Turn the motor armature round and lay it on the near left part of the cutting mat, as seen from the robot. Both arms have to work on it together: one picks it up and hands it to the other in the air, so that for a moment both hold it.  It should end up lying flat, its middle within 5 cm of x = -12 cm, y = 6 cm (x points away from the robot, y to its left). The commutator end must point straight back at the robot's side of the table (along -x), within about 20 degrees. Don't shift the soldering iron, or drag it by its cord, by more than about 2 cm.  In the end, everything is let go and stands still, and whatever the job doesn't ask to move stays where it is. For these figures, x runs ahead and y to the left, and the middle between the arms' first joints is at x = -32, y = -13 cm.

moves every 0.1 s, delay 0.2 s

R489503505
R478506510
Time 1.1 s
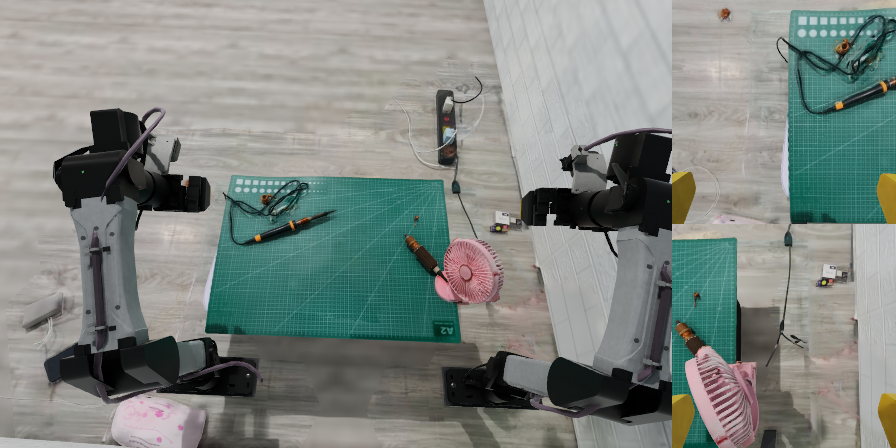C562 R608663346502588548600500496094 L429665355501589545600501497094

R460514517496497499495
R450519522492496497495
R447527524486493495493
R450528525484492493500
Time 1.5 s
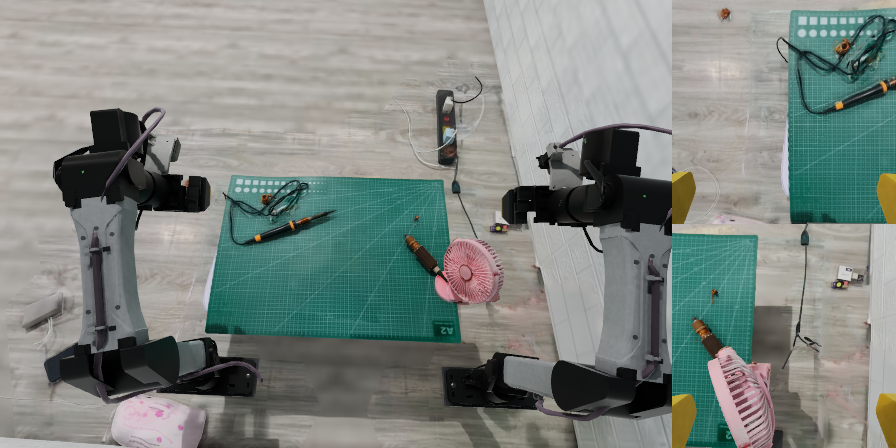C562 R594667351497590544600501505090 L429665355501589545600501497094

R455526522484490492494
R458526521486488492500
R462530519486486493494
R464534517486485493500
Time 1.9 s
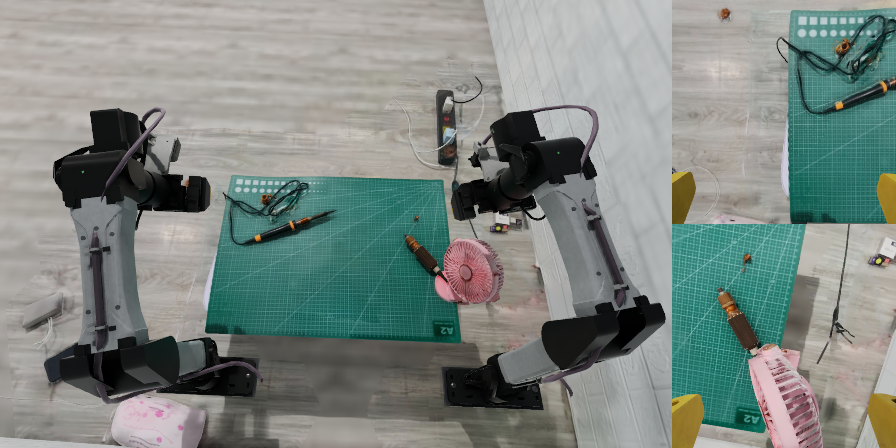C562 R576681358499598520598497520083 L429665355501589545600501497094

R468540514485483493494
R470543512484482493500
R475548510484481494494
R478552508483480495500
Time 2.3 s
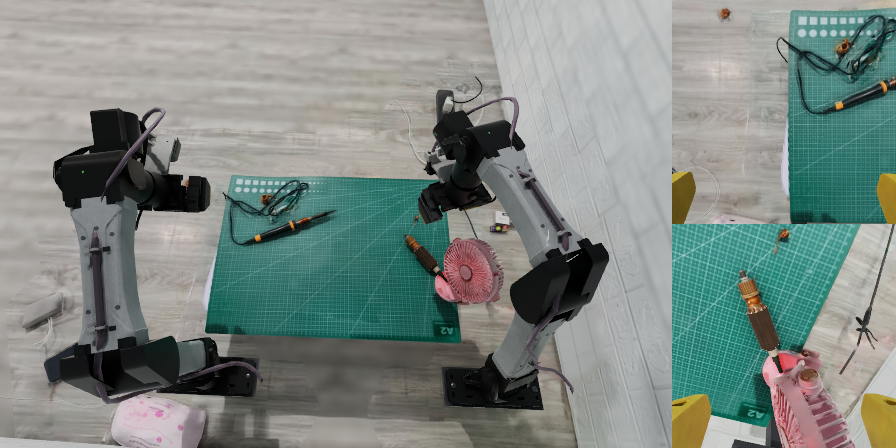C562 R565697362505600498593496536075 L429665355501589545600501497094

R483549505486482496495
R486546504488484498500
R489534503494489500500
R492528502497492500500
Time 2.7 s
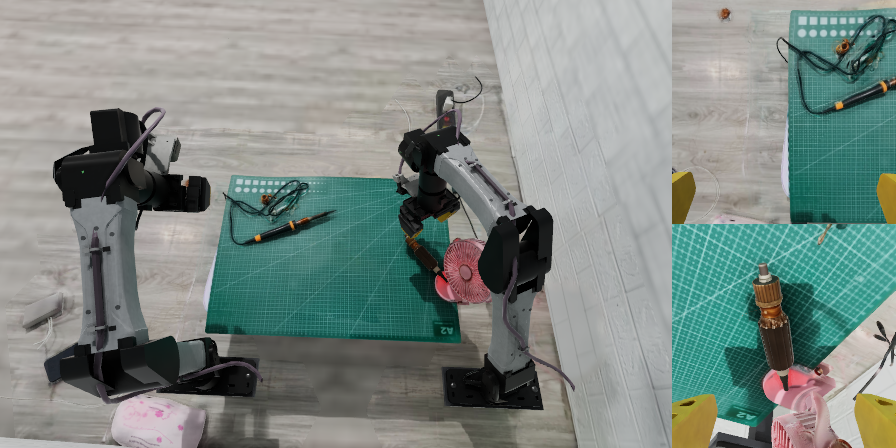C562 R560715362513597479586500551069 L429665355501589545600501497094

R495517500499495500500
R497510499499496500500
R498506499499497500500
R498504500
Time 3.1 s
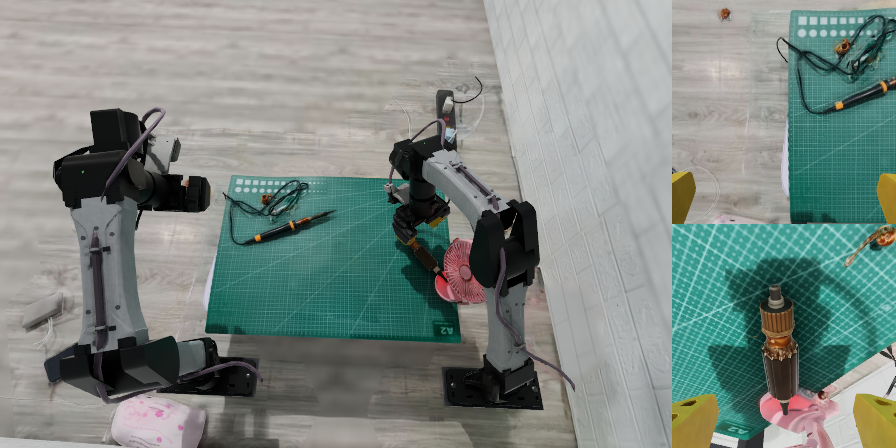C562 R558721363513597478583501555069 L429665355501589545600501497094

R498504500
R498504500
R498504500
R498503499
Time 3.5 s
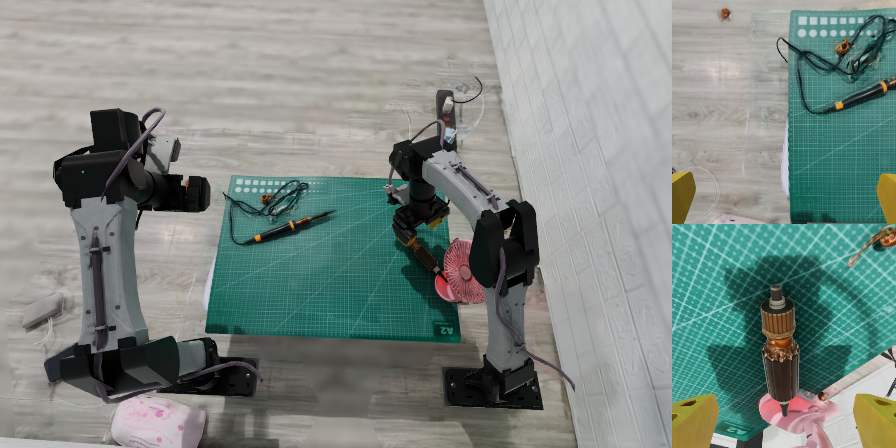C562 R558722363513597478583501556069 L429665355501589545600501497094

R499502500
hold
hold
hold
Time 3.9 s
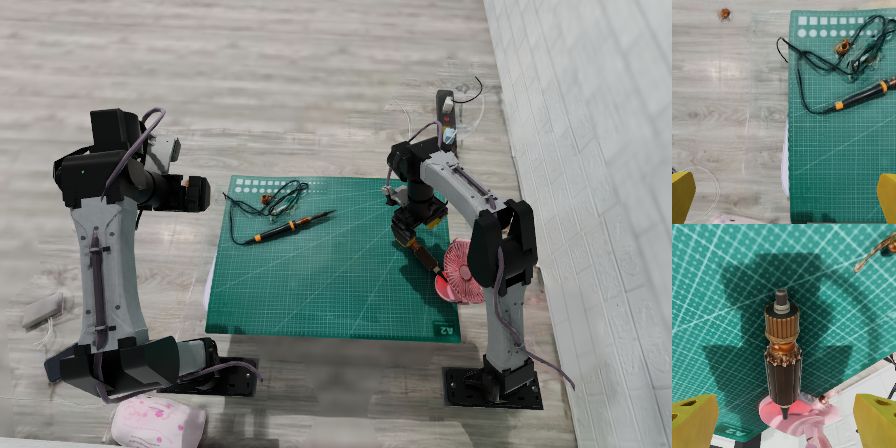C562 R558723362514596478582502557069 L429665355501589545600501497094

hold
R503511495498500498494
R505520491496500497494
R506520490495500496500
R506519491495500496495
R506516493497500497495
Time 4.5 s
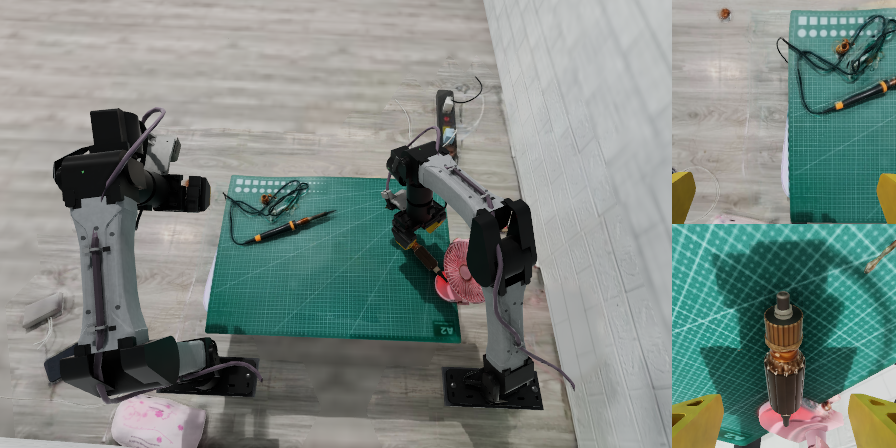C562 R559728360516595474582502557064 L429665355501589545600501497094

R505515494497500497500
R505513494498500497500
R504511496498500497500
R504508496
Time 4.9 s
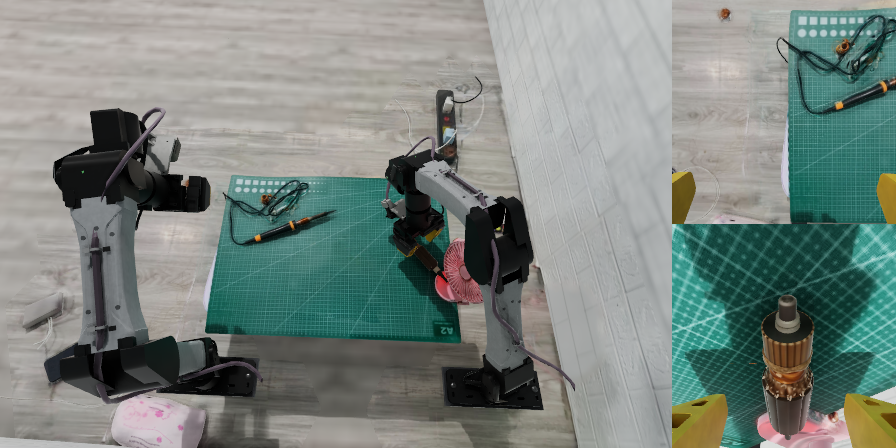C562 R560733359517594471582502557059 L429665355501589545600501497094

R504507497
R503508497
R504508497
R504507497
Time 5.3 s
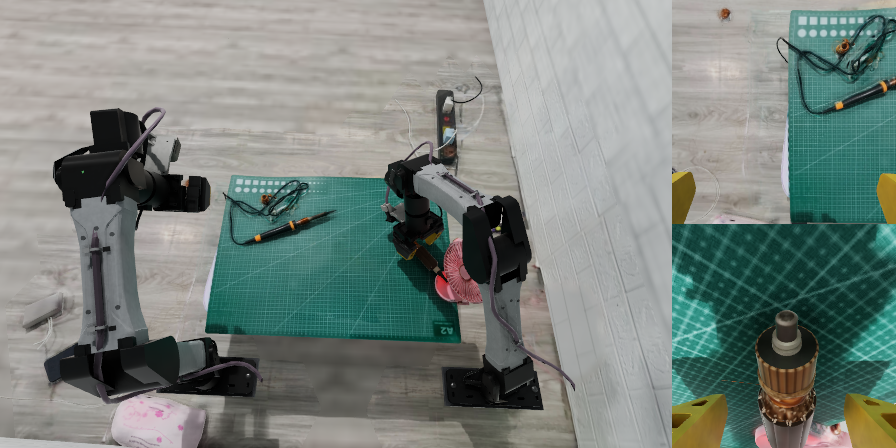C562 R560736358518594470582502558059 L429665355501589545600501497094

R503504498
R503501499
R502500499
R502500499
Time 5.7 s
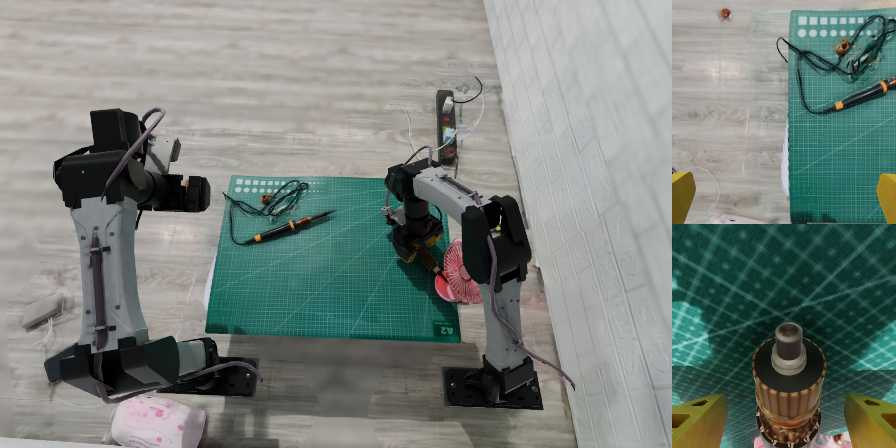C562 R560737357519594470582502558059 L429665355501589545600501497094

R502500499
R502500500
hold
hold
hold
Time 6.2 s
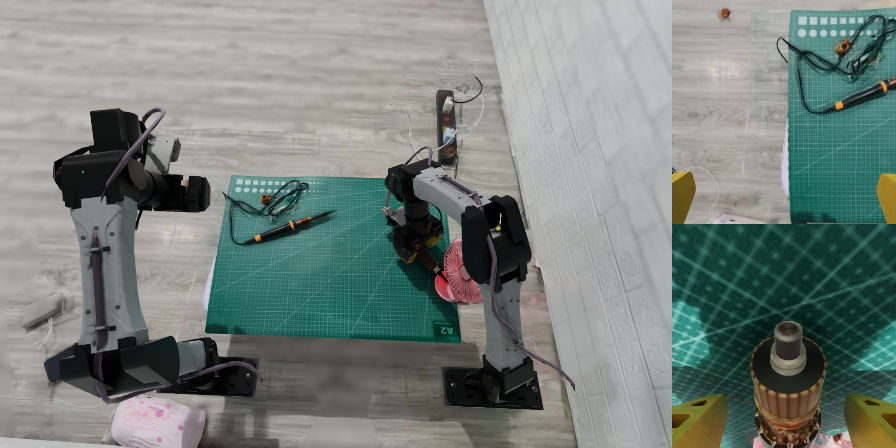C562 R561737357519593470582502558059 L429665355501589545600501497094

hold
R500499500500500500460
R500499500500500500460
R500499500500500500463
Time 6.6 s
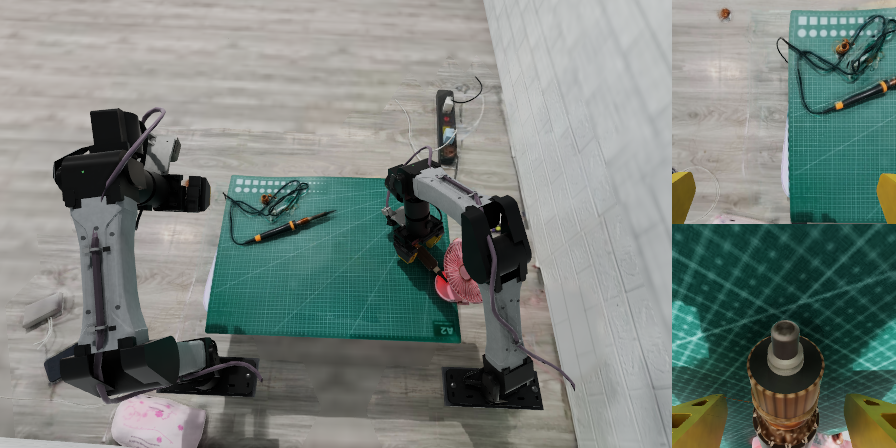C562 R561737357520593470582501558038 L429665355501589545600501497094

R500499500500500500471
R500499500500500500471
R499499500500500500471
hold
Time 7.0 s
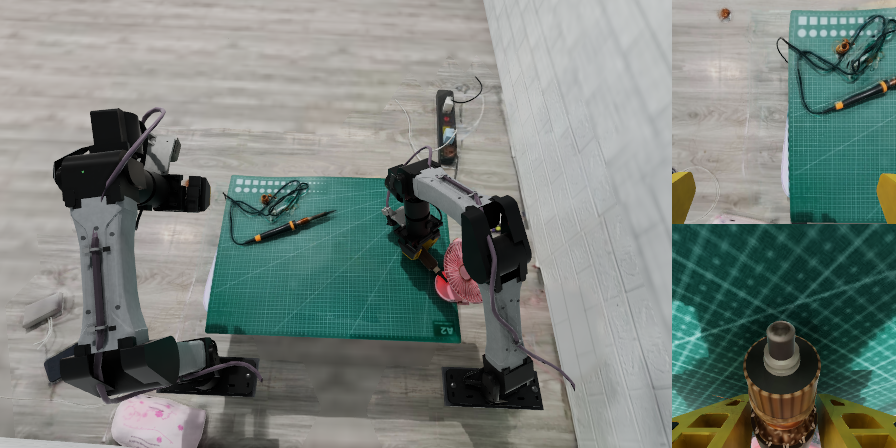C562 R561737357520593470582501558030 L429665355501589545600501497094

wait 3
R494492504
R488485508
R479477511505496502490
R472472514512492503490
R474473510516488504490
R479472510521485504490
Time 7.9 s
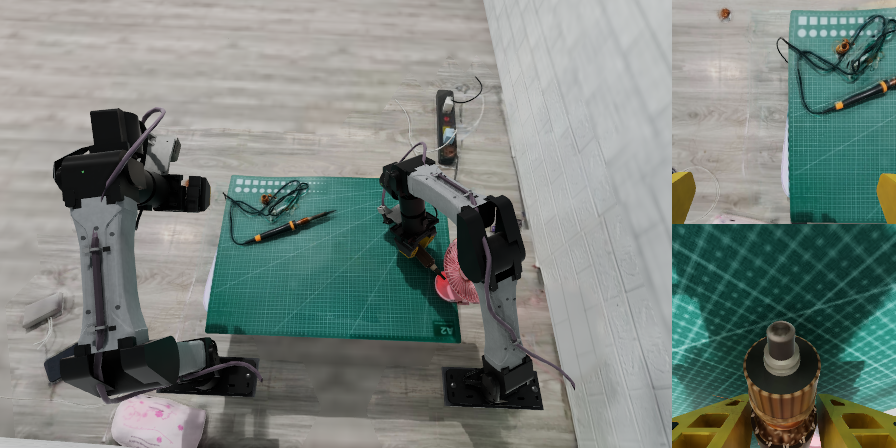C562 R557735358522593471579501561030 L429665355501589545600501497094

R484468509523483505490
R489466504522482503490
R488468503522481502490
R488471502522480502490
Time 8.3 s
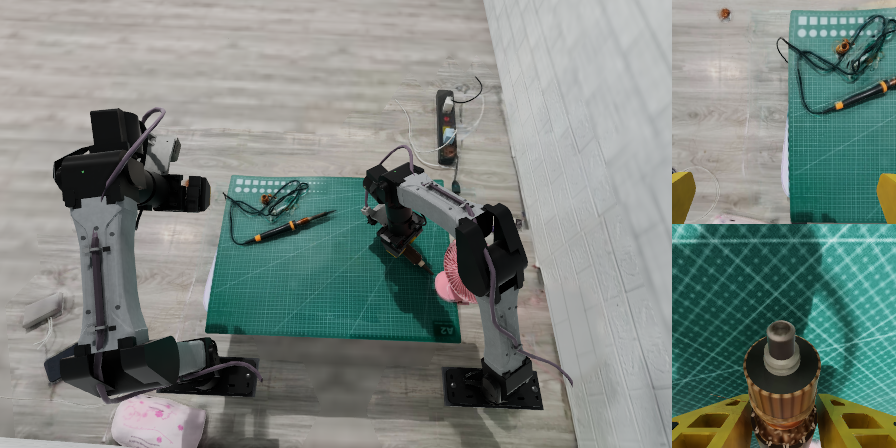C562 R548732359520598493569491572030 L429665355501589545600501497094

R486471502522480502490
R486470502522480501490
R485470501523481501490
R484470501523481501490
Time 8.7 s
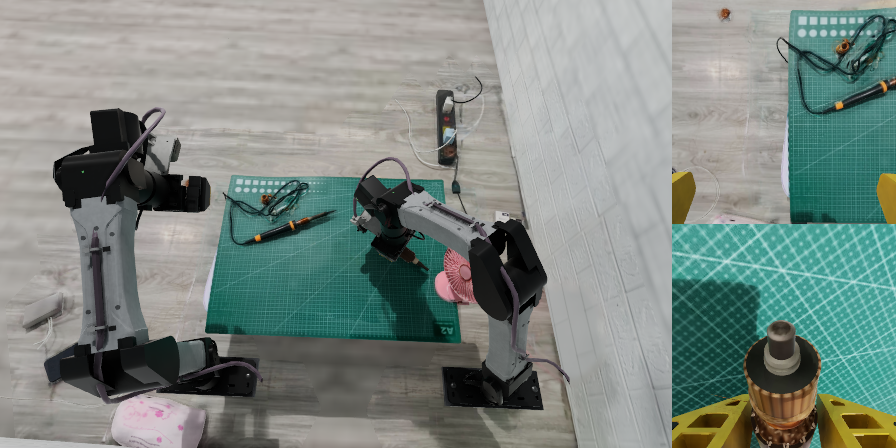C562 R542729358516598515554478581030 L429665355501589545600501497094

R483470501524481501490
R482469501524481501490
R482469500524482501490 L507504502
R481469500524482501490 L513508504
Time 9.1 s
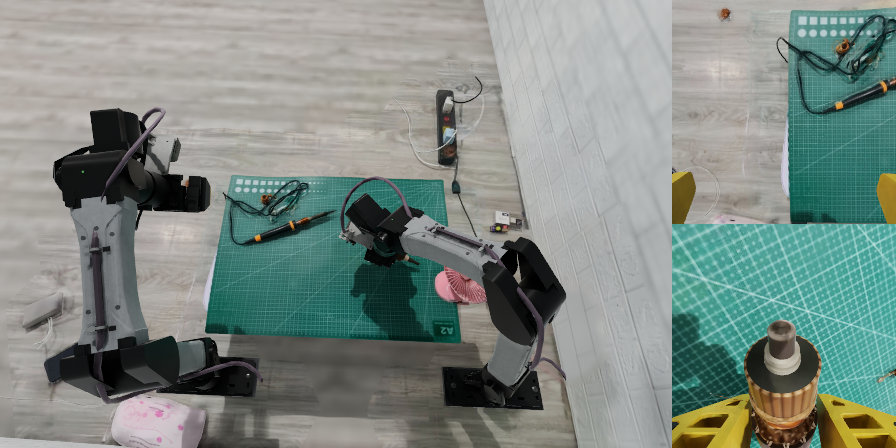C562 R534726356507593537537463585030 L429665355501589545600501497094

R481469500524483501490 L524514507498501500495
R481469500524483501490 L531516508496501501495
R488471502519489500490 L523512506497499500500
R488471502519489500490 L523515508495498501500
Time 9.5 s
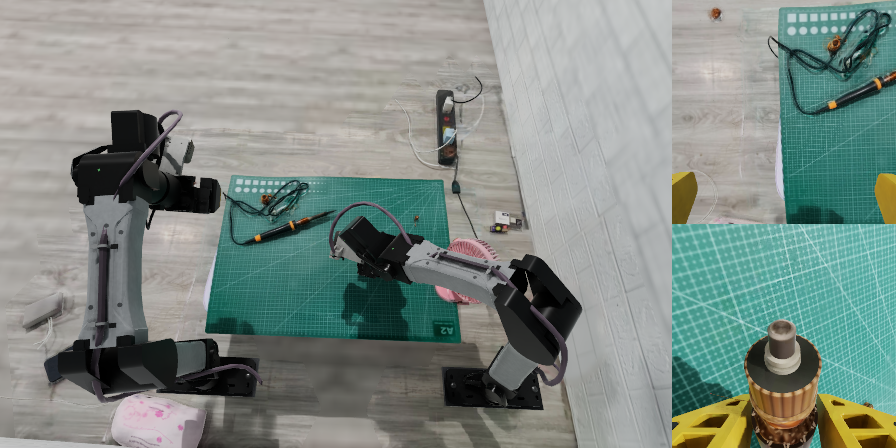C562 R525723354494583555522447582030 L437669357503590543600501491089

R484470502521488502490 L525518508494499502500
R487470502519490502490 L522515508495499501500
R485469500519489502490 L523516507494499501494
R482469501521488503490 L527516507494500502494
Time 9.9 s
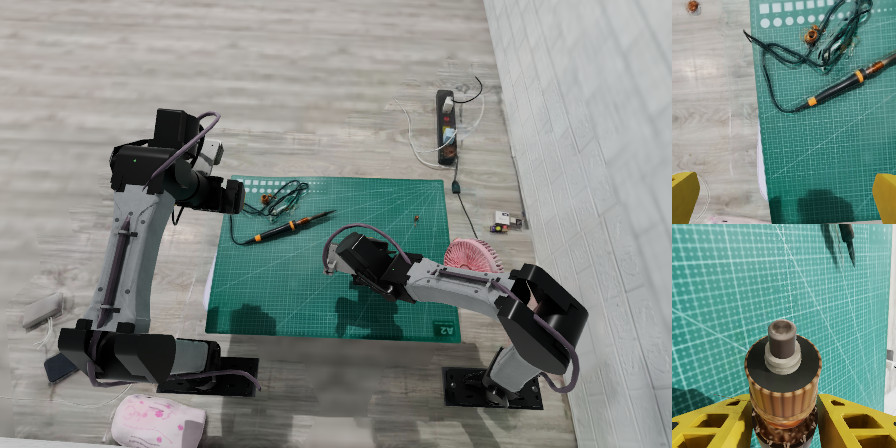C562 R520722352486576563512438578030 L445674359503593538599502487089

R486469501518491503490 L523513506495500501500
R485470499518490502490 L524513507495501502500
R482469500521489503490 L527512507495501502500
R485469501518491503490 L524509507496501501500
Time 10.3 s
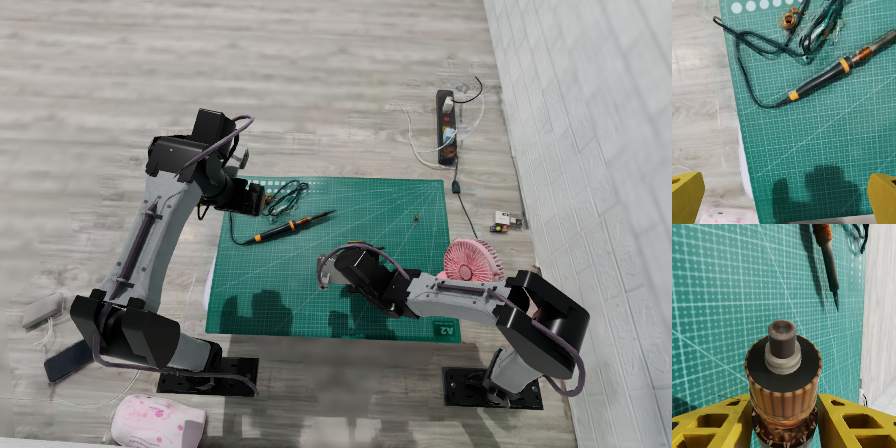C562 R513720349475566571503427569030 L454681360502596529599503483084

R485473498518490501490 L526508507495501501492
R483475498520489502490 L529506506495502501492
R484476499517491502490 L526504506497502501500
R484483498516490500490 L527507505495502501495
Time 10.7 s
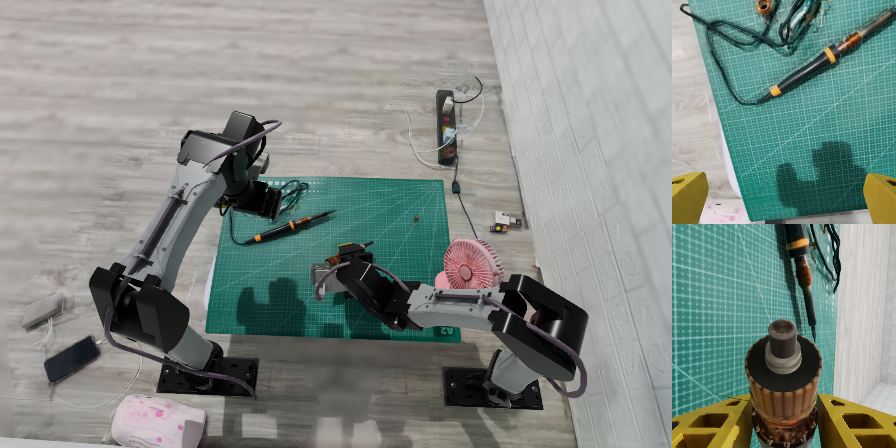C562 R506715348461551576499417555030 L464687361501598520597504477077

R483488497518489500490 L531508504494503501495
R485488497515490500490 L527505505496502500500
R482490495515488498490 L529508502495503501495
R479487495517486500490 L533508500493504500495
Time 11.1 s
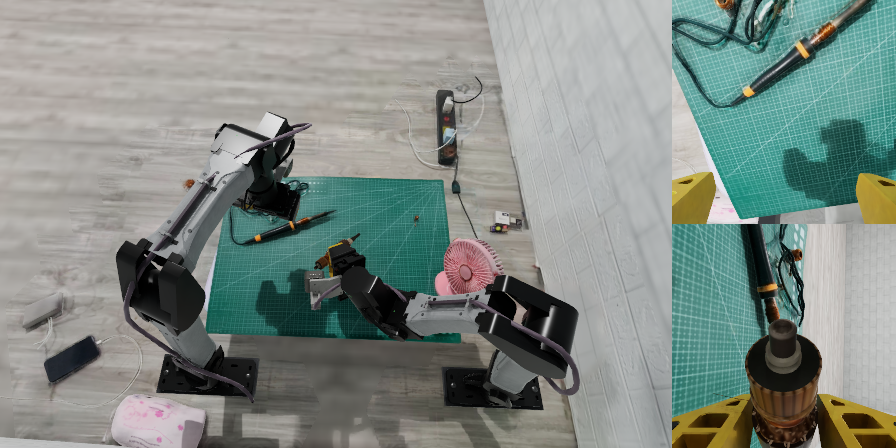C562 R500713346451539578495409542030 L473693362499599511596504471072

R481486496515488501490 L529506501495503500500
R482489494514488500490 L528508499494503500495
R482488494514488501490 L526505497494502499495
R481487495514488502490 L528504497494503499500
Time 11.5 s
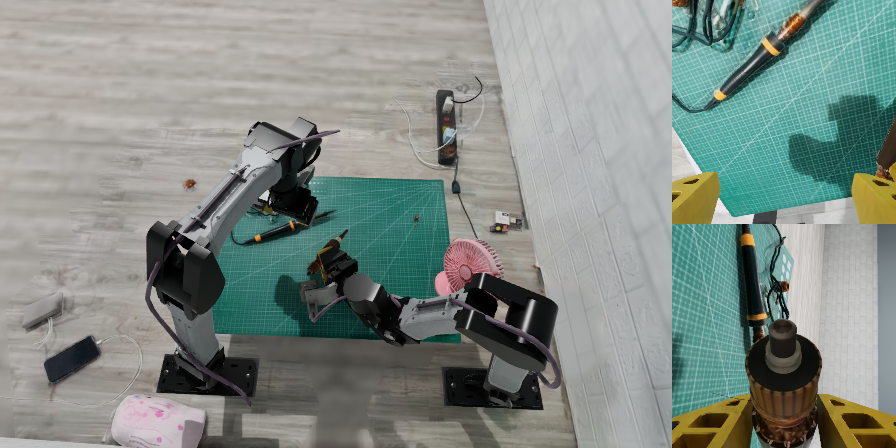C562 R495713344442529576491405529030 L480697360496600503594505465065

R485488495511490501490 L522503498495502498500
R485488495509491501490 L518501499498500498500
R484485496509493502490 L515499499
R483483497509493504490 L514498499500499498500
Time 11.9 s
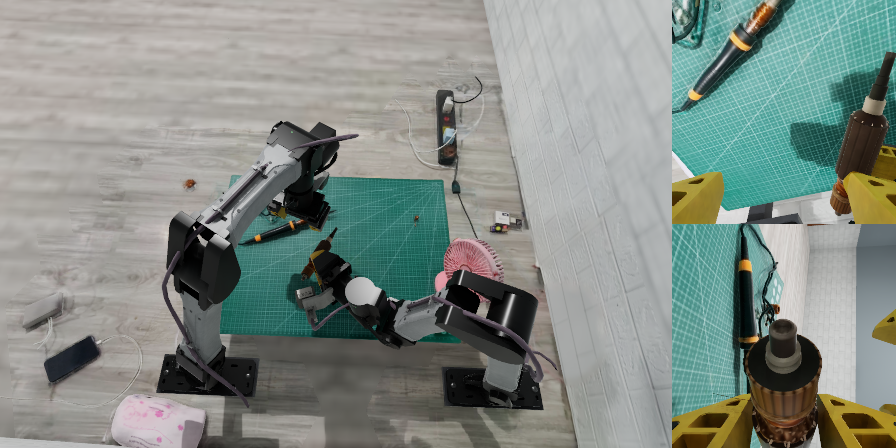C562 R491714343435523573487403519030 L487700359494600496592504461063

R482481498509494505490 L513498499
R481478500508495506490 L511499500499499498500
R480475501508495506490 L511499499
R479471501509495508490 L511499499
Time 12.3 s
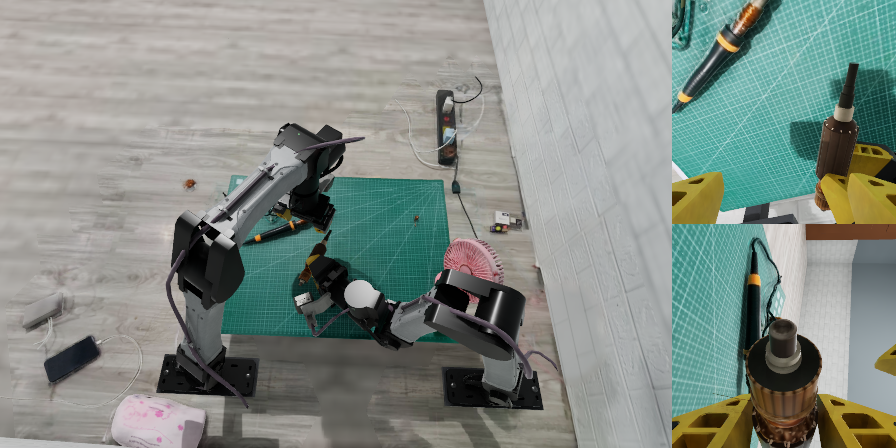C562 R489717341432522570484403515030 L489701358494600496592504460063

R479469502509495509490 L511498499
R482470502508496508490 L510498500
R486472502506497507490 L508497501
R488471503506498508490 L507497502
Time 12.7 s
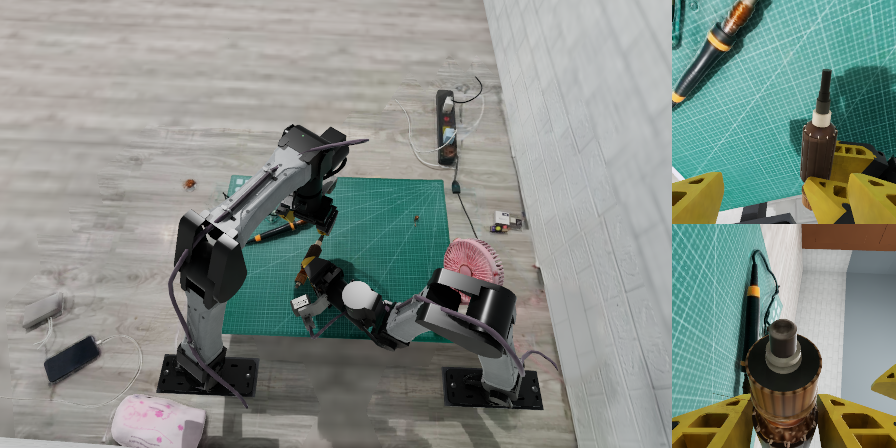C562 R486717341430520568483402512030 L490701357494600495592503460063

R488470503505498508490 L507496502
R488470503505499508490 L507496502
R488470504505499508490 L506496502
R490474503505499507490 L505498501
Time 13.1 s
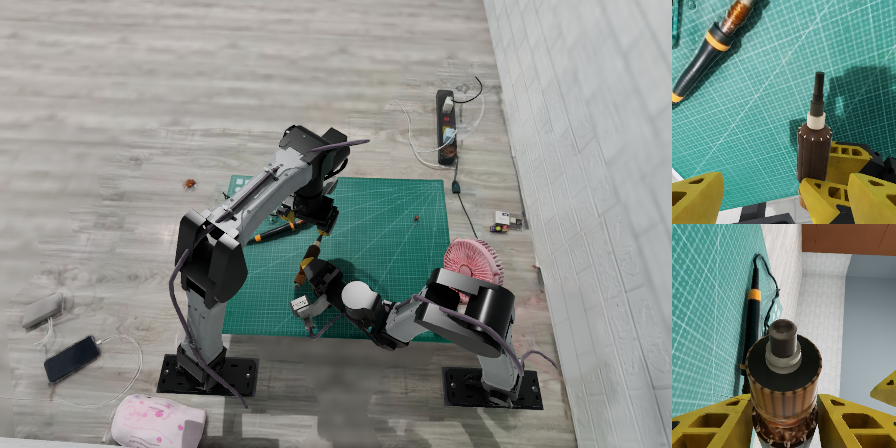C562 R486716341429519568483402511030 L491701358495600495592503460063

R494481501503499505490 L503499500
R498489500502499503490
R499492500
R500493500
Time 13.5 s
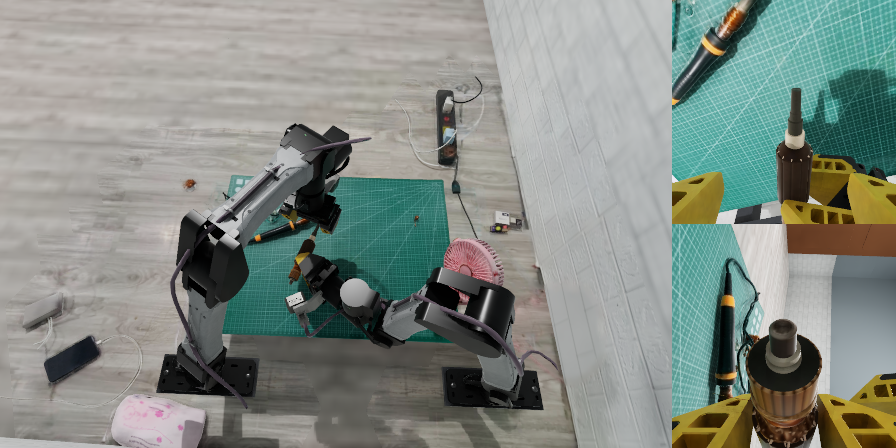C562 R484712341428514568488401507030 L492701358496600495592502462063

R500494500
R500494501
R500494501
R500495501
R500495501
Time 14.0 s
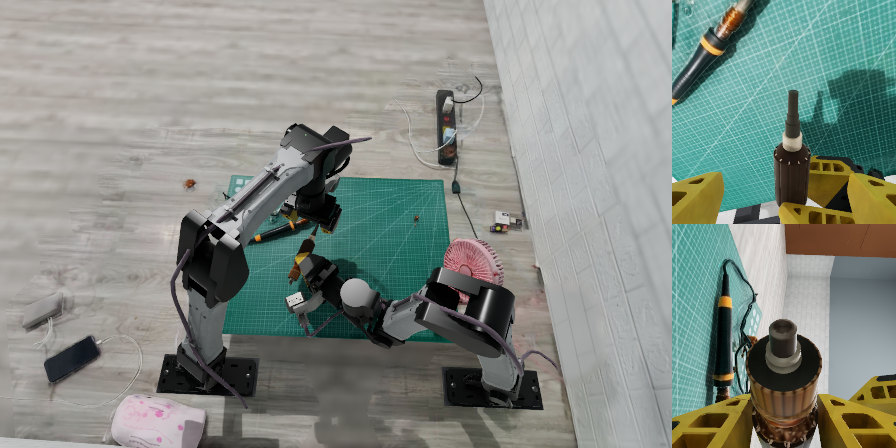C562 R483711341427513568488401507030 L492700358496600495592502462063

R501497501
hold
hold
hold
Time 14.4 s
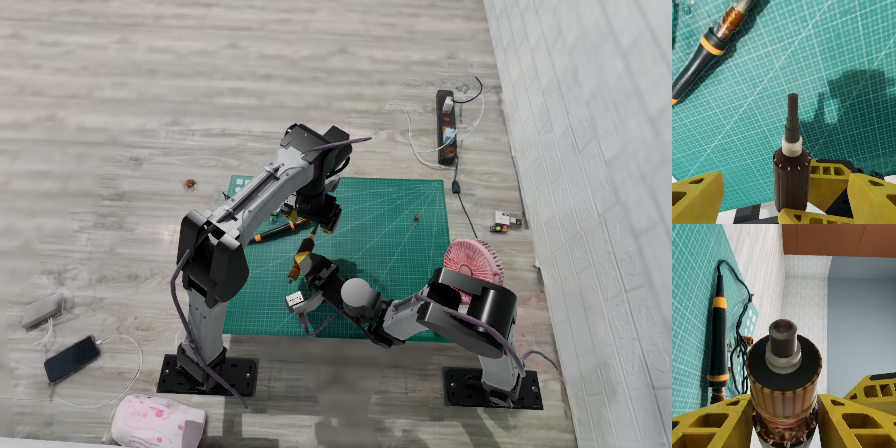C562 R483710341427512568490401506030 L492700358496600495592502462063

hold
L498511493495501502493
L497520487492501504493
L497522486491501504500
L495524484490501504500
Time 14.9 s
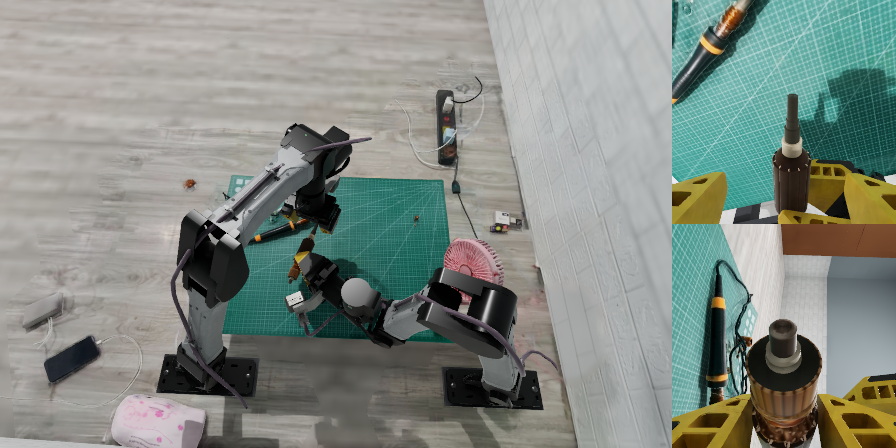C562 R483710341427512568490401506030 L492702357495600494592502461057

L494522484490500504500
L494521485491500503500
L495519487492500503500
L496517488493501503500
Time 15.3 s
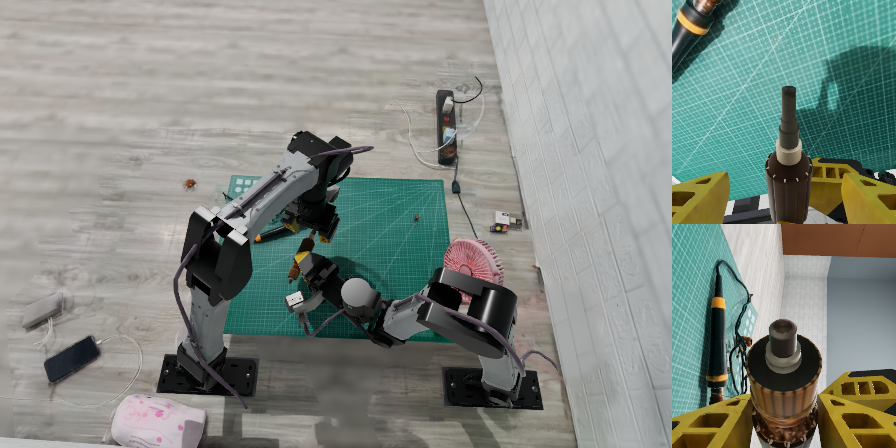C562 R483710341427512568490401506030 L491707353492599485592502461057

L497514490495501502500
L497514490496501501495
L496513491497500501495
L496512491
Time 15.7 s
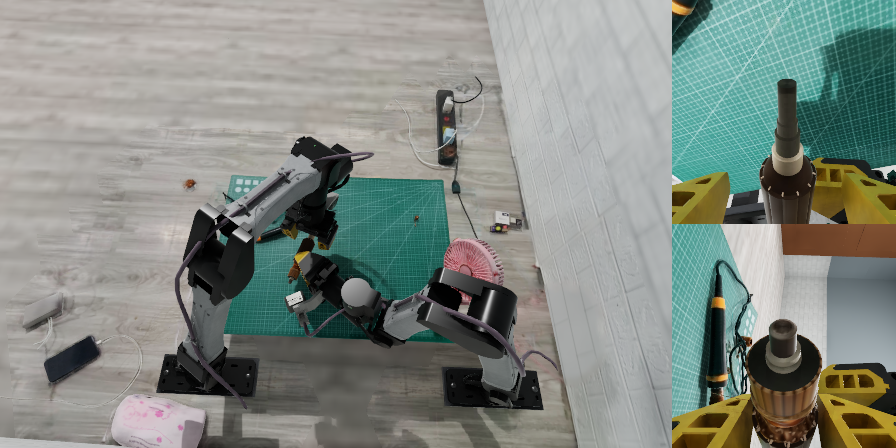C562 R483710341427512568490401506030 L490710351489598481592502461055

L496509491
L497506492
L497502494
L498500495
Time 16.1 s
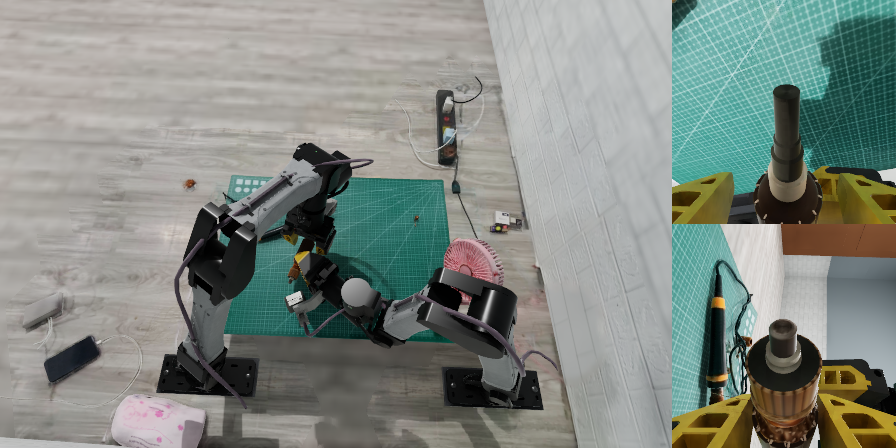C562 R483710341427512568490401506030 L490714349488597479592503460053

L498500495
L498500495
L497499495
L498497497
L499495499
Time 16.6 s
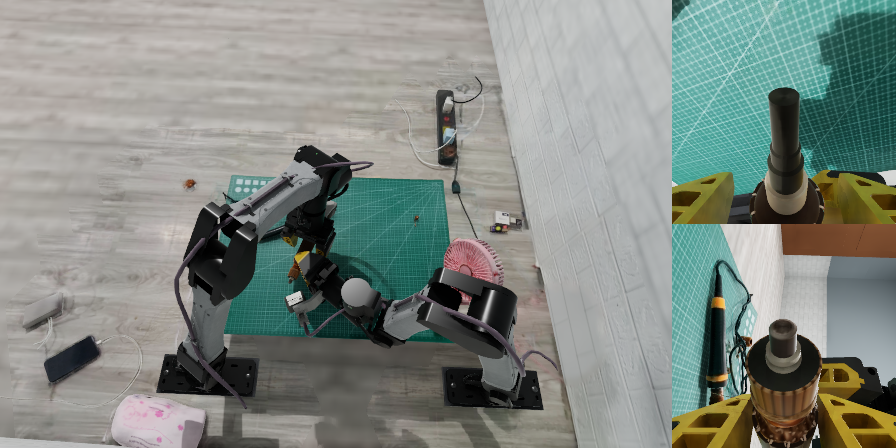C562 R483710341427512568490401506030 L489715349487597478592503460053

L500495500
L500497500
hold
hold
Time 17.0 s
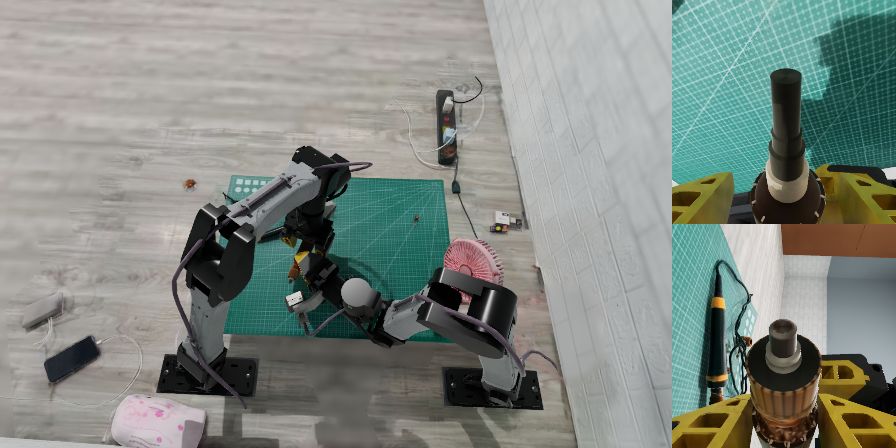C562 R483710341427512568490401506030 L489714348489597479592502461053

hold
L500501500500500500460
L500501500500500500460
L499500500500500500468
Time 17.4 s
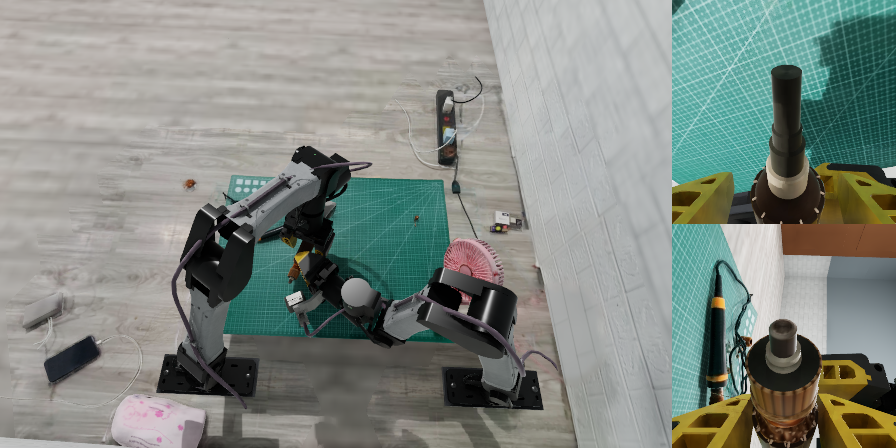C562 R483710341427512567490401506030 L489714348489597479592502461031

L499500501500501501470
L499500501500501501470
L499500501501501500470
L500501502
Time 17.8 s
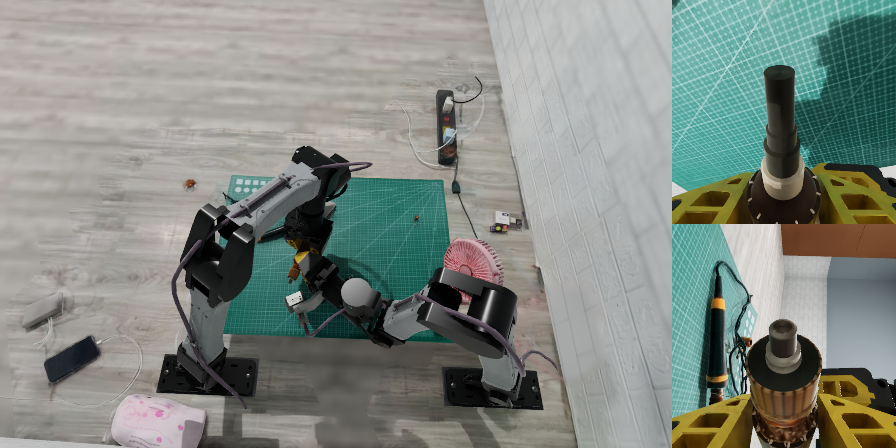C562 R483710341427512567490401506030 L489714348489597478592502461030

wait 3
R500501500500501500527
R500501500500500500527
R500502500499500499522
R500510500498500497500 L499498499
R500510499498500497500
R500509500498500497500
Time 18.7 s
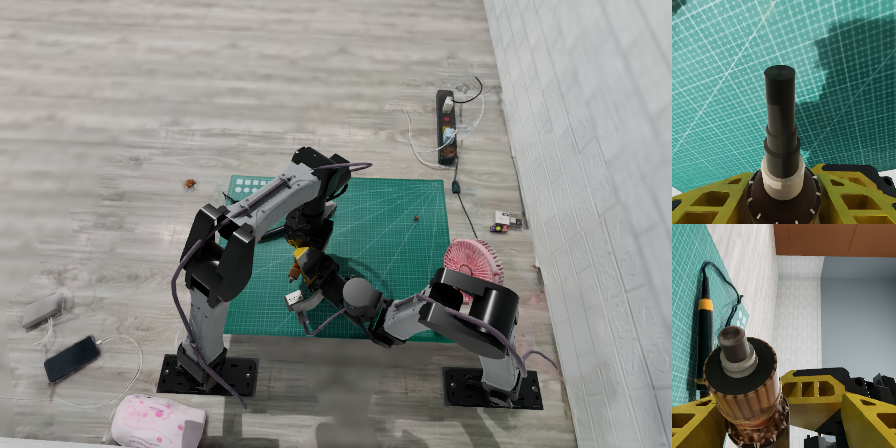C562 R483707341427509567492400505056 L490715349490597479592501461030

R511507492499500497500
R521502484
R534498480497500494500
R539496480496501490500
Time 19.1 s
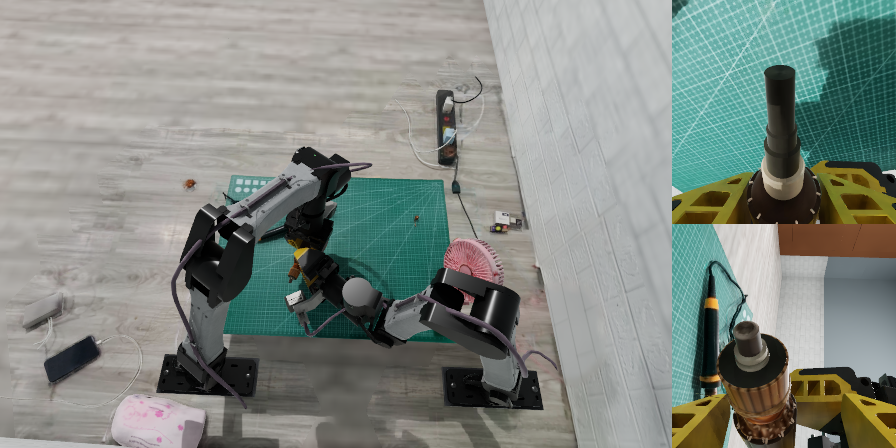C562 R485708340427510567491401505056 L490715349490597479592501460030

R542492482495501489500
R540492487496501490500 L494499501
R537495492496501490500 L487500502
R524501496498501493500 L477505495499493500490
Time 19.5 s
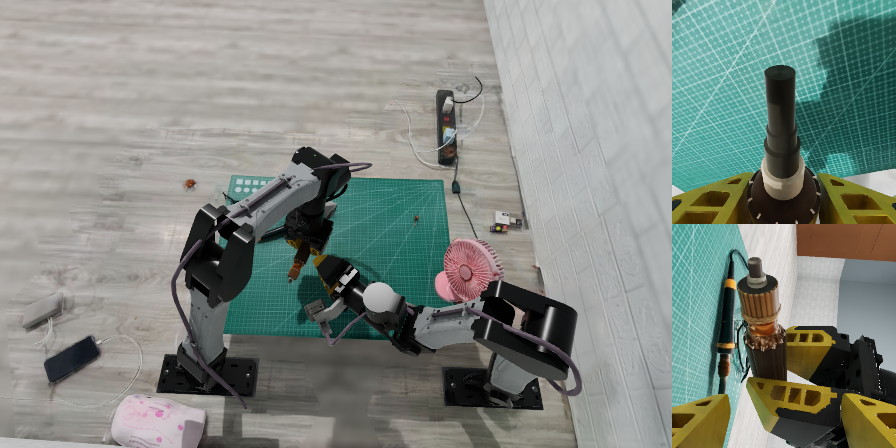C562 R497703334428522566480403510056 L490715348489597479592502460030

R514507499499501496500 L468507492499486500490
R507515499499500495500 L467511485499481500490
R507518499498500495500 L470515480500479500490
R507518499498500495500 L482511484499483499490
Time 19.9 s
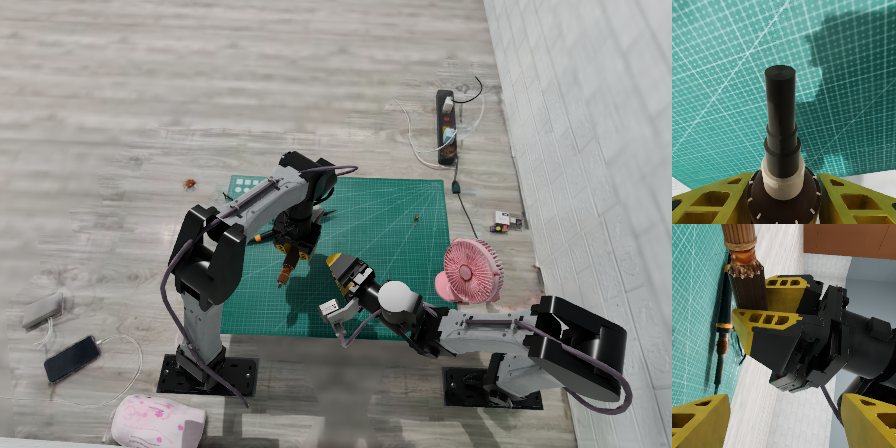C562 R502699333429523567479403511056 L480718345490597476595502468030

R507518500498500495500 L487514483498483499490
R505514500499500496500 L491517485499483498490
R502510500499500497500 L490519483498483499490
R501508499 L494511489498487499490
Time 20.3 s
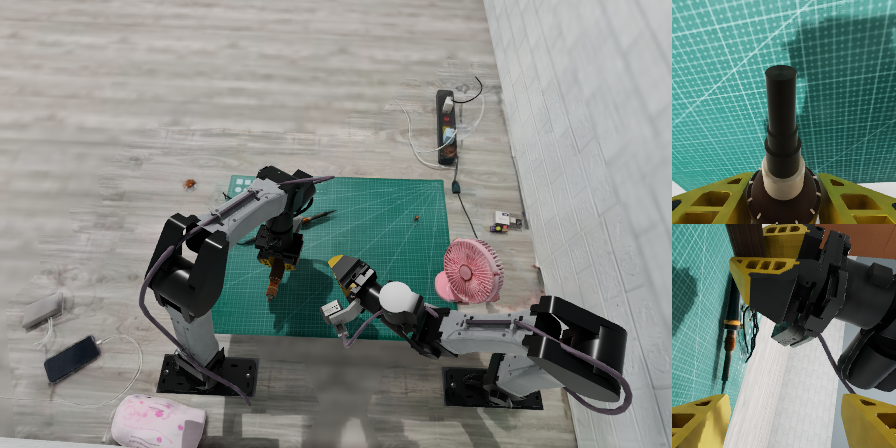C562 R503701333430525567476404512056 L473723340493597475598503482030

R500506500 L498511493499491499490
R500505500 L500512496500493498490
R500503500 L499513495500494498490
L499511495499495498490
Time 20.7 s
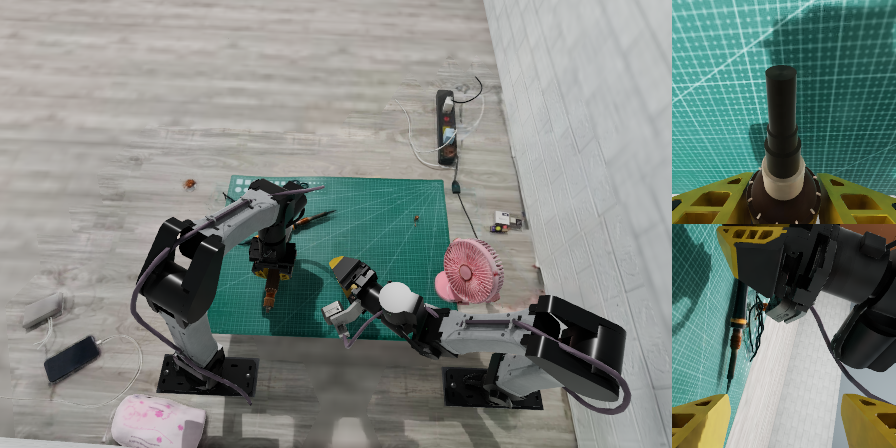C562 R503703333430527566475404512056 L470727336494596474599504489030

L500509497500496498490
L501508498500496498490
L500508497500496499490
L500508497499496499490
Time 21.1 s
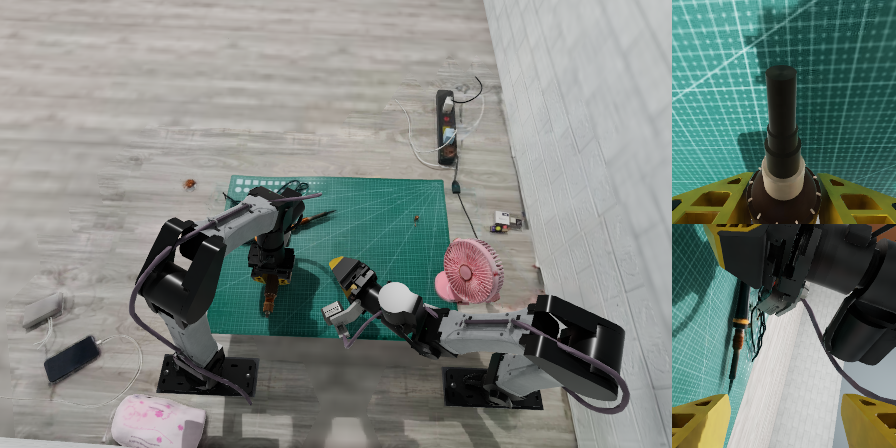C562 R503703333430527566474404512056 L470731335494596474599503490030

L500508498499496499490
L501505499500496498490
L501504499499496499490
L501502499499496499490
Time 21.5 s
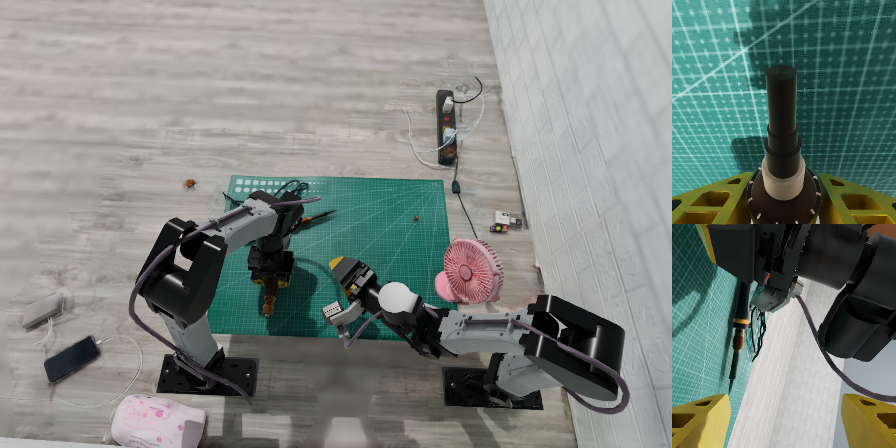C562 R503703333430527566474404512056 L469733334494596474599503490030

L502502500499496499490
L502502500499496499490
L502502500500496498490
L501502500499497499490
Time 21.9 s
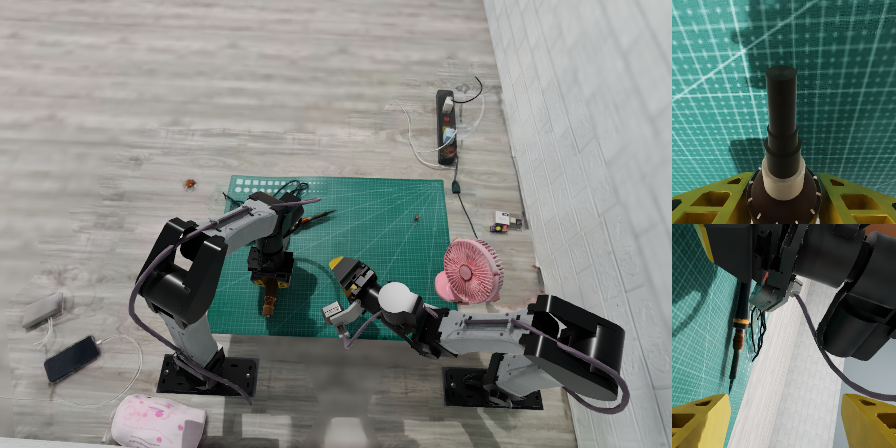C562 R503703333430527566474404512056 L469733334494596474599503491030

hold
hold
hold
hold
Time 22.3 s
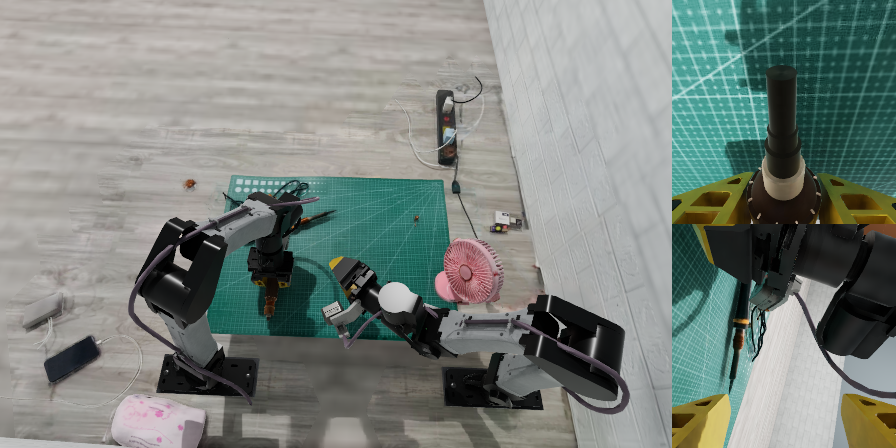C562 R503703333430527566474404512056 L469733334496596473600502493030

hold
L500503500
L500506500
L500509500
L500511499
L499512497
L498512497
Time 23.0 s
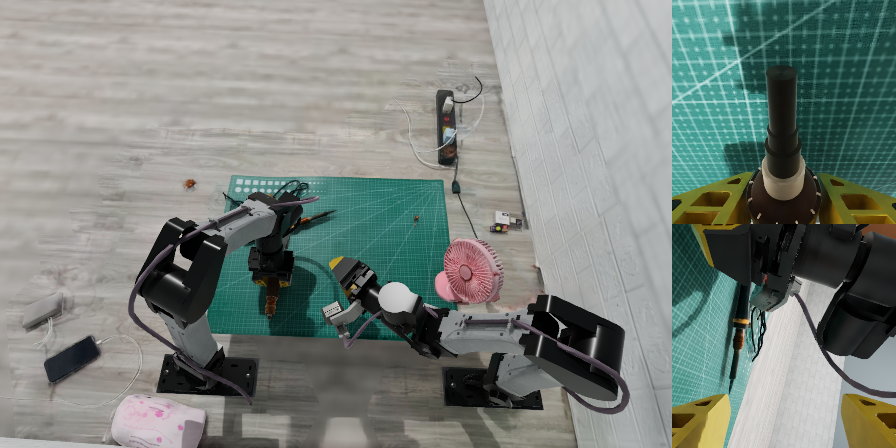C562 R503703333430527566474404512056 L470734335497597474600502494030

L499510497
L499507497
L499506497
L499505498
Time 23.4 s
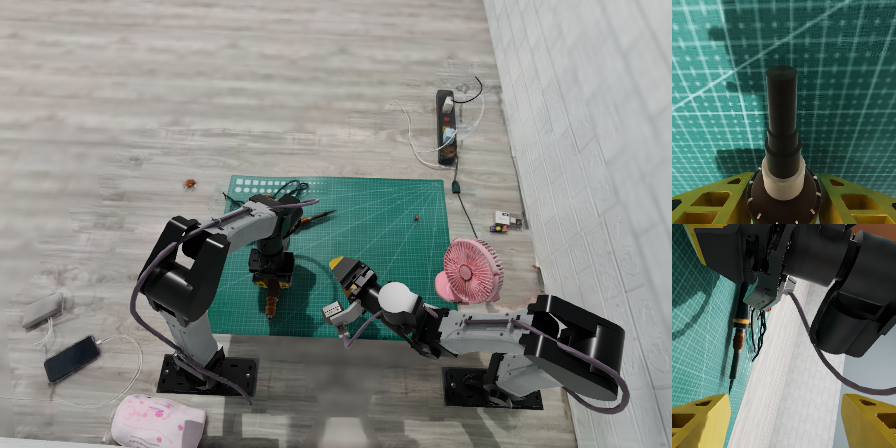C562 R503703333430527566474404512056 L470736335497597474600502494030

L499505498
L499505498
L499505498
L499503499
hold
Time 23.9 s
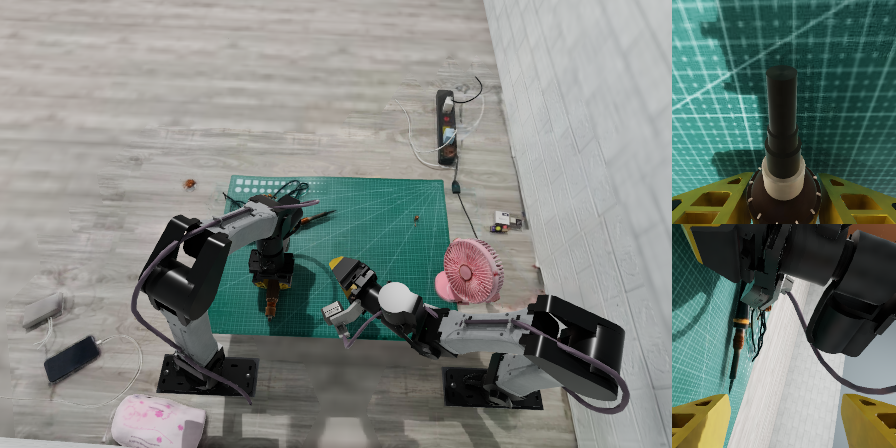C562 R503703333430527566474404512056 L469737334496596473600502494030

hold
hold
L500500500500500500532
L500500500501500500532
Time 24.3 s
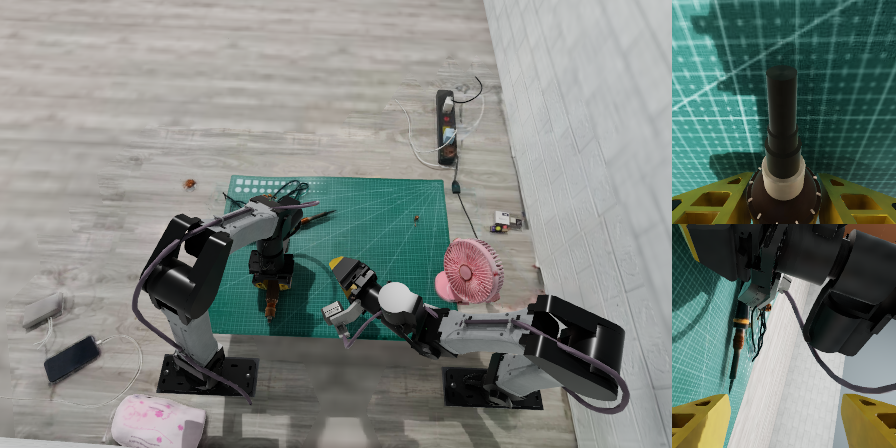C562 R503703333430527566474404512056 L469737334496596473600502494030

L500500500501500500526
hold
hold
hold
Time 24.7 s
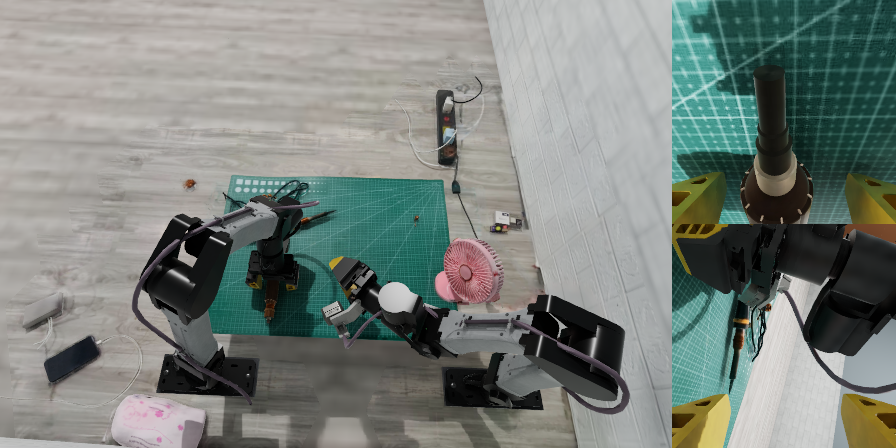C562 R503703333430527566474404512056 L469737334496596472600502494061

hold
L500492502
L500485503
L501471507
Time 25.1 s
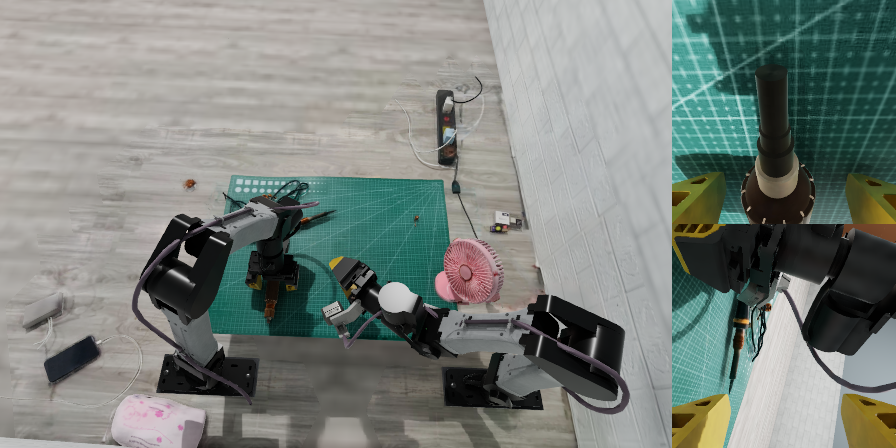C562 R503703333430527566474404512056 L469737334496596472600502494061

L503460515503500499500
L507445525506500497500
L508437527506500497500
L508454523506501497500
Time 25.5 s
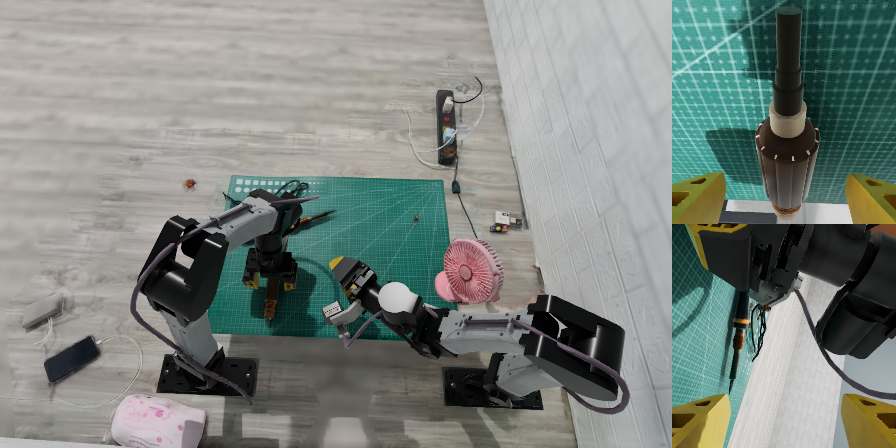C562 R503703333430527566474404512056 L469728333494594468600504494061

L506475517506502497500
L502490508504502498500
L500492506503502499500
L500492506503501499500
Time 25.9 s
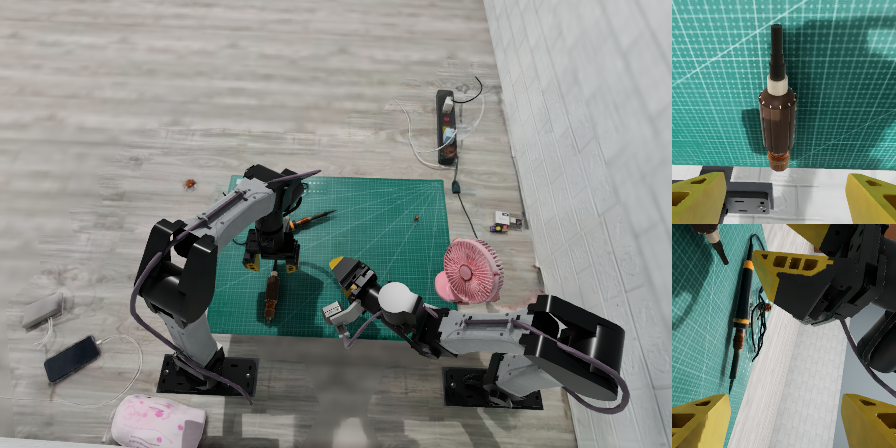C562 R503703333430527566474404512056 L471718338496595471600503495061

L501492506503501499500
L501493505503501499500
L500495504
L500497502
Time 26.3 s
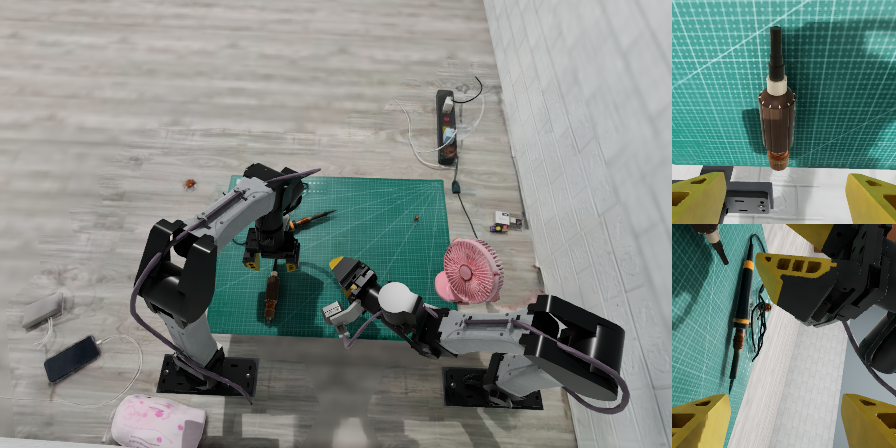C562 R503703333430527566474404512056 L471717339496596472600502495061

L500498501
hold
hold
hold
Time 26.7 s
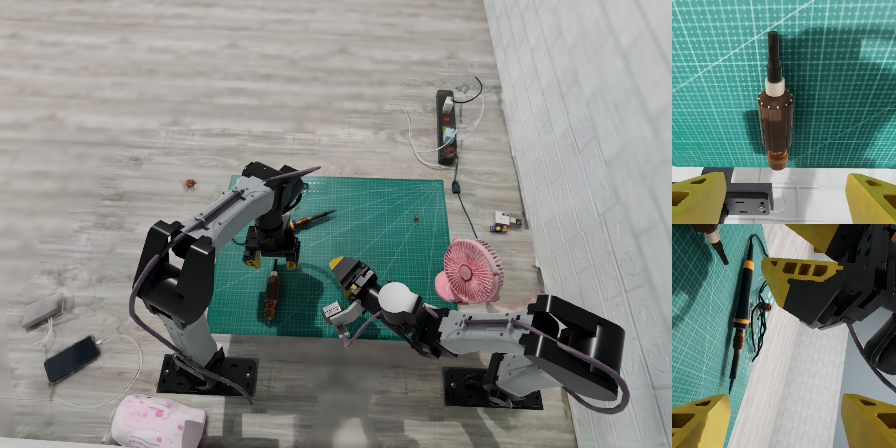C562 R503703333430527566474404512056 L471716339497596473600502494061

hold
hold
hold
hold
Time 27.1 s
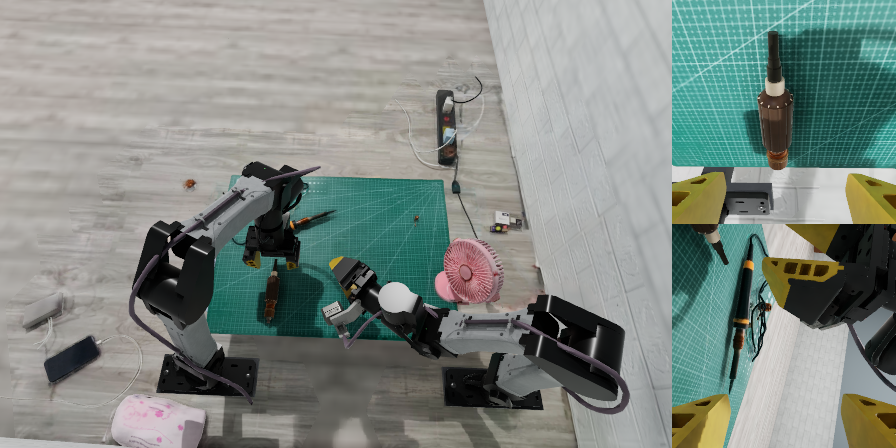C562 R503703333430527566474404512056 L471716339497596473600502494061

hold
hold
hold
hold
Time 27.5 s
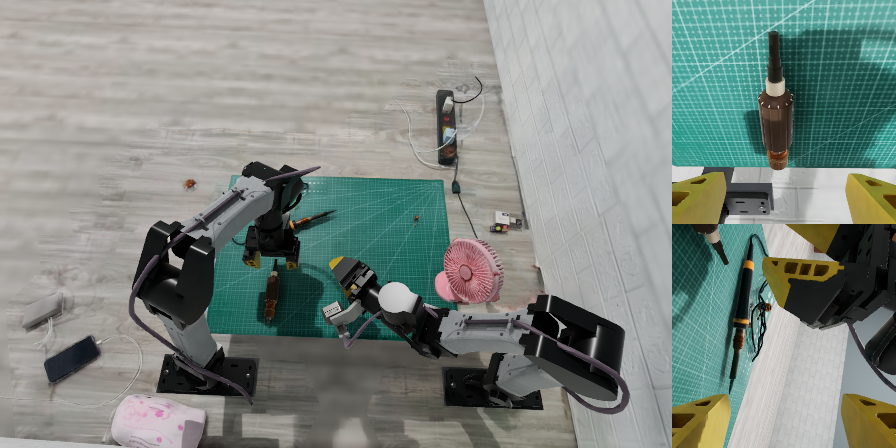C562 R503703333430527566474404512056 L471716339497596473600502494061

hold
hold
hold
hold
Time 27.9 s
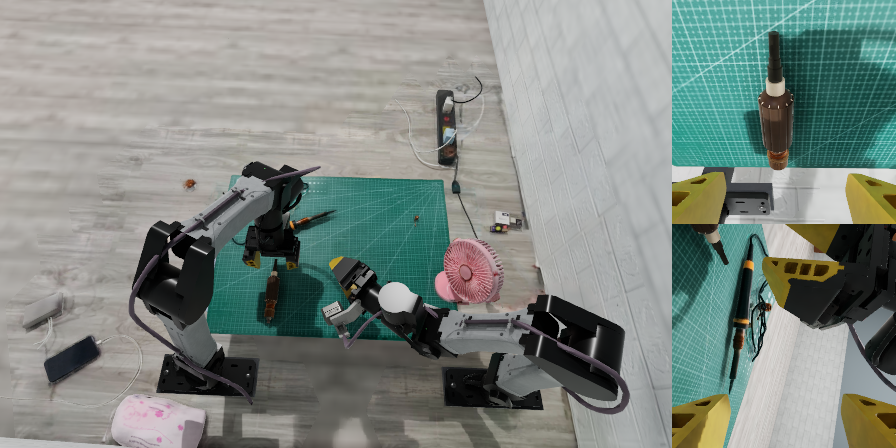C562 R503703333430527566474404512056 L471716339497596473600502494061

done
